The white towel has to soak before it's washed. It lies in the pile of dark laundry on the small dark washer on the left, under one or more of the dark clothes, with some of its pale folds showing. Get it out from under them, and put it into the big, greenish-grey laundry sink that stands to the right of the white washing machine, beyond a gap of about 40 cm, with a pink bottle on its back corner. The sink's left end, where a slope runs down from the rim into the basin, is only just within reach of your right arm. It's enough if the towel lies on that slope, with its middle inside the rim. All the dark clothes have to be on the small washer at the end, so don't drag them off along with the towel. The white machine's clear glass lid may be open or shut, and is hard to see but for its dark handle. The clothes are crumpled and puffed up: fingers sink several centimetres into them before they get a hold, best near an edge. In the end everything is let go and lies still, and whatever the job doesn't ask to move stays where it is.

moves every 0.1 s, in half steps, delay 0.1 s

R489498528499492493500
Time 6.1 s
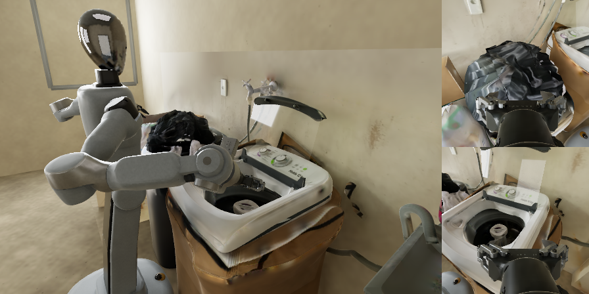C519 R524600451539556573588501452102e408574403 L376599697583556505505501400102e279573614

R479496557499484486500
R474498570500482484500
R474498570500482484500e482490499
R473496572500482484500e484484496
R470500568499482486500
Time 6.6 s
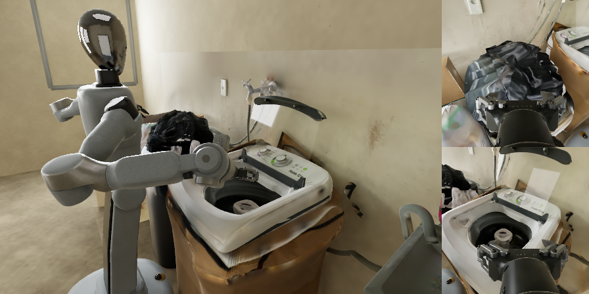C519 R520599465536551578593489464102e405575403 L376599697583556505505501400102e279573614

R470500568500482484500
R472498569500482484500
R473496572500482484500e498496499
R473496572498482483500e501494498
R470500572497480485500
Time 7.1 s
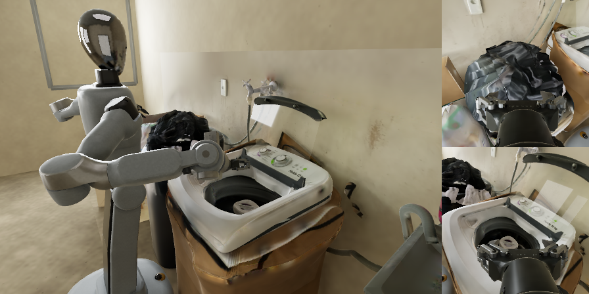C519 R513599482531547583594475479102e404575404 L376599697583556505505501400102e279573614

R471496571500480484500
R473494572500482484500
R473496572500482484500
R470496572500480484500
R471496571500482484500
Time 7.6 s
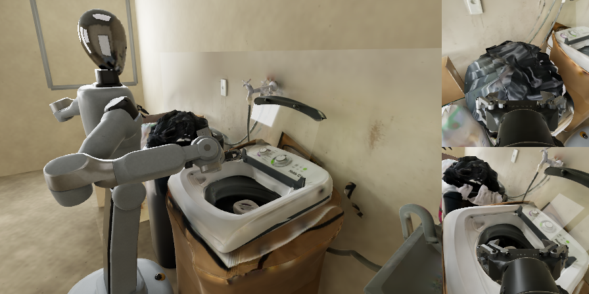C519 R506598500524544587592461495102e406575403 L376599697583556505505501400102e279573614

R473496572500482484500
R471496571500480484500
R471496571500480484500
R471496571500480484500
R471494571498482483500
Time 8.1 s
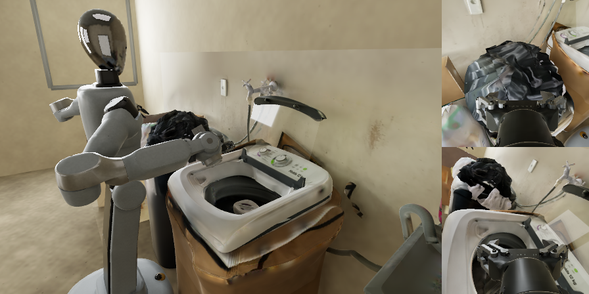C519 R500598517516542590585448509102e413574403 L376599697583556505505501400102e279573614

R471496571498482483500
R468496571500480484500
R469496570500480484500
R469498570500480484500
R469502570500480484500
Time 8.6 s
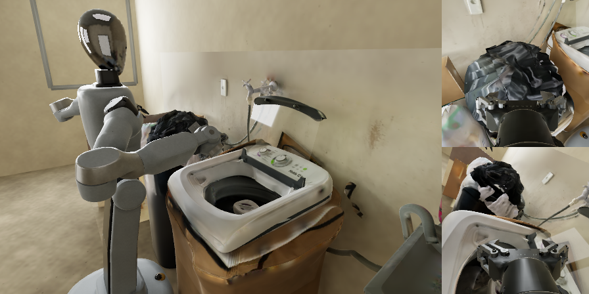C519 R493597534508541591573436523102e425570403 L376599697583556505505501400102e279573614

R468504567500480484500
R468506567498480483500
R467508569498480483500
R466508568500480484500
R467512566500480484500
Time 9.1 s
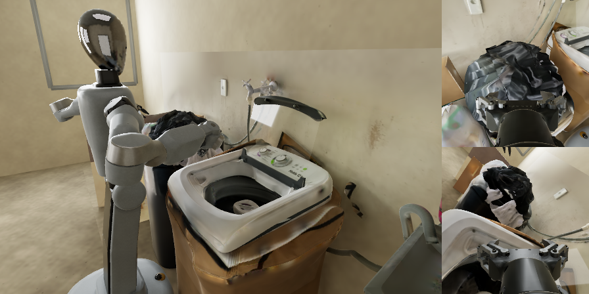C519 R487598552499541591557425534102e444560406 L376599697583556505505501400102e279573614

R468516564497480485500
R468518564497480485500
R470522563499482486493
R471528562499486488493
R472528560499486488494
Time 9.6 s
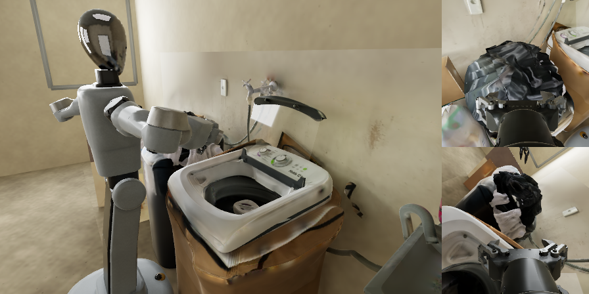C519 R480601569491541591540418541099e466544418 L376599697583556505505501400102e279573614

R470530559501486489491
R472530560501488489492
R470532559500486491495
R472532560501486489492
R477536560502488488493
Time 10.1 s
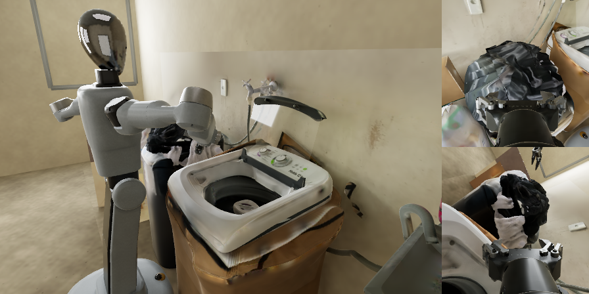C519 R473608584484541590526414544088e484535437 L376599697583556505505501400102e279573614

R472534560501488489495
R473536558501488489492
R473536558502486488493
R474538556501486489495
R476538557503488490492
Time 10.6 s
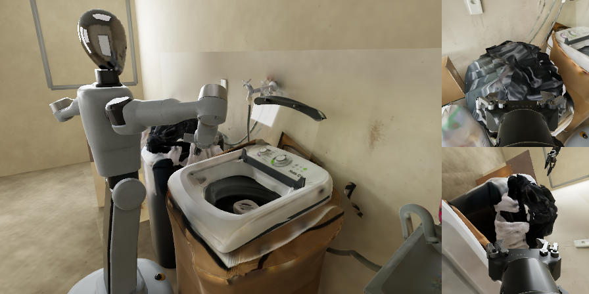C519 R466617599478541589512411544077e495536458 L376599697583556505505501400102e279573614

R478538558503488490493
R476538557501488489495
R478536558502488488492
R476536557504488488493
R479534555503490490495
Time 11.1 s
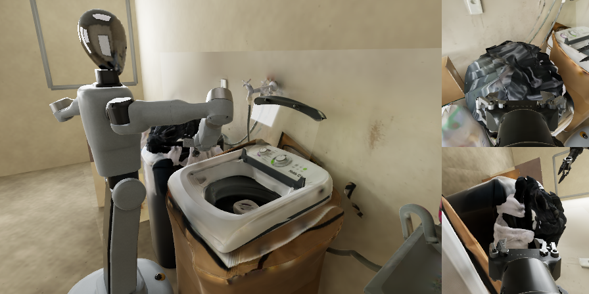C519 R459626614472541587498410543066e500541478 L376599697583556505505501400102e279573614

R487522536501494494500
R491516529501494494493
R491518529501494494493
R489516528502496496495e498498546
R490512522502496496500e498492542
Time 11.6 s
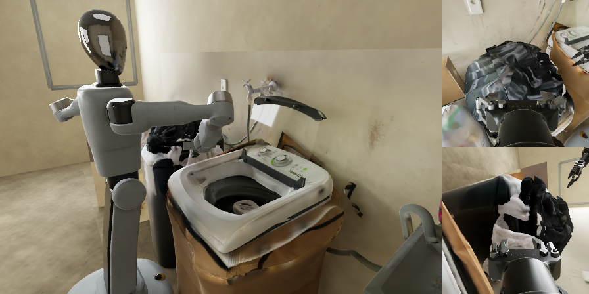C519 R456632623469542585490409541058e501545490 L376599697583556505505501400102e279573614

R493514517500496496500
R497510514500498496500
R498508512
R496506512501498498500
R496506512501496498500e497492523
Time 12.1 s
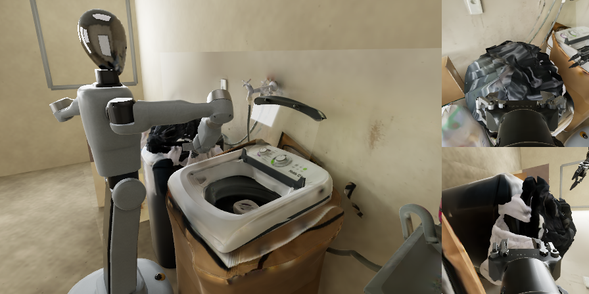C519 R454634626468542585487409540057e500545496 L376599697583556505505501400102e279573614

R496506512e495490527
R498506508499498497500
R500502504
hold
hold
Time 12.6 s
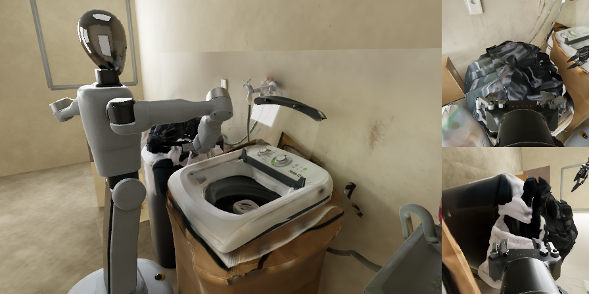C519 R453635628467543584485410540057e500544500 L376599697583556505505501400102e279573612

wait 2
L496512495516502500500
L493522492531504501500
L492526485536504501500e482510440
L498524483536506501500e484508441
L494528481535506503500
L498526483536506501500
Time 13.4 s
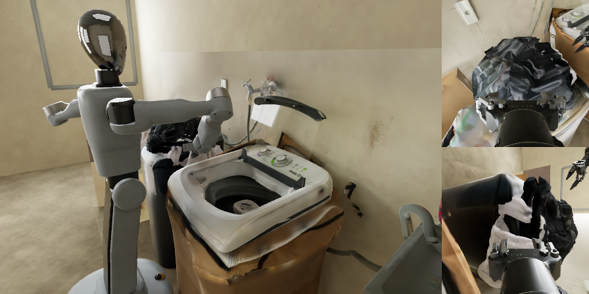C519 R453635629467543584485410540057e500543500 L373605696583553518502530405102e276577601

L498524483535506498500
L498524483535506498500
L497524485536504501500
L497524485536504501500
L497524485535506498500
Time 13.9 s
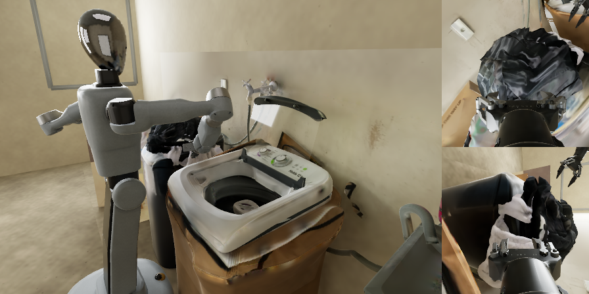C519 R453635629467543584485410540057e500543500 L371612693583546532497560420102e277585585

L497524485535506498500
L496522486534504500500
L498522487535504498500
L498522487533510502495
L498522487531516505495
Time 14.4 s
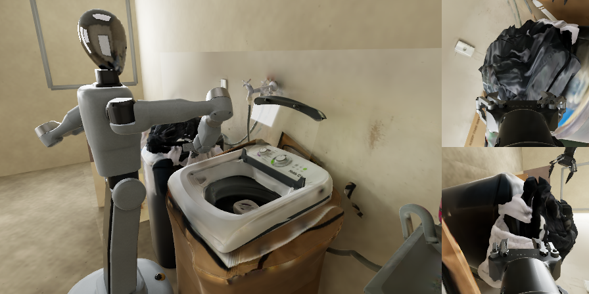C519 R453635629467543584485410540057e500543500 L370618689585534540493583445102e282594571

L493520492530516507491
L492522493528516506493e456430510
L495512497516508504495e439404517
L492524485513512509493e432370534
L496522486519514508494
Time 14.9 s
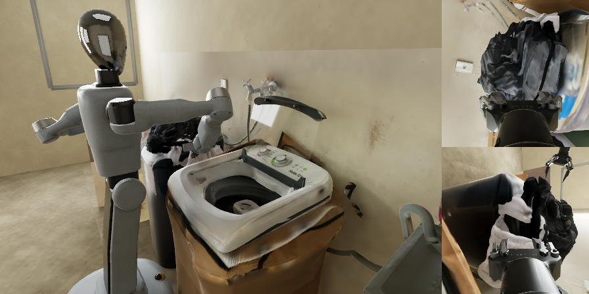C519 R453635629467543584485410540057e500543500 L369622688588529538483593468092e279588572

L495524488516512509495
L496514495507506504500
L497508496508506502493e490466519
L496512495512508504494e490472518
L494516494513508505500
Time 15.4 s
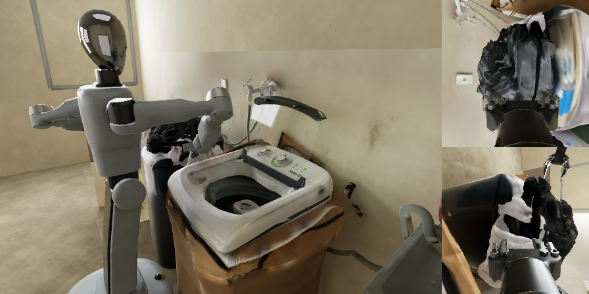C519 R453635629467543584485410540057e500543500 L368625686590529534476595482083e272572578

L496512495513508505500
L498506499508504502500e494476515
Le492474514
L499506497
hold
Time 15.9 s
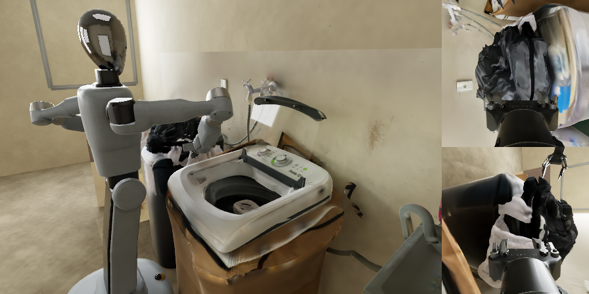C519 R453635629467543584485410540057e500544500 L368627685590529532473596490081e271569581

hold
hold
hold
R488512509508496502537 L512514499500500500513
R476524519514492503537 L524526497500500500513
R468530526509492505526 L534520500501500498509e497478539
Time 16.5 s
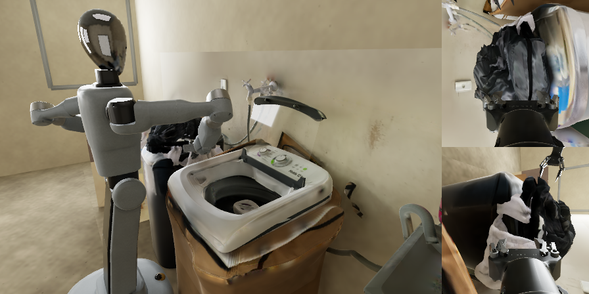C519 R452636630465539585484408536077e500546502 L369629685590529532473596490088e271569582

R472520530504494505508 L534510505e493458551
R475508530505494503500 L529508502
R482506520504496502500e492506532 L530506500
R484504516e492500527 L535506498e500474543
R488504514 L536504497e501466548
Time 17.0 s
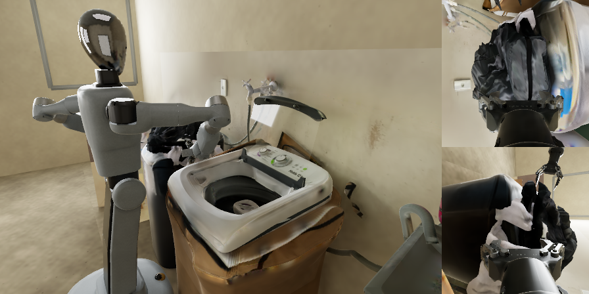C519 R446640636460534585485406531093e498552509 L372631688590528535474596490096e271565588

R500500500 L500500500500500500500
R500500500 L500500500
L503500504
hold
hold
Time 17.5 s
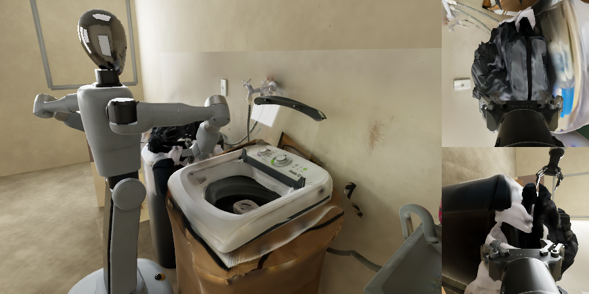C519 R446641637460535585485406531093e498552511 L373631688590528535474596490095e271561591

hold
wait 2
L498498499502500501468
R499500502 L493498496501502503468
R500500500 L500500500500500500476
L500500500500500500492
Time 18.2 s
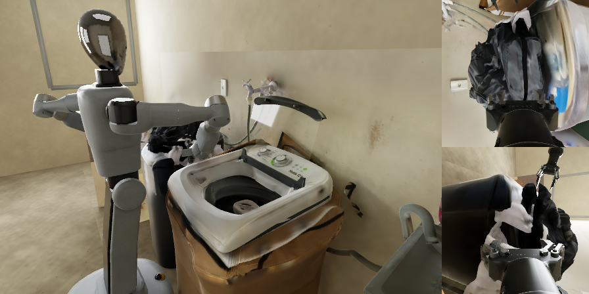C519 R446640638460534585485406531093e498552511 L371633688589531534471595489068e271561591

L500498500
L503494499
L503494499
L503494499
L503494499
L503494499
R499500502 L499492497
R500500504 L496490495502502496500
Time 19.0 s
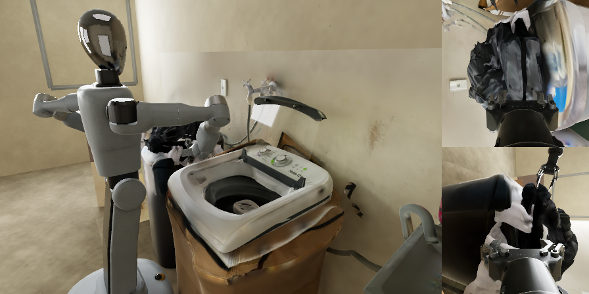C519 R445640638460534585485406531093e497552511 L371633688589531534471595490064e270560591

R500500504 L492494493e499474515
R497500505 L485502494498502499500e498466520
R497502505 L485504494
R497502505 L490500497
R499502506 L497496496
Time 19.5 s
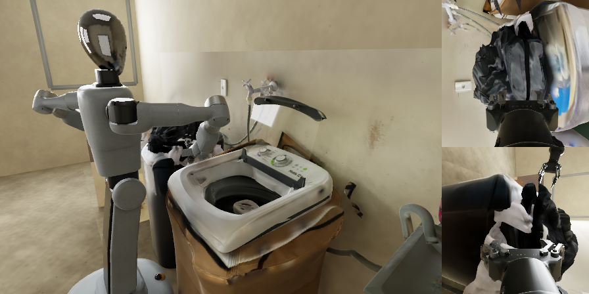C519 R445641638460534585485406531093e497552512 L370630686590528533474596491064e270556593

R498500508 L500494496e499482506
R496500507 L500500496e501482507
R497500505 L503504499
L506504501
Re497494510 L508506502
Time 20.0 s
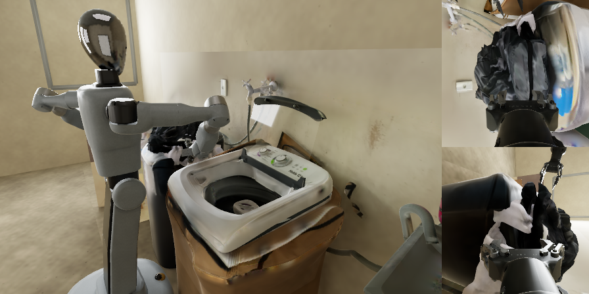C519 R445641639460534585485406531093e497553513 L371628686590528533474596491063e270554594

R498502504e497494510 L508506502
R498500504 L508506502
L508506502
R501500503 L511506501
R500500504 L511506501
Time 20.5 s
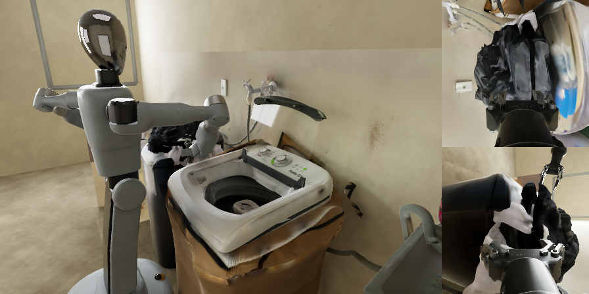C519 R445641640460534585485406531093e497552514 L374628687590528533474596491063e271554595

R500500504 L509506500
L506508501
L508508502
R499500502 L508508502
L509508500
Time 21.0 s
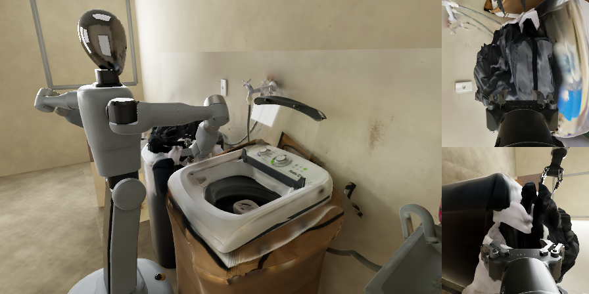C519 R445641640460534585485406531093e497552514 L376628688590528533474596491063e271555597

R499500502 L511508501
R499500502 L513508500
R498500504 L513508498
L513508498
R498500504 L514508496
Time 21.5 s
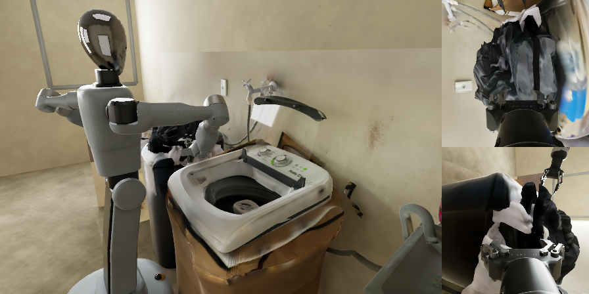C519 R444641641460534585485406531093e496552515 L378628690590527534474596491063e271555599

R500500500 L500500500500500500500
L500500500
hold
hold
L498504499
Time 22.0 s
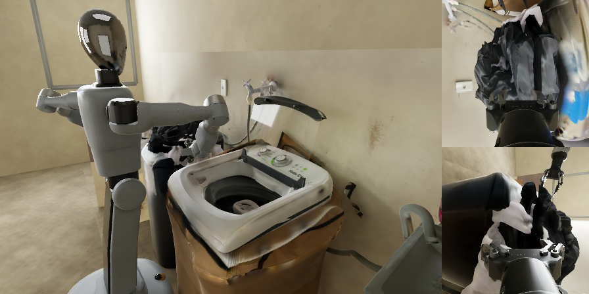C519 R444641641460534585485406531093e496552515 L379628690590527534474596491063e271555599

L498504499
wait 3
R498494504500500500483 L495474497491498504491
R496488507500500500483 L490444497481496506491
R495484509500500500488 L491428495481496506493
R496480507500500500470 L505432498480496507487e496474473
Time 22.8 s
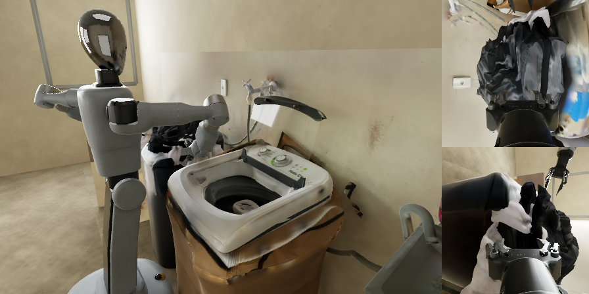C519 R444640641460534585486406531078e496552515 L378621690589533533472594481056e271549598

R495480504500498500473 L519434503478496506488e498488483
R498480504500498500482 L527430508482496504492
R501486503500500500471 L532444513481496506486
R499490502500500500474 L541450517481494506488e506498531
R500492500500500500482 L544452519481494506492e504524530
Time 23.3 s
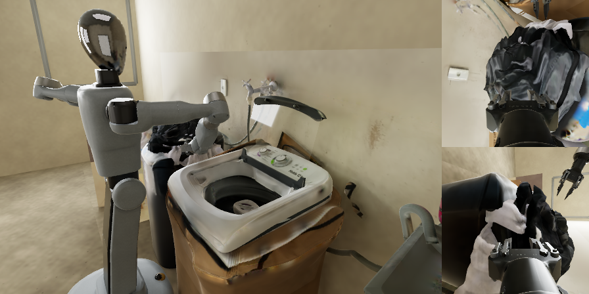C519 R443636642460534585485406531037e496549515 L383605693585544530469587461037e272540599

R502494501500500500470 L549446522480494503486
R502498501500500500474 L548448526479494505488
R502498501500500500486 L542456527481494506492e515528556
L546464532483492507489e520550563
Re501508494 L556466535482492504491
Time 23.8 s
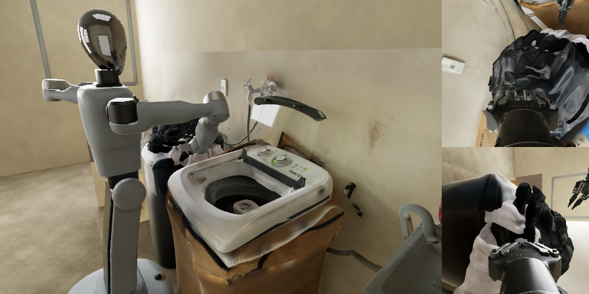C519 R443635642459534585485406531000e497549514 L395594698580554526468575442020e275544611

Re502508492 L557472533482492504494
L552488537481490506495e542530577
L555498537483490507500e548540579
L556498535485492503500
L532500524492494502500
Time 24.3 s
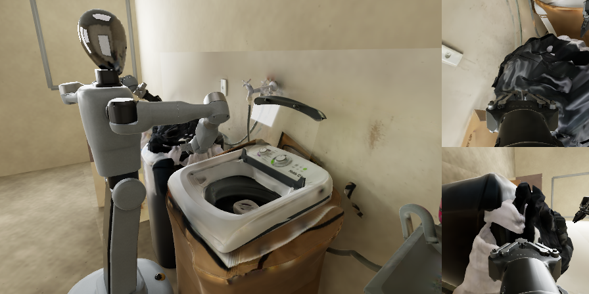C519 R444635642460534585485406531000e497549514 L411590706576562522470563428010e285552631

L523502521495494502500
L524504520492494502500e528516533
L527506517492496502500e529518534
L522502519495496502500
L515504515495496502500
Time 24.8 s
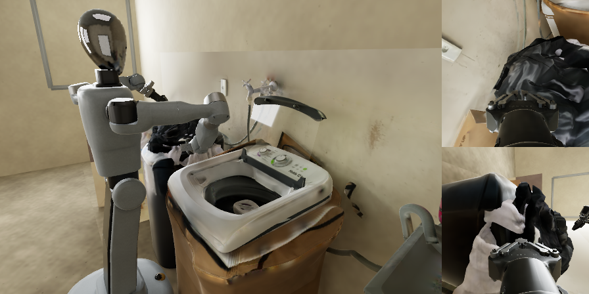C519 R444635642460535585485406531000e497550514 L418591710574564520471557423009e293553640

L512504511
L509504509497498501500
L507504508496498503500
L509502509
L509502509497496501500
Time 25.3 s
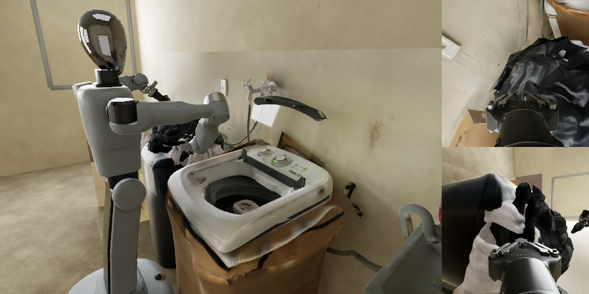C519 R444635642460534585485406531000e497550514 L421591712573566519472554421009e296553644

L507504508
L503502506
L500502504
L498502504
hold
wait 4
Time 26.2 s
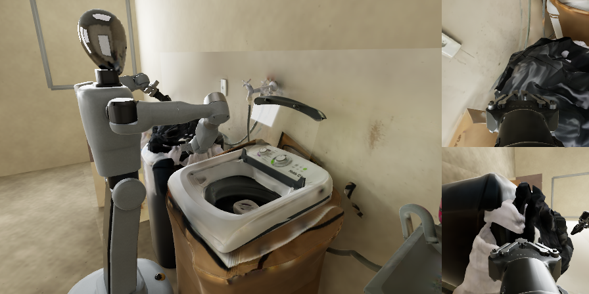C519 R444635642460534585485406531000e497550514 L423591713572567520473553420009e298553645

R497506501502502501540
R497510501504502502540
R500500500500500500540
R500500500500500500528
R497500501502500501516
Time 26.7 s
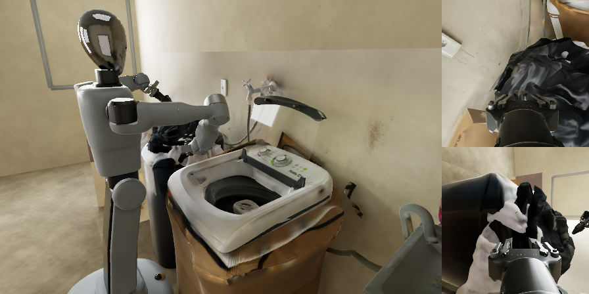C519 R444636642460534585486406531044e497551513 L423592713572567520473553420009e298553645

R496504498500500500507
hold
hold
hold
hold
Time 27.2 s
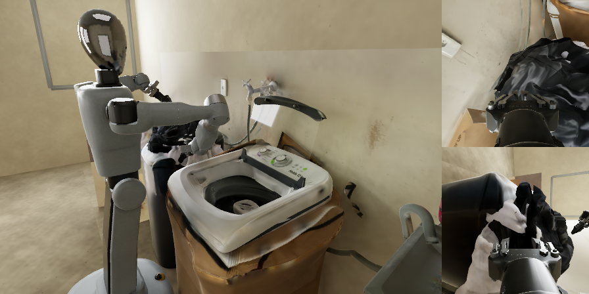C519 R444636642460533585486406531055e497551513 L423592713572567520473553420009e298553645

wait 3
R498506499502500501500
R498510499
R500514500504500502500
R501510503
R497510505
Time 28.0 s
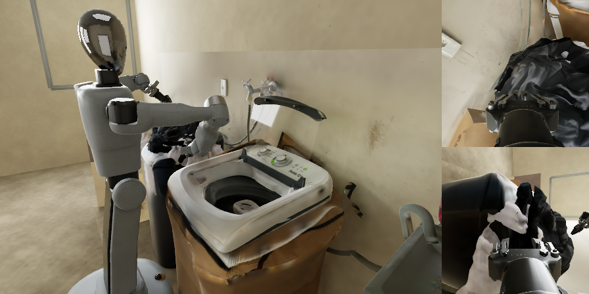C519 R443638642460532586486405529055e497553514 L423592713572567520473553420009e298553645

R493504508
R494502511
R495500513
R495500513
R495500509
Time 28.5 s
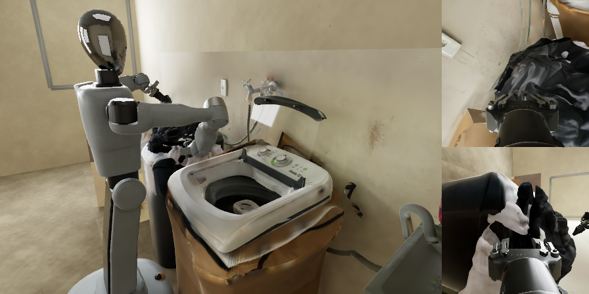C519 R442639644460532586486405529055e496555516 L423592713572567520473553420009e298553645

R497500510
R496500512
R495498513
R493498512
R495498513
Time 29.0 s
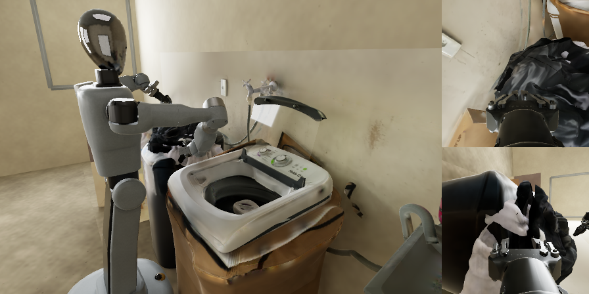C519 R441639646460532586486405529055e495555518 L423592713572567520473553420009e298553645

R497500510
R499500506
hold
hold
hold
R499490502502500501460
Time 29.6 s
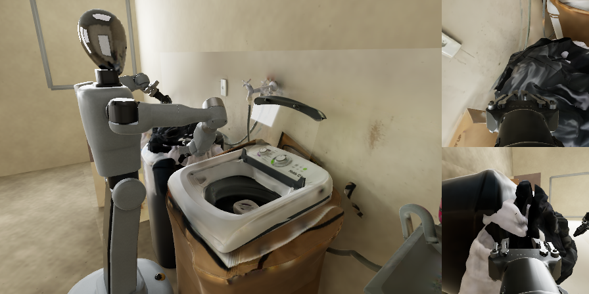C519 R440639648460532586486405529055e495555519 L423592713572567520473553420009e298553645

R499480502502498501460
R500484500502498501460
R503494499500500500475
R503500499500502500486
R503500499500500500487
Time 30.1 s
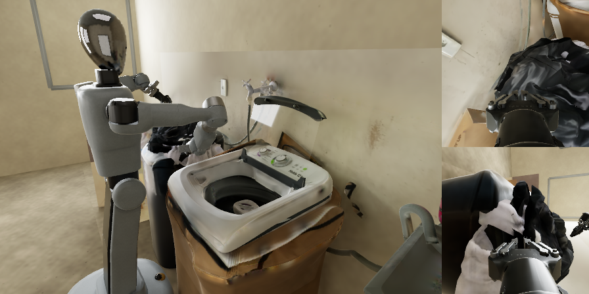C519 R440636648459531586487405528014e495555519 L423592713572567520473553420009e298553645

R503500499500500500487
hold
hold
hold
hold
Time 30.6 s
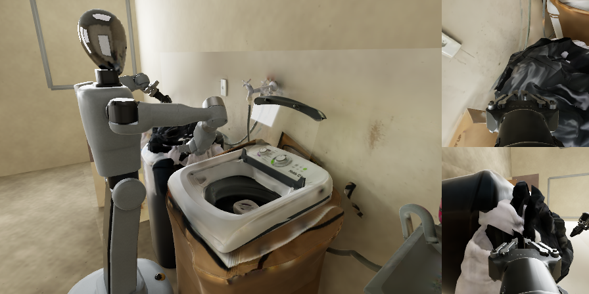C519 R440636648459530586487405528014e495555519 L423592713572567520473553420009e298553645

hold
hold
hold
hold
hold
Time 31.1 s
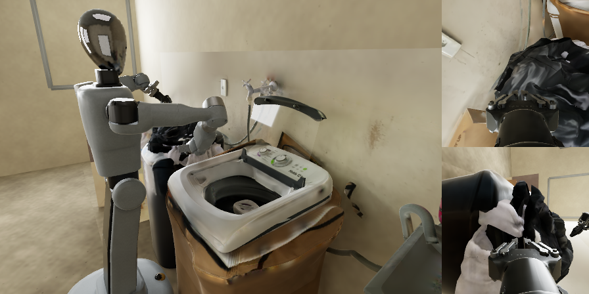C519 R440636648459530586487405527014e495555518 L423592713572567520473553420009e298553645

hold
hold
hold
hold
hold
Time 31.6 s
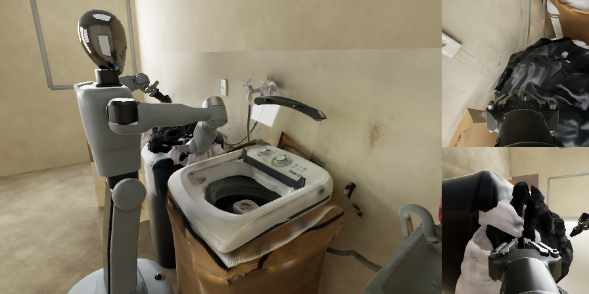C519 R440636648459530586487405527014e495555518 L423592713572567520473553420009e298553645

hold
hold
hold
hold
hold
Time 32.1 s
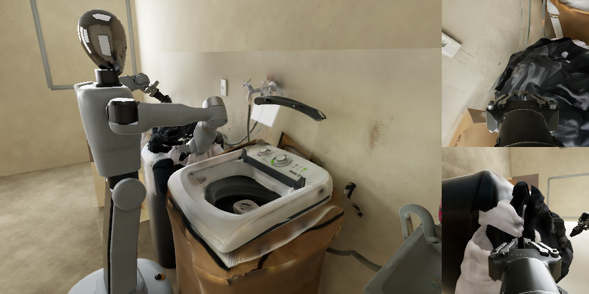C519 R440636648459530586487405527014e495555518 L423592713572567520473553420009e298553645

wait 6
L500506500
L500510500
L498514499
L498512499
L498512499
L498512499
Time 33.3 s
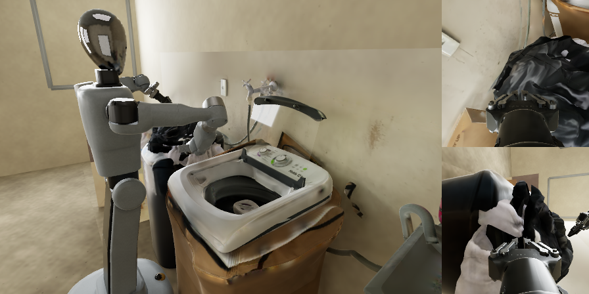C519 R440636648459530586487405527014e495555518 L423594714572567520473553420009e297553645

L498512499
L498512499
L498510499
L498510499
L498512499
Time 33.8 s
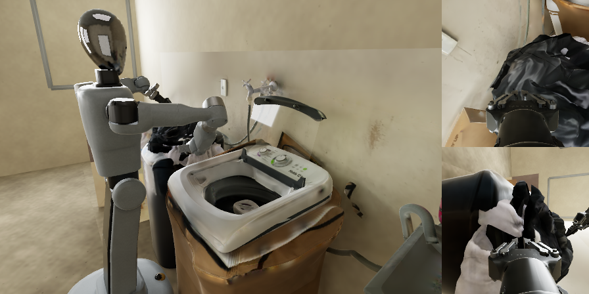C519 R440636648459530586487405527014e495555518 L423597714572567520473553420009e297552645

L498512499
L499512497
L499512497
L499514497
L499512497
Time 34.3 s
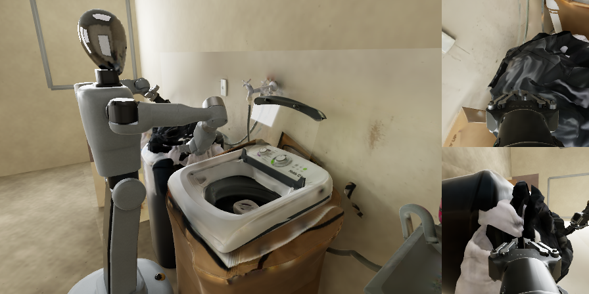C519 R440636648459530586487405527014e495555518 L423600714572567520473553420009e297552645

L499512497e498510499
L499512497e498510499
L499512497
L498508499
L498508499
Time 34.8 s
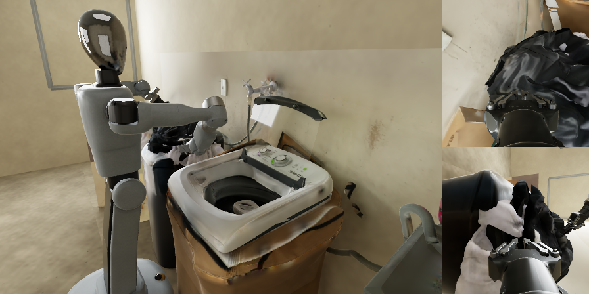C519 R440636648459530586487405527014e495555518 L422603714572567520473553419009e297553644

L500510500
L498512499
L499512497
L498512499
L498514499
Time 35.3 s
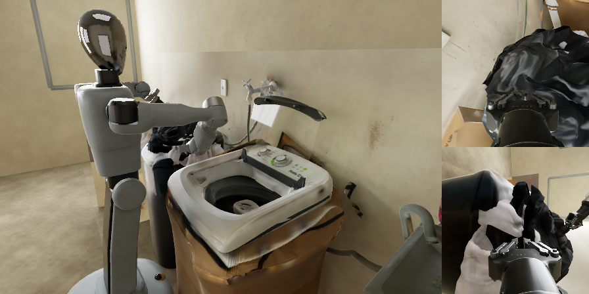C519 R440636648459530586487405527014e495555518 L423605714572567520473553420009e297553644

L498512499
L498512499
L500512500
L498514499
L498510499
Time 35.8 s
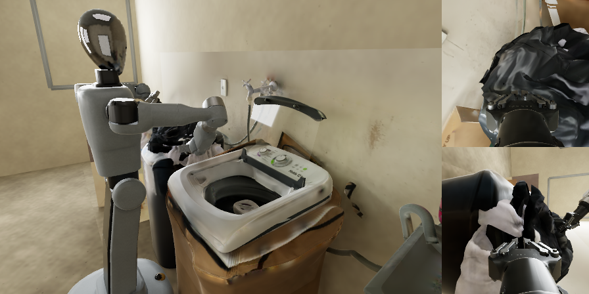C519 R440636648459530586487405527014e495555518 L422608714572567520473553420009e297553644

L498510499
L500510500
L500512500
L500512500
L501512498
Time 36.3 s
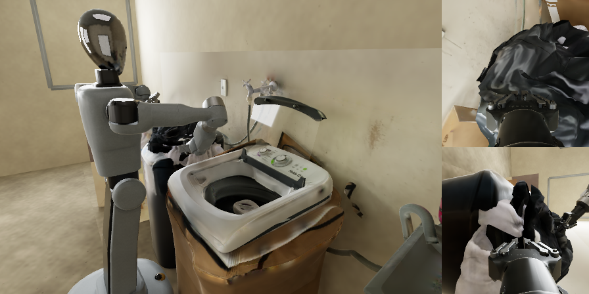C519 R440636648459530586487405527014e495555518 L422611714572567520473553420009e297553644

L499512497
L499512497
L501512498
L501512498
L501512498
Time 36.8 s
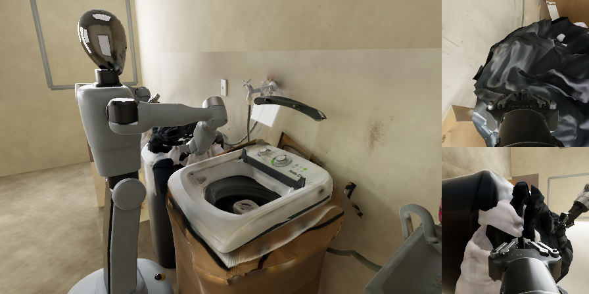C519 R440636648459530586487405527014e495555518 L422614714572567520473553420009e297553645

L500510500
L500510500
L500512500
L499514497
L499512497
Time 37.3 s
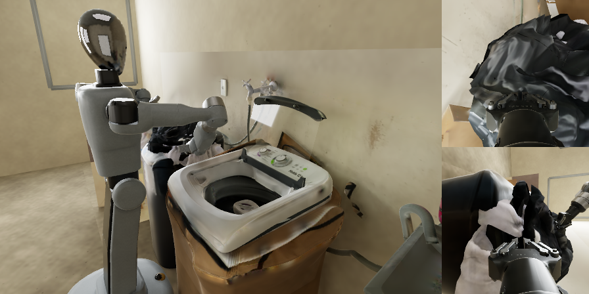C519 R440636648459530586487405527014e495555518 L422617714572567520473553420009e297552645

L501512498
L499514497
L499518497e502510501
L500500500500500500500
L500500500
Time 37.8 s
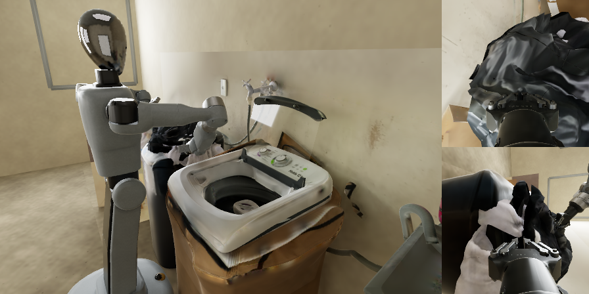C519 R440636648459530586487405527014e495555518 L423618714573566520474554420008e297553645

hold
hold
hold
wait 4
R502500496 L500504500
R503498495 L500508500
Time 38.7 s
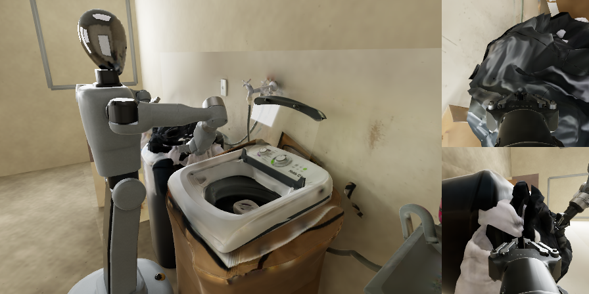C519 R440636648459530586487405527014e495554518 L423618714573566520474554420008e297554645

R510492481 L500508500
R518488467 L498508499
R527482451 L497504501
R527478442497500501489
R514484462499500502490
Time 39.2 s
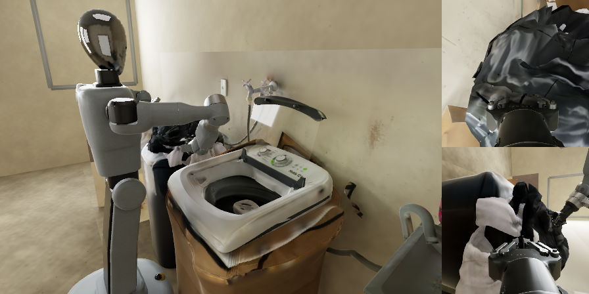C519 R445633641460531586486405528011e497551512 L423619714573566520474554420008e298554645

R508484468499498502490
R509478466
R512476465
R504482480
R501480485
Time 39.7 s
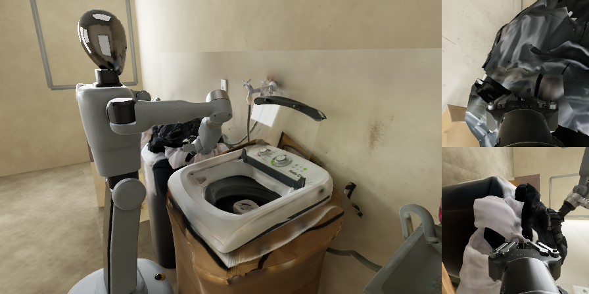C519 R450631632460533585486406530010e499546503 L423619714572566520474553420008e298553645

R501478485
R501478485
R500480491
R498480495e498482499
R498480495e498482499
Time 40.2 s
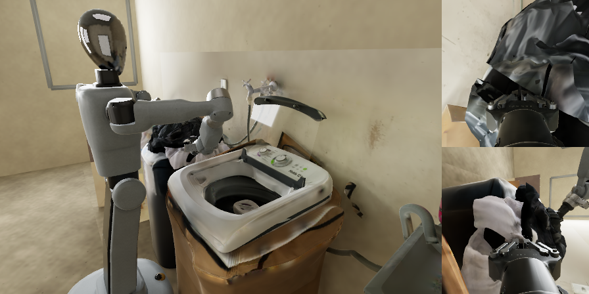C519 R452630628460533585486406530010e500544499 L423619714572566520474553420008e298553645

R497480494
R497480494
R497480496
R496482500
R494484503
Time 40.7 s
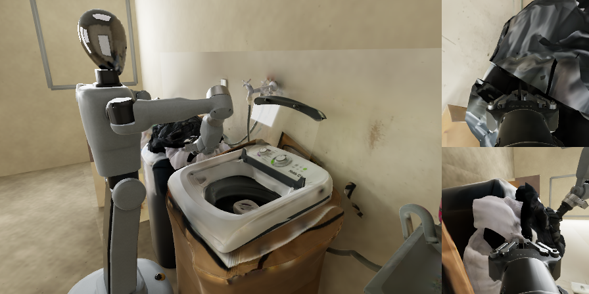C519 R453629626460533585486406530010e500541498 L423619714572566520474554420008e298553645

R493484505
R493484505
R493484505
R494486503
R494488503
R496492503
R496494503
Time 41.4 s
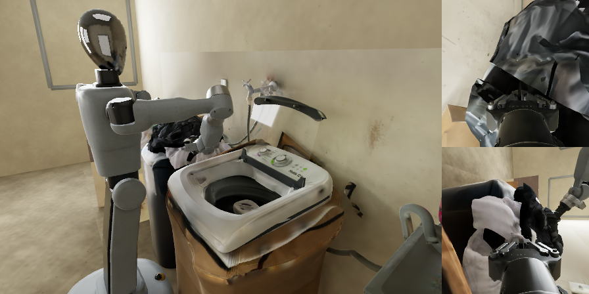C519 R452628626459532585487405529010e500541498 L423619714572566520474554420008e297554645

R499496502
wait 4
L478470481508504498500
L455442465515510494500
L450430450517512493508
L454432446517514493508
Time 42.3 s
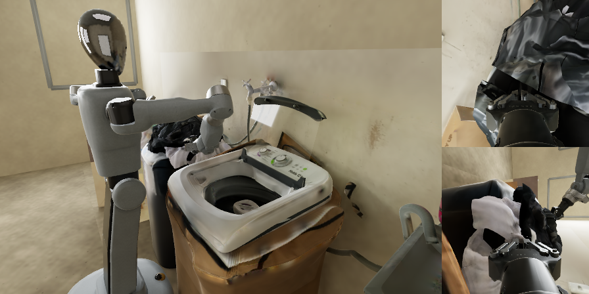C519 R452627626459532585487405529010e500541498 L416612711575563522472560425009e290555637

L464452437517512493513
L465470438519510494509
L473482440516510495506
L478494440516508495508
L478506431517506493507
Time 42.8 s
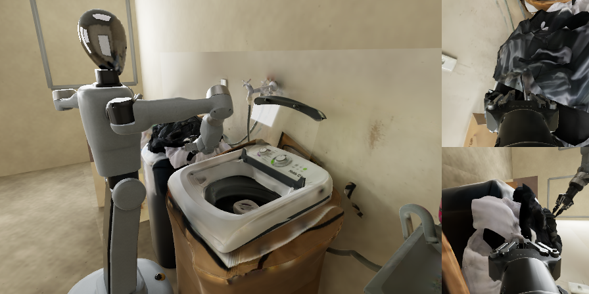C519 R452627626459532585487405529010e500541498 L406602697580555525470573439024e278559618

L480512432515506494505
L483514431516508495507
L482516429516508495506
L483518431514506496505
L483516434515506494508
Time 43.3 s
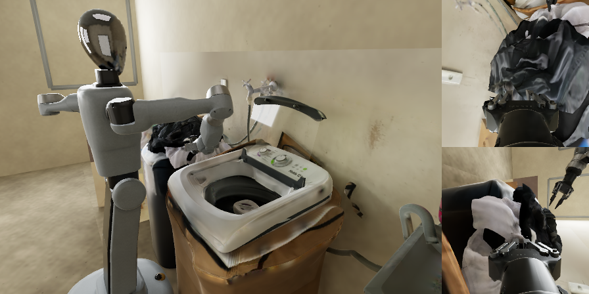C519 R452627626459532585487405529010e500541498 L399605682584546530471583453034e272562596

L483516431517506493507
L482514436515506494500
L485512435513506493507
L481514435515506492506e513522396
L481514438515506494505e516514407
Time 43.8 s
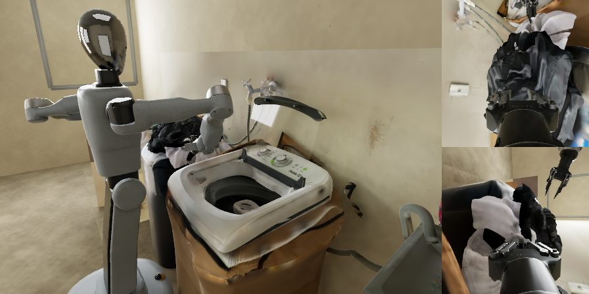C519 R452627626459532586487405529010e500541498 L394609666587537532473591468044e271564572

L484516441515504494508
L484522437517506493507
L485522444515504492505e520492429
L490536456511502492500e516490454
L492554459510502494500
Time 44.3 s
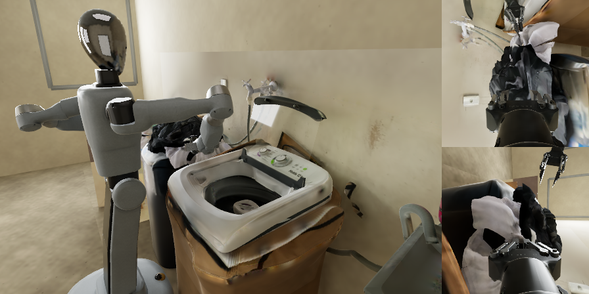C519 R452627626459532586487405529010e500541498 L389614651591527533477596485052e277568550

L497552469507498492500
L498530483503498495500e495486504
L501526489503500495500e477468531
L500536487
L499536490501500498500
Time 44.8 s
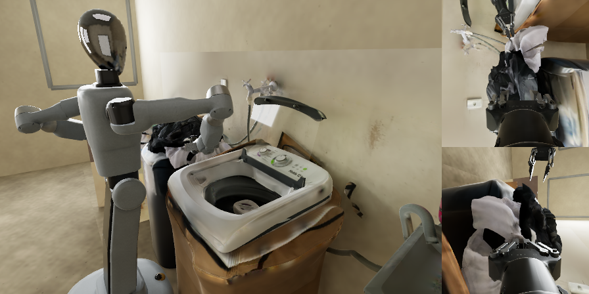C519 R452627626459532586487405529010e500541498 L389623645592521534481598491052e278568547

L501526494504500497500e485486528
L500522496e477472542
L500522491500500500500
L499516493
L500514496501500498500e483476541
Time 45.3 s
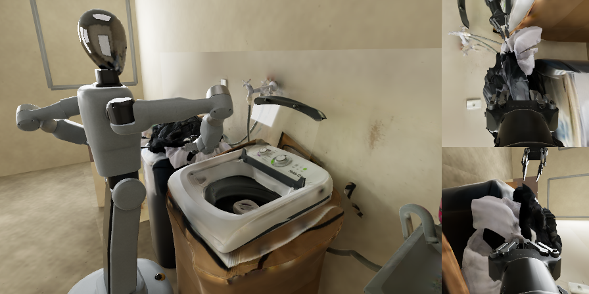C519 R452627626459532586487405529010e500541498 L389628643592518535483598493052e276566552

L500514496e476466557
L500518491
L500512496500500500500
L501506498e493490521
Le492488523
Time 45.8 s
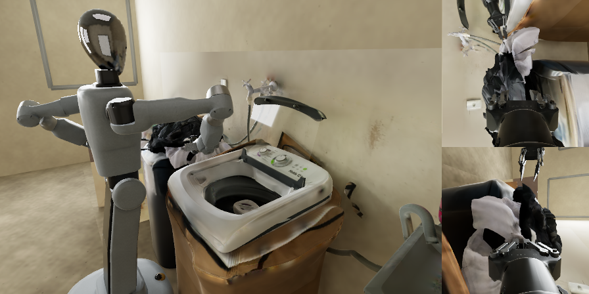C519 R452627626459532586487405529010e500541498 L389631643592517535484599494052e273563558

L499504497
hold
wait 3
L504504500500500500507
L508506502500500500507
L510506503500500500505e494498528
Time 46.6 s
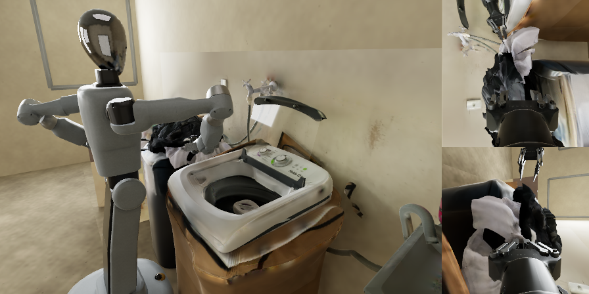C519 R452627626459532586487405529010e500541498 L390631643592517535484599494056e272562561

L509506505e493494535
L510506503
L508504502
L510502503
L510500503e496500520
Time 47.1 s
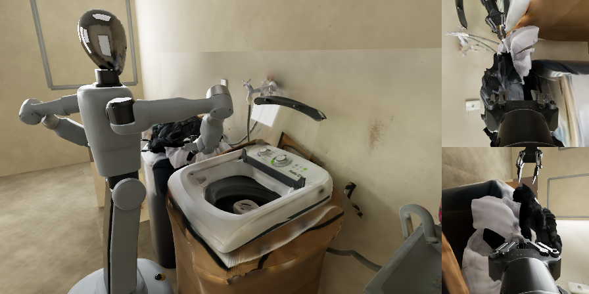C519 R452627626459532586487405529010e500541498 L392633644592517535484599494059e272562566

L512500504e497498523
L513498505
L500500500
L500500500500500500500
hold
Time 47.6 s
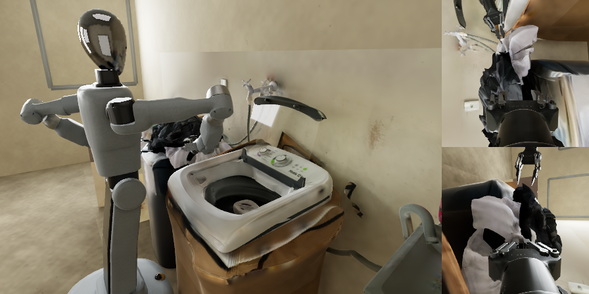C519 R452627626459532586487405529010e500541498 L393634644592517535484598494060e271563569

hold
hold
hold
hold
hold
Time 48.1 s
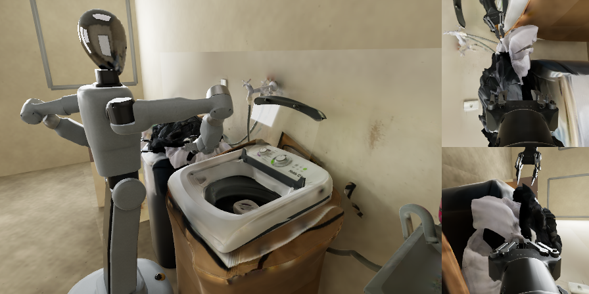C519 R452627626459532586487405529010e500541498 L393634644592518535483598494060e271562569

hold
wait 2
L498496499499500502500
L496492498498500504500
L496488498499500506500
L496488498499500506500
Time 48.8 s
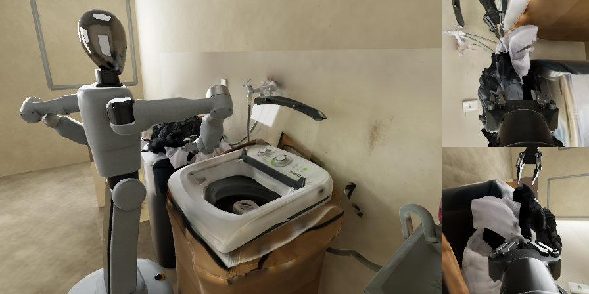C519 R452627626459532586487405529010e500541498 L392633644592520535481598493060e271560568

L496486498498500504500
L496490498498500504500
L503494499
L509496500
L512498504
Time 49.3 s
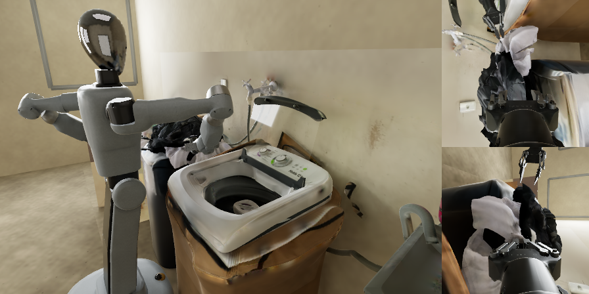C519 R452627626459532586487405529010e500541498 L392631644591524535478597492060e270556568

L513498505
L513500505e502518496
L514498503e503518495
L512494502
L500500500500500500500
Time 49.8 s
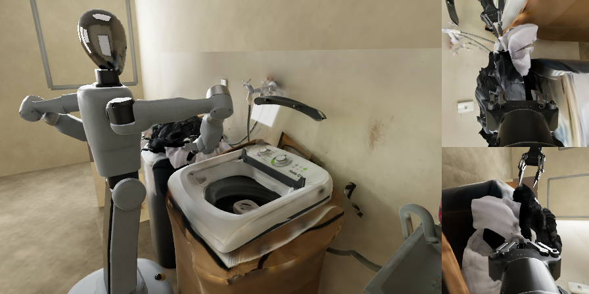C519 R452627627459532586487405529010e500541498 L394632645590525535477597491060e271559568

L500500500
hold
hold
hold
L498494499
L496490498
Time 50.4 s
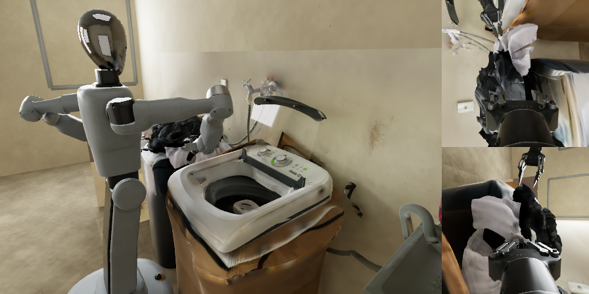C519 R452627627459532586487405529010e500541498 L394632645590525535476597491060e271559568

L496488495
L494490494501500498500
L493490496
L493492496501502498500
L500494500
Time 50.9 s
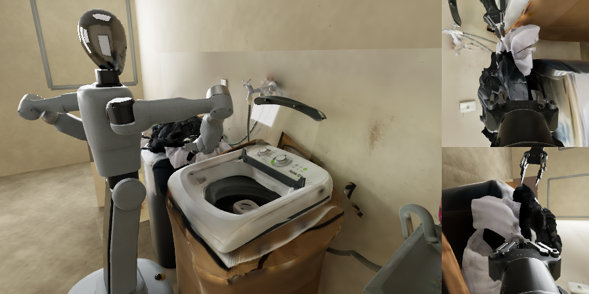C519 R452627627459532586487405529010e500541498 L393629644591524535478597492060e271557567

L505500503
L509500505
L512500504
L513500505
L510500503
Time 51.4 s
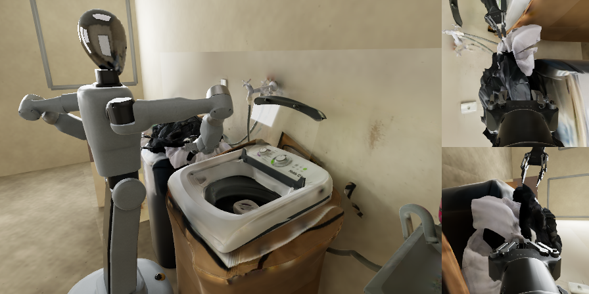C519 R452627627459532586487405529010e500541498 L395629645591524534478597492060e271558568

L510500503
L511500501
L512500502
L512500502
L512500502
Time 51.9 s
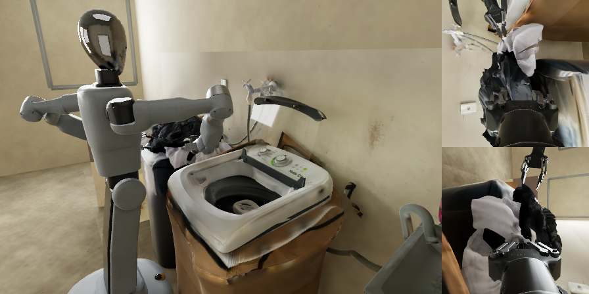C519 R452627627459532586487405529010e500541498 L397629646591524534478597492060e271560570

L511500501
L506502501
hold
hold
hold
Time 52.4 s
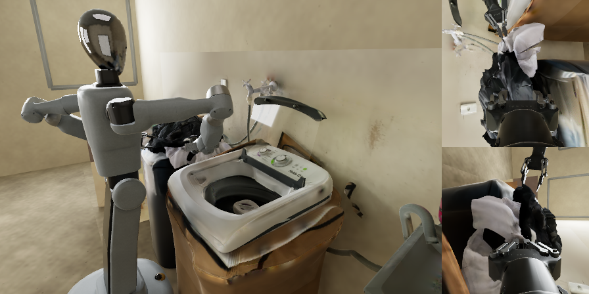C519 R452627627459532586487405529010e500541498 L399629646591523534478597492060e271562571

L497506501497498501460
L497510501497498501460
L498508499500500500460
L497504501500500500470
L499500502500500500482
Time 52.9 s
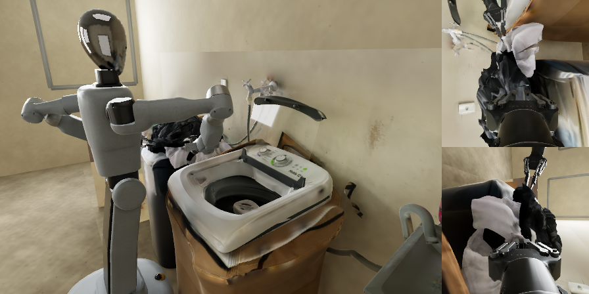C519 R452627627459532586487405529010e500541498 L399630646591524534478597491012e271562571

hold
hold
hold
L496498498500500500540
L493496496500500500540
L496496498500500500540
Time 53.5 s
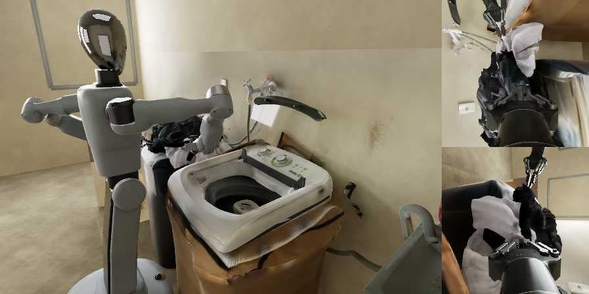C519 R452627627459532586487405529010e500541498 L398630646591524534478597491018e271562571

L504498502500500500532
L509498505500500500520
L512498504500500500510
L512498504
L512498504
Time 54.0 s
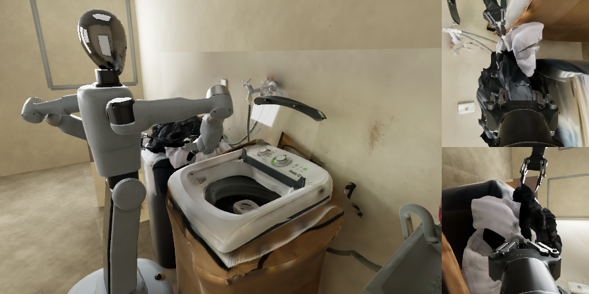C519 R452627627459532586487405529010e500541498 L399630647591524535477597491059e271562571

L513500505
L500500500
L500500500
hold
hold
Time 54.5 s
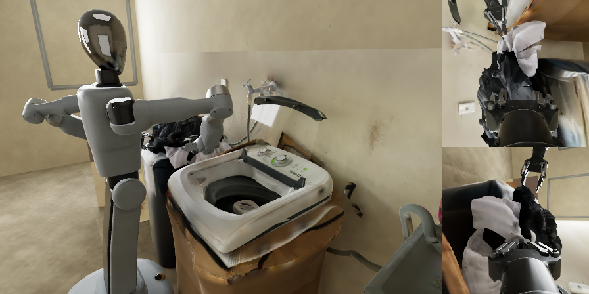C519 R452627627459532586487405529010e500541498 L400629648591524534478597491059e271563572

hold
hold
L497458501489508503500
L495416502478520506500
L512400504476526510500
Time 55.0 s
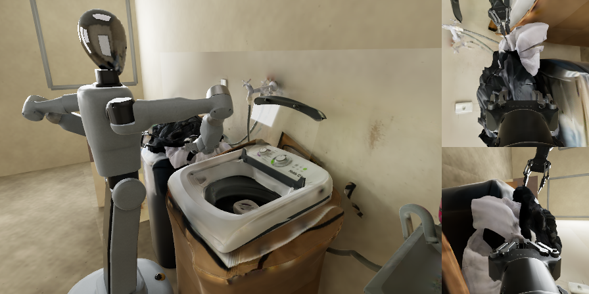C519 R452627627459532586487405529010e500541498 L399624649592528529476596485059e270559576

L521414507475524512500e498454549
L544434515477518517500e504484573
L559446530479510523500
L566460524479510523500
L562470524481508519500e529522615
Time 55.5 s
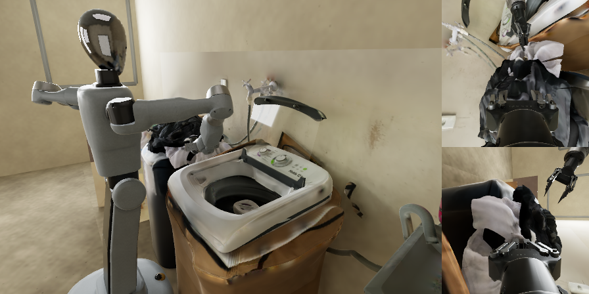C519 R452627627459532586487405529010e500541498 L409606653589545506459585466059e271546597

L545478526487504516500e524550586
L548472528486504513500
L555474528482506517500
L549476527485504515500e552530597
L550480520484504516500e561534592
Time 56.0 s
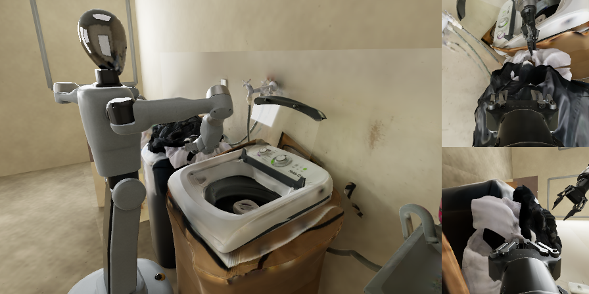C519 R452627627459532586487405529010e500541498 L423600658580559492444570456059e282549625

L561478510479504518500
L550480509484504512500
L546488500496498516500
L555492487501496523500
L564486473502500522500
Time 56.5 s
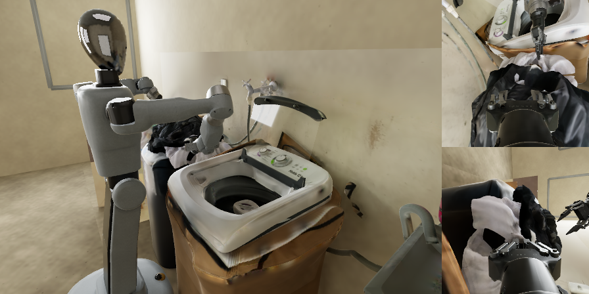C519 R452627627459532586487405529010e500541498 L436597659569571484433554449059e299552646

L559490471500498521500
L557494465500496521500
L555496461503498520500
L555496461503498520500
L556496460501498519500
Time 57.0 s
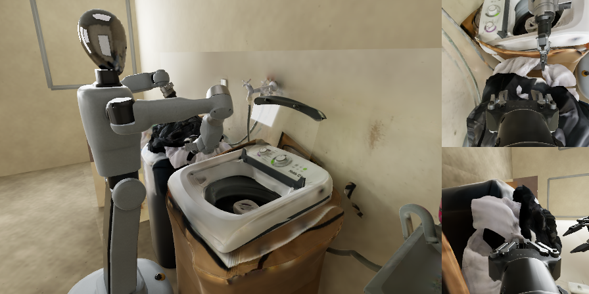C519 R452627627459532586487405529010e500541498 L451596649553583486424540448059e324548661

L555496461501498519500
L554498463502496522500
L555500461502496522500e599392501
L549500468502496517500e580352482
L530500496505494512500e553386478
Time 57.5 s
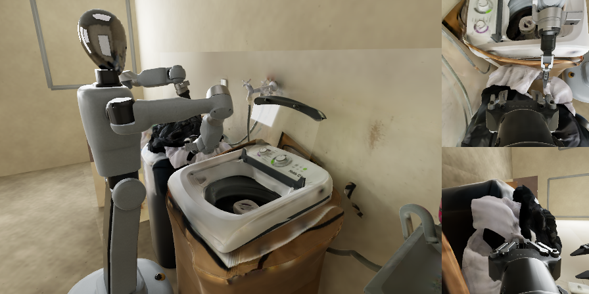C519 R452627627459532586487405529010e500541498 L465595636538592486419525447059e350537667

L517514507504496509500
L513530498498498508500
L511530492497500505500
L509524496498498504500
L507520495498500504500e519472490
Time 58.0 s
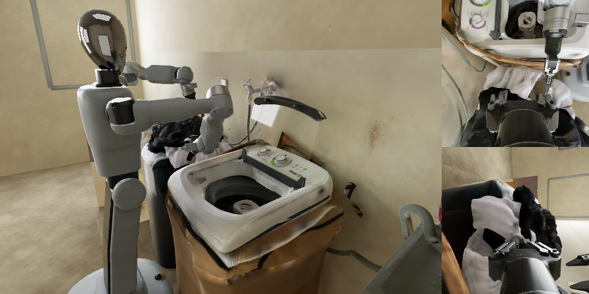C519 R452627627459532586487405529010e500541498 L470599635531594487419519445059e360523664

L506516497e516466488
L504512505501498503500
L504512500
L505512498499500502500
L504512497e515474490
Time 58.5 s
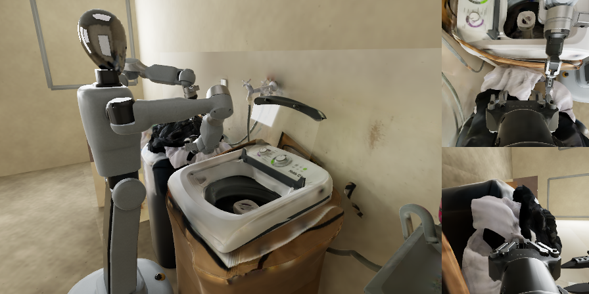C519 R452627627459532586487405529010e500541498 L471603633529595486418517445059e363519662

L503510499499500502500e513466484
L502504505
L502502505
hold
hold
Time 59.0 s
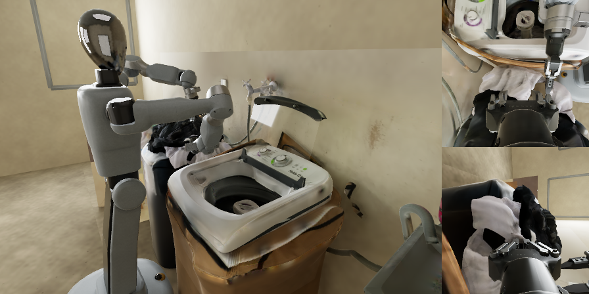C519 R452627627459532586487405529010e500541498 L471604633528595485418516445059e365515661

hold
L502506501
L500510500
L498514499
L498514499e508474489
L498514499e510466485
L498512504
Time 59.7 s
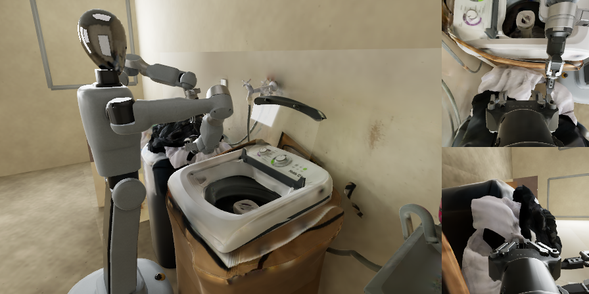C519 R452627627459532586487405529010e500541498 L472607633528595485418516445059e366513660

L497514501
L497514496
L497516496e511476488
L497516496e513470484
L496512503
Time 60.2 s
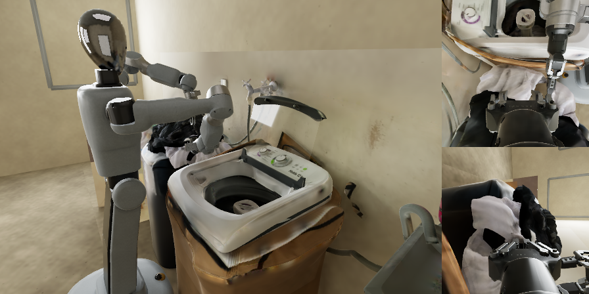C519 R452627627459532586487405529010e500541498 L472610633528595485418516445059e367509658

L497514501
L498510499
L496512498e512478486
L497512501e513474484
L495512504
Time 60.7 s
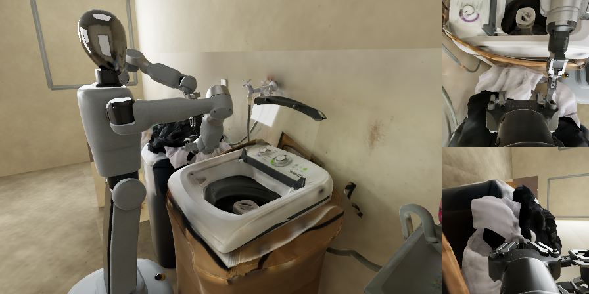C519 R452627627459532586487405529010e500541498 L472612633528595485418516445059e369506656

L496514503
L497514501
L495514502e510486490
L496514503e512482486
L496512503
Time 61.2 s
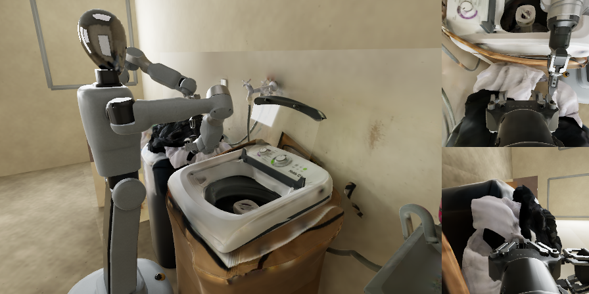C519 R452627627459532586487405529010e500541498 L471615634528595485418516445059e370504654

L496514503
L496514500
L496516500e511492492
L497510501e510488490
L494506506
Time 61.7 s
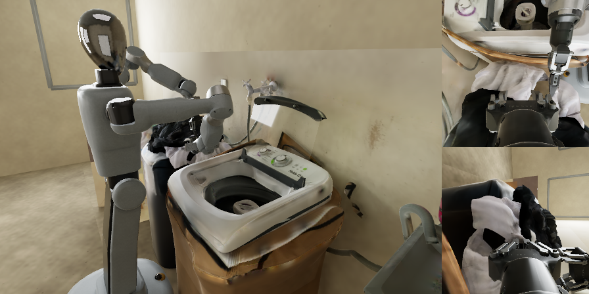C519 R452627627459532586487405529010e500541498 L471618634528595485418516445059e372503653

L493504508
L493506510
L493506508
L493506508e502494496
L493506510e503492495
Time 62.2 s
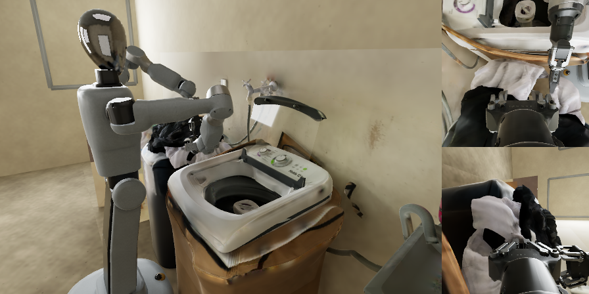C519 R452627627459532586487405529010e500541498 L470619636528595485418516445059e371502653

L494506511
L494504511
L494504511
L494506511
L494504506
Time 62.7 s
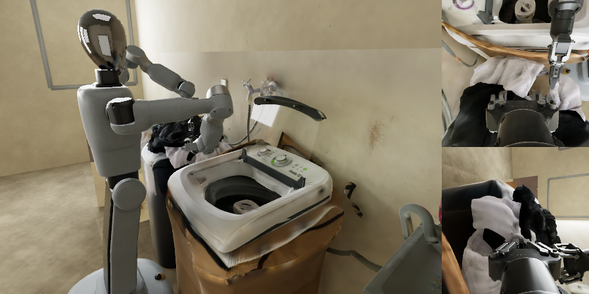C519 R452627627459532586487405529010e500541498 L469620638528595485418516445059e371501653

L493504508
L492506511
L490508515
L489506517
L500500500
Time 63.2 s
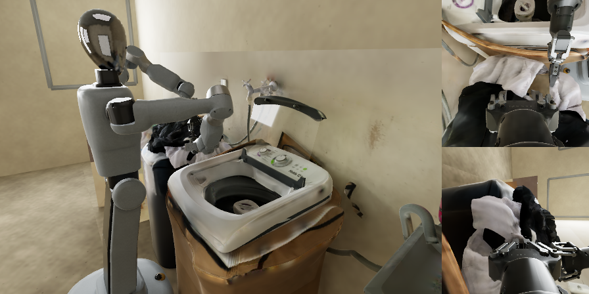C519 R452627627459532586487405529010e500541498 L467621639528595484418516445059e370502653

L500500500
hold
hold
hold
hold
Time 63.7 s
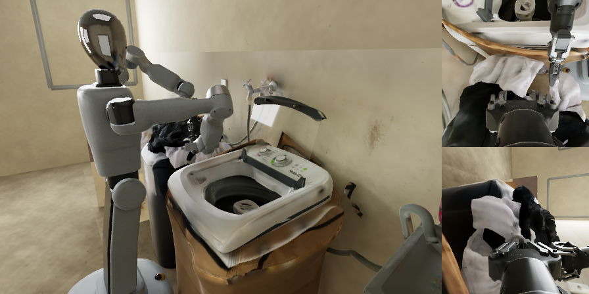C519 R452627627459532586487405529010e500541498 L467621640528595485418516445059e370502653

hold
hold
hold
hold
hold
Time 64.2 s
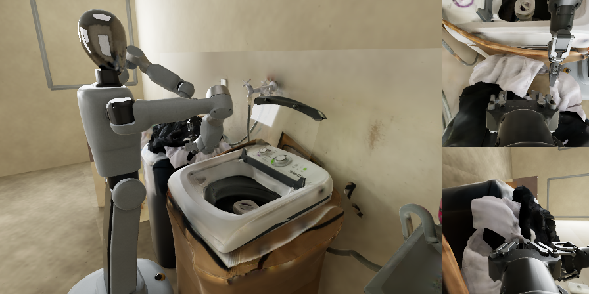C519 R452627627459532586487405529010e500541498 L467621640528595485418516445059e370502653

hold
hold
hold
hold
hold
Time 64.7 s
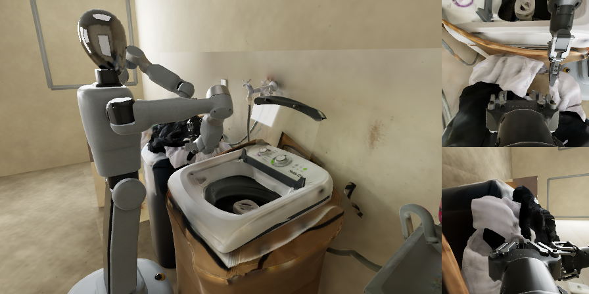C519 R452627627459532586487405529010e500541497 L467621640528595485418516445059e370502653

hold
R512488477 L492504514
R526474455500502500491 L483510527497502501500
R536468442 L477512538
R538464443501504498491 L480512546
R530468457 L485508535
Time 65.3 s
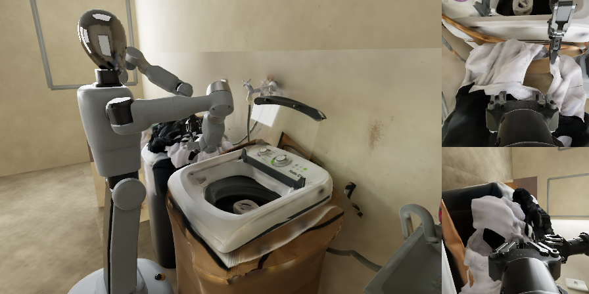C519 R456622618460532586487405529010e500536489 L463623645528595483417515446059e367504655

R526462460 L488506530
R528454456500502500491 L488506530
R526460464 L487506529
R522452471502506501491e488484439 L489506524
R522442471502508501491e483484430 L490504518
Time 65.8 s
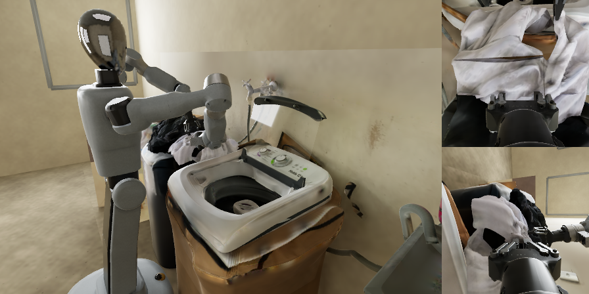C519 R463613608461533586487405530010e498529475 L460625651528595483417515446059e364505656

R516444479504506500491 L494502515
R513440484504506500491 L497502510
R512434482504506502491 L501500503e495508504
R510440485504506500491
R509442487504506500491 L505496496
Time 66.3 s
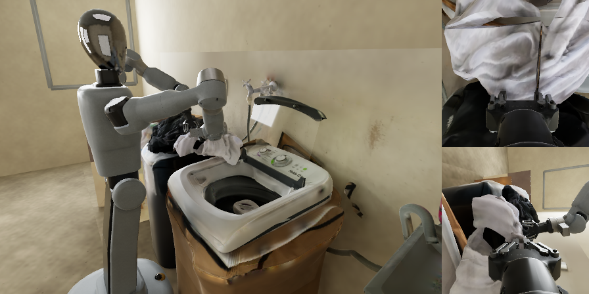C519 R467599602467531589489405529010e493524461 L458626654527595484417515445059e362506657

R509434484504506502491 L506496497
R509438487504504500491 L505496496
R508438486505506498491e478500452 L504498497
R510432482506508501491e473504445
R508436489508506502491
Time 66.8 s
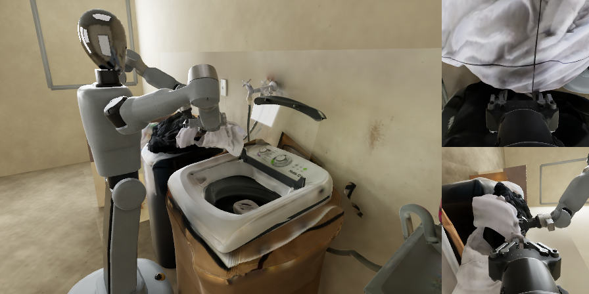C519 R470585598472529592492404527010e488521450 L459626654528595484417515446059e362507657

R508438489506506501491
R510432482506508501491
R508436486507506499491
R507438488507506499491
R508440486506506501491
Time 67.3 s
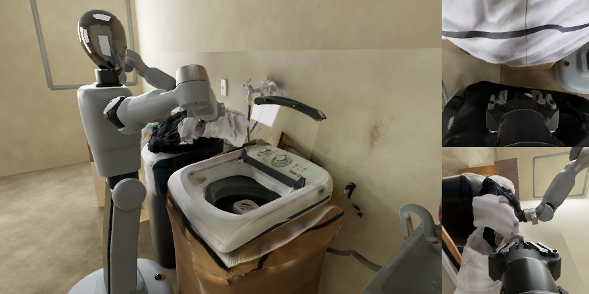C519 R472571595478524594495403524010e481521439 L459626654528595484417515446059e362507657

R509440487507506499491
R504464493
R503470495503504499491
R504470493
R506464494504504500491e490514481
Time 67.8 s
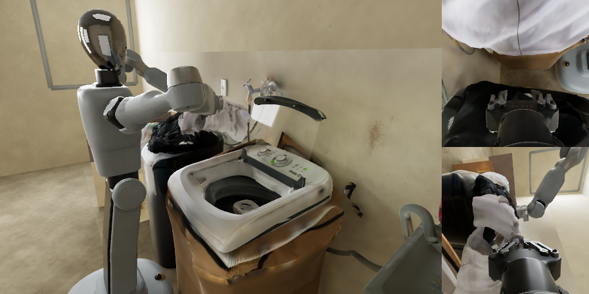C519 R474561592482522596496402522010e477522434 L459626654528595484417515446059e362507657

R505470496e492514485
R503478495
R502482496
R504482497503502499491
R504482497
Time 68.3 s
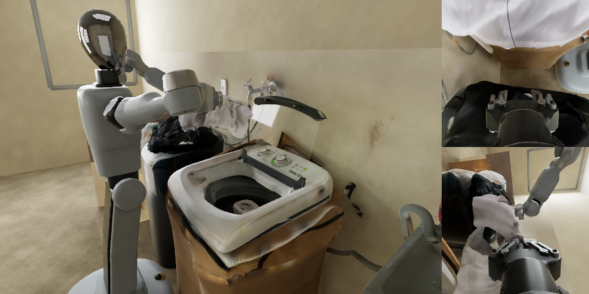C519 R475556591483521596497402520010e475523431 L459626654528595484417515446059e362507657

R504482497
R501482498504502500491
R501486498
R500492500
R502494501
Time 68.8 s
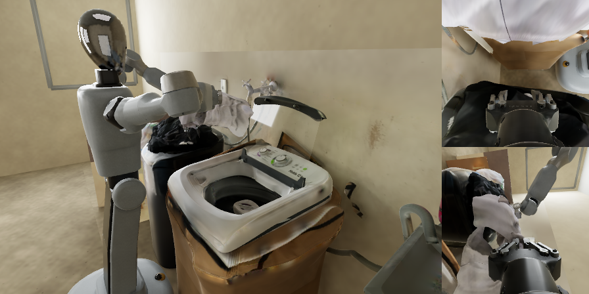C519 R475554590484520597497402519010e474524429 L459626654528595484417515446059e362507657

R502494501
R500494500
R500494500
R502496501
hold
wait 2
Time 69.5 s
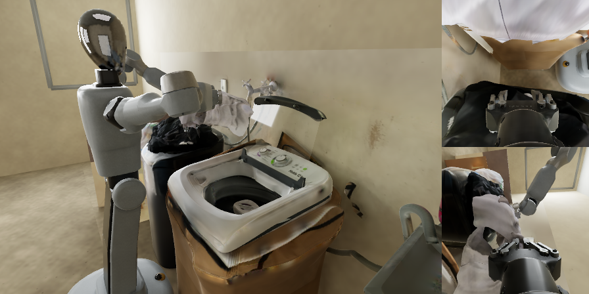C519 R475553591485519597497402518010e474525429 L459626654528595484417515446059e362506657

hold
R516494475500506500491 L499470497
R532488449500512500491 L497442496503498499500
R539484441503514499491 L500428496
R534484441504512500491 L493432492
R532486440504512502491 L491434495
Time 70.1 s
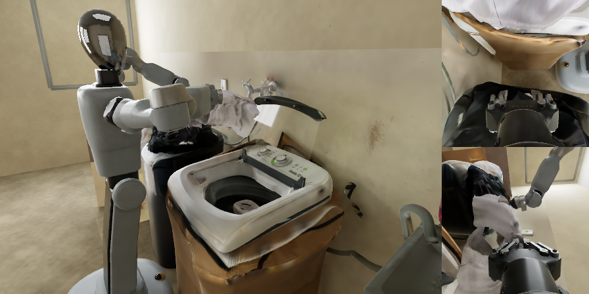C519 R482551581493518598498402518010e467534420 L458615653528595485418516445059e358503655

R534484441502512501491 L493434496
R534484441503512499491 L487434500e464492494
R534484441504514500491 L481434501e460496494
R533486443504514500491 L482434499
R533486443504512500491 L481434501
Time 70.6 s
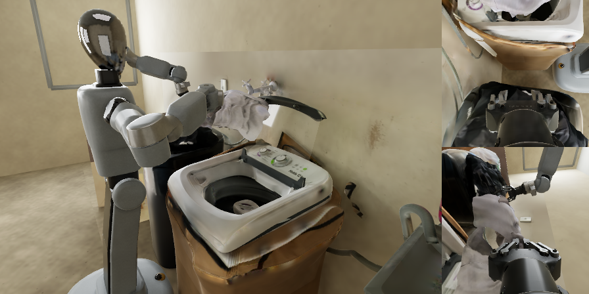C519 R492548566505517599501401517010e455553410 L455598652528595485418515445059e350499652

R537488440503514499491 L478436504
R539490441503514499491 L479438505
R537490440503516499491 L488464505
R538494439500516500491 L498488504
R537494440501516498491
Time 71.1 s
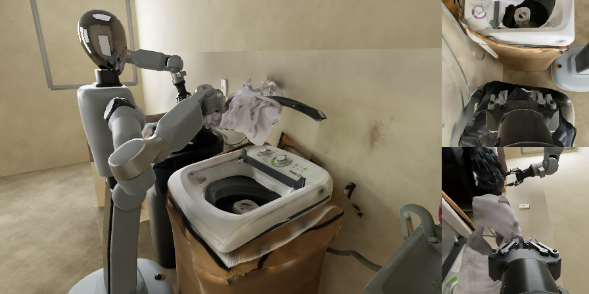C519 R501547551518515597503401515010e444570408 L451584653528595485418516445059e343496649

R539494441503516499491
R537500440502516501491
R537502440500516500491
R537502440500516500491
R540502440500516500491
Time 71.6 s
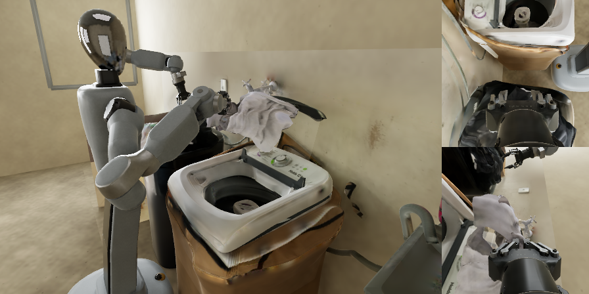C519 R511546535532515594505401514010e436581408 L451584653528595485418516445059e343496649

R539504441500516500491
R537502440500516500491
R537504440500516500491
R537504440500516500491
R537504440500516500491
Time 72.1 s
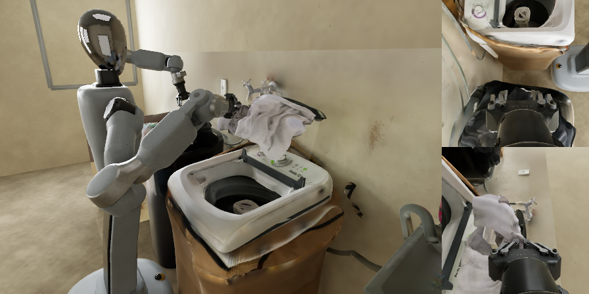C519 R522547520546514588507401513010e429587409 L450585653528595485418516445059e343496649

R537504440500516500491
R536504442500516500491
R538506443500516500491
R540506440500518500491
R539508441499516502491
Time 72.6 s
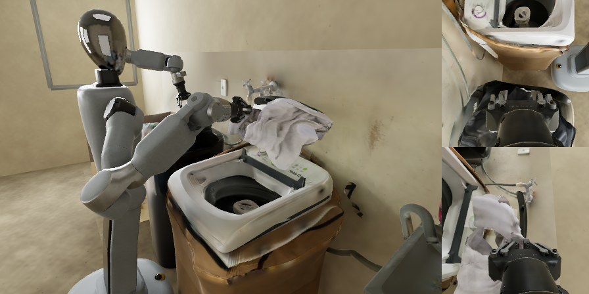C519 R532548504559514580508401511010e425591410 L450585653528595485418516445059e343496649

R538508443499516502491
R539508441500518500491
R539508441500518500491
R538508443500518500491
R539508441500520500491
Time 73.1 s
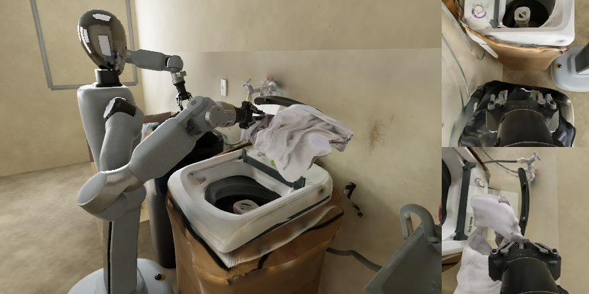C519 R542550489571515569510401511010e422592411 L450585653528595485418516445059e343496649

R538508443500520500491
R538508446500520500491
R538510446500520500491 Le503492495
R537512448500520500491 Le503490495
R537514448500520500491
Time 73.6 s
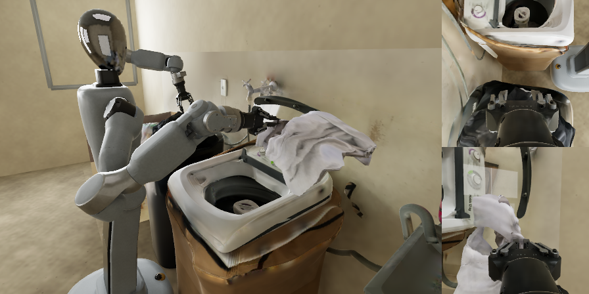C519 R552552473583514554512401508010e421593411 L450585653528595485418515445059e343496649

R538514446500518500491
R539514448500518500491
R540516447499520502491
R538514450499520502491
R538514450500518500491
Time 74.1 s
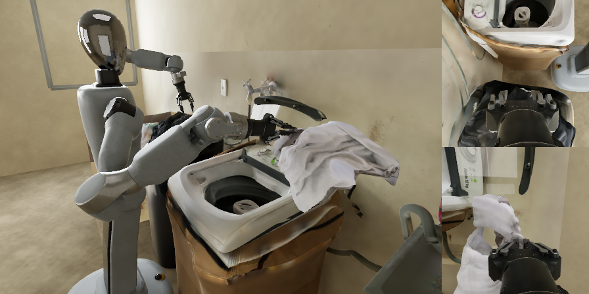C519 R563555458592514537513401506010e421592411 L450585653528595485418516445059e343496649

R538514450500518500491
R540516447500520500491
R540516451500518500491
R537518452499516502491
R538516450499516502491
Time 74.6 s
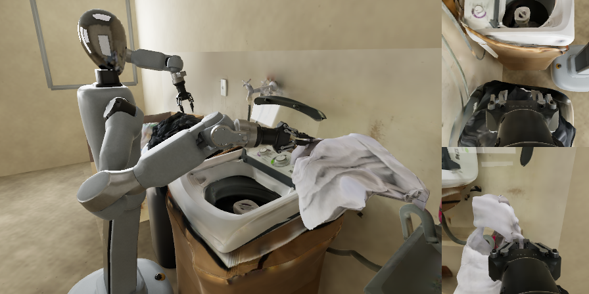C519 R573559443597514520514401503010e423590410 L450585653528595485418516445059e343495648

R538516450498516499491
R538518450498514499491
R539518448499514502491
R539516448499512502491
R539516448500512500491
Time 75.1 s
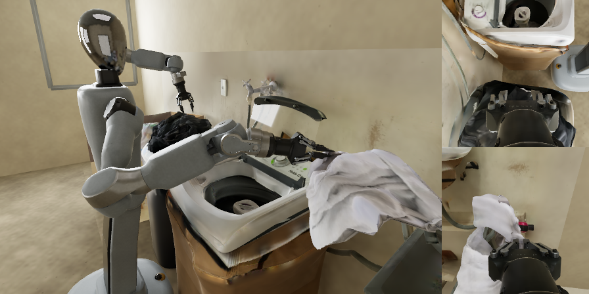C519 R583564428599515506515401501010e427587409 L450585653528595485418516445059e343495648

R538520446500514500491
R539520448499514502491
R538520450497512501491
R539518448498512499491
R537522448500514500491
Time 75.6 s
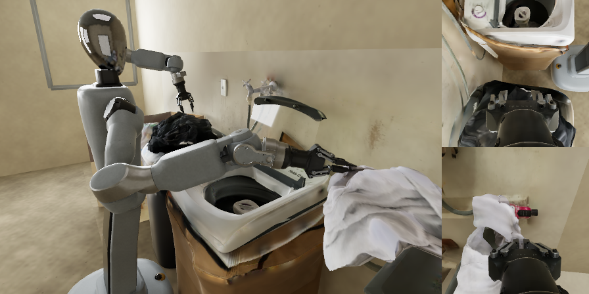C519 R592570414599515493515401499010e432583408 L450585653528595485418516445059e343495648

R537520448499514502491
R539518448499512502491
R539518448500512500491
R538520446498514499491
R538520446497514501491
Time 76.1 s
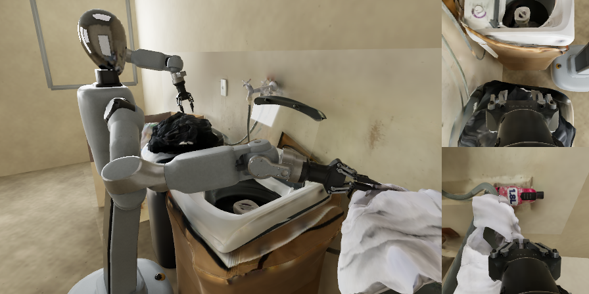C519 R601576399597515481515401497010e440577408 L450585653528595485418516445059e343495648

R536516451499512502491
R523506469499508502491
R520504476497506501491
R520504479498506499491
R519504478498506499491
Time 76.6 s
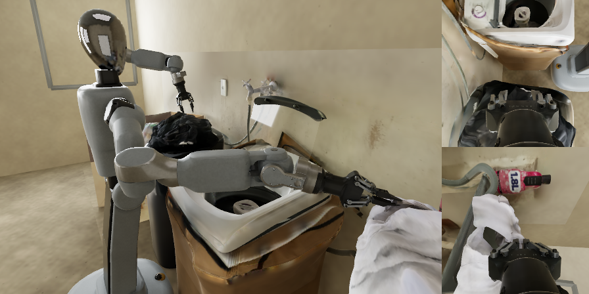C519 R608580389595516472515401495010e447571409 L450585653528595485418516445059e343495648

R517502482
R515500485497502501491
R512498491497504501491
R510496494
R509496496
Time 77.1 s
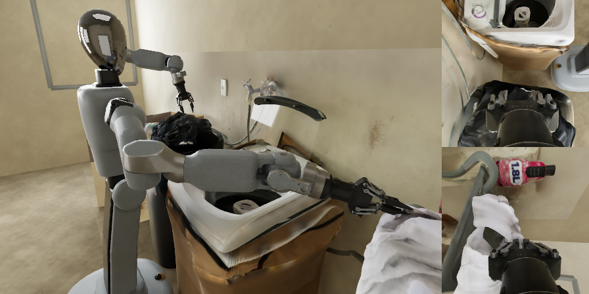C519 R611582384593516468515401495010e451566409 L450585653528595485418516445059e343495648

R508496493498500499491
R509496496500502500491 Le503492495
R508496498 Le503492495
R505492498
R504492502
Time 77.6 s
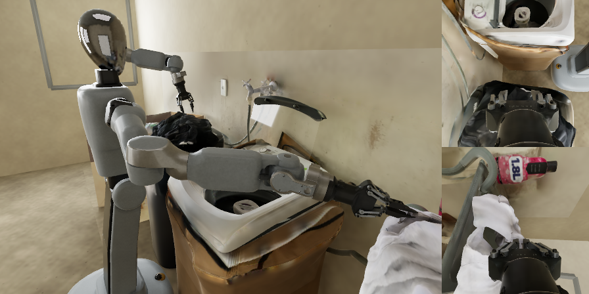C519 R612583382593516467515401494010e453563410 L450584653528595485418516445059e344494648

R504492505
R503492506
R502492505
R503492504
R503498504
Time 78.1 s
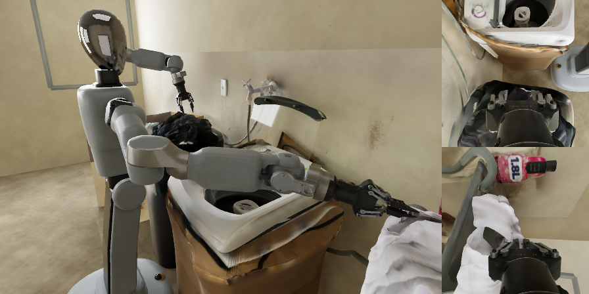C519 R612582382593516467515401494010e453563410 L450585653528595485418516445059e344494648

R503498504
R502496501
hold
hold
hold
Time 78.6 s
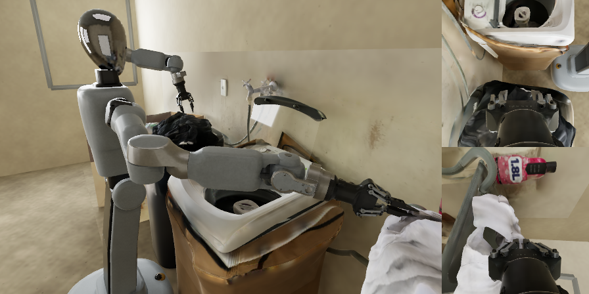C519 R613582382593516467515401495010e454563411 L450585653528595485418516445059e344494648

hold
R511518479501506503491
R523538458502512505491
R525542441499516506491
R529546443503516506491e554576552
R531552455509514505491
R529546454507514504491
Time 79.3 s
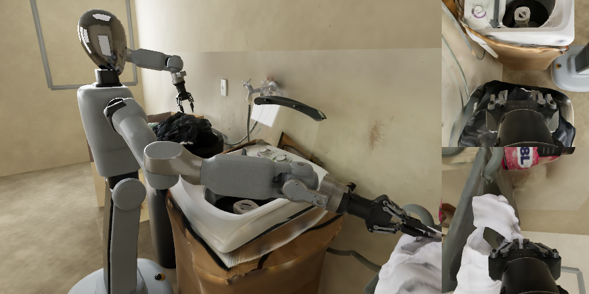C519 R618591372589520458519402494010e463570418 L450585653528595485418516445059e344494648

R524558468506504506491
R520572484507494508491
R509560487505494507491
R494550506507496508491
R484546525505494512491
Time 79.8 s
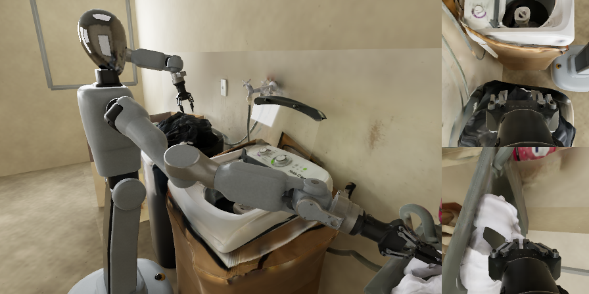C519 R623604367588526460524404489010e473575428 L450585653528595485418516445059e344494648

R484544534502492513491
R488532530502494508491
R490526522503496506491
R494526515503498511491
R497524510504498514491
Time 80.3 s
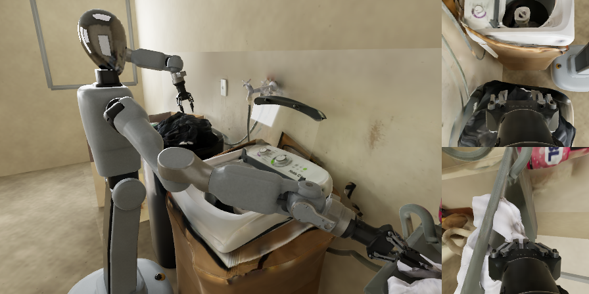C519 R620612373587534465532406487010e469576424 L450585653528595485418516445059e344494648

R498520508505500512491
R497522510504500509491
R499522511504500509491
R499522511503500511491
R499520511504500509491
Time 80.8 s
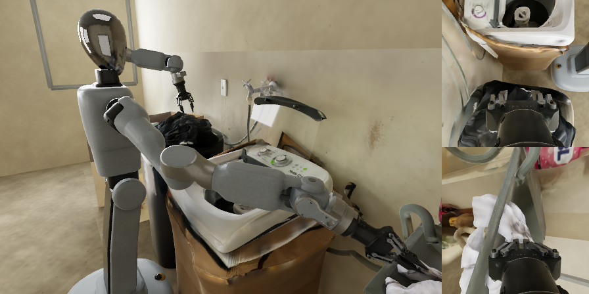C519 R619615374584543466540410485010e471575426 L450585653528595485418516445059e344494648

R500518509505500507491
R500516509502500505491
R498512508
R498512508
R499510506
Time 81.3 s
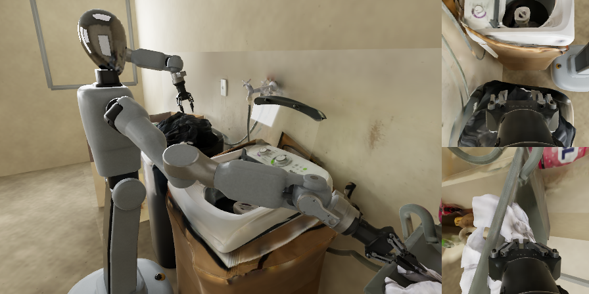C519 R619616374582546466543411483010e472574427 L450585653528595485418516445059e344494648

R500508504
R500508504
R500508504
R500506504
R501504503
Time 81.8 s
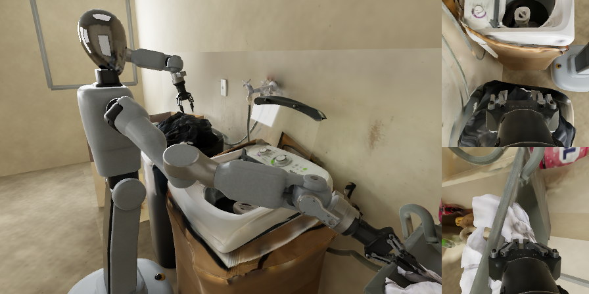C519 R619617374582546466543411483010e473574427 L450585653528595485418516445059e344494648

hold
hold
hold
hold
R499500502500498500527
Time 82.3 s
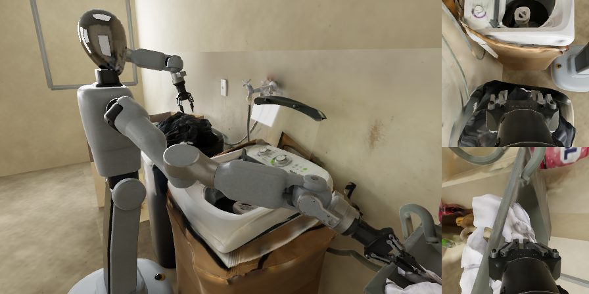C519 R619617375582547466544412483010e473574427 L450585653528595485418516445059e344494648

R499500502500498500527
R499500497500500500521
R500498496500502500506
hold
hold
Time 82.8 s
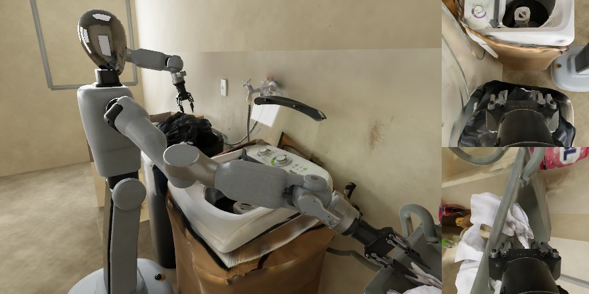C519 R619617375582547467544412483035e473574427 L450585653528595485418516445059e344494648

hold
hold
R482484508
R465466515
R453442520
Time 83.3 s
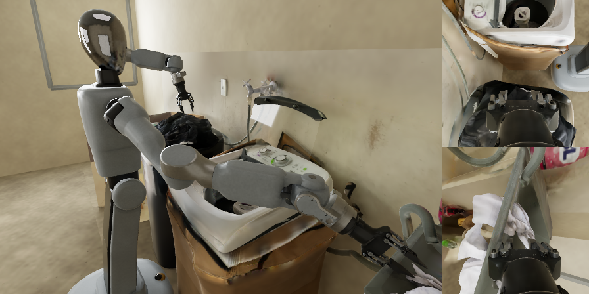C519 R617616376581547466544412481035e469572424 L450585653528595485418516445059e344494648

R447434526
R448440513
R467462523495494502500
R469468531494494503500
R470482518493496505500
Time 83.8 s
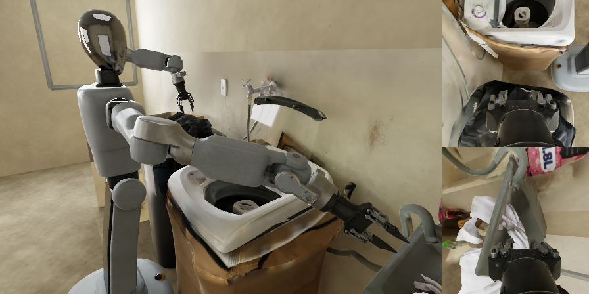C519 R606602381583546468542411479036e456547411 L450585653528595485418516445059e344494648

R455466503491500504500
R445454518
R464460517
R487486507
R498506504
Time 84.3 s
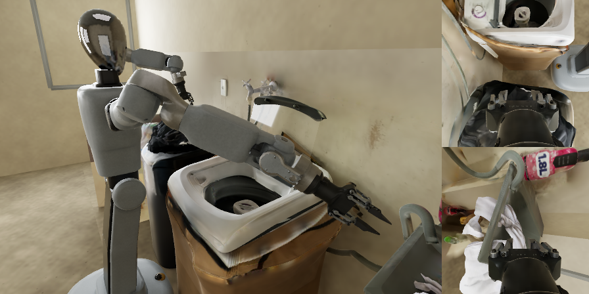C519 R597594384582546467543411483036e453523413 L450585653528595485418516445059e344494648

hold
hold
hold
hold
hold
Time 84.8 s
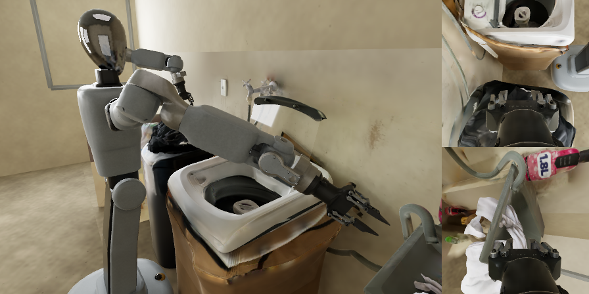C519 R597594384582547467543412483036e453523413 L450585653528595485418516445059e344494648

hold
hold
hold
hold
hold
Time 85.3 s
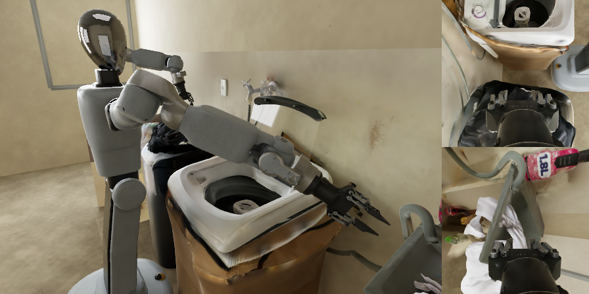C519 R597594384582547467543412483036e453523413 L450585653528595485418516445059e344494648

hold
hold
hold
hold
hold
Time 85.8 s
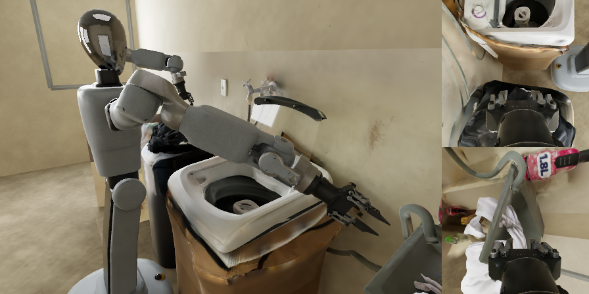C519 R597594384582547467543412483036e453523413 L450585653528595485418516445059e344494648

done
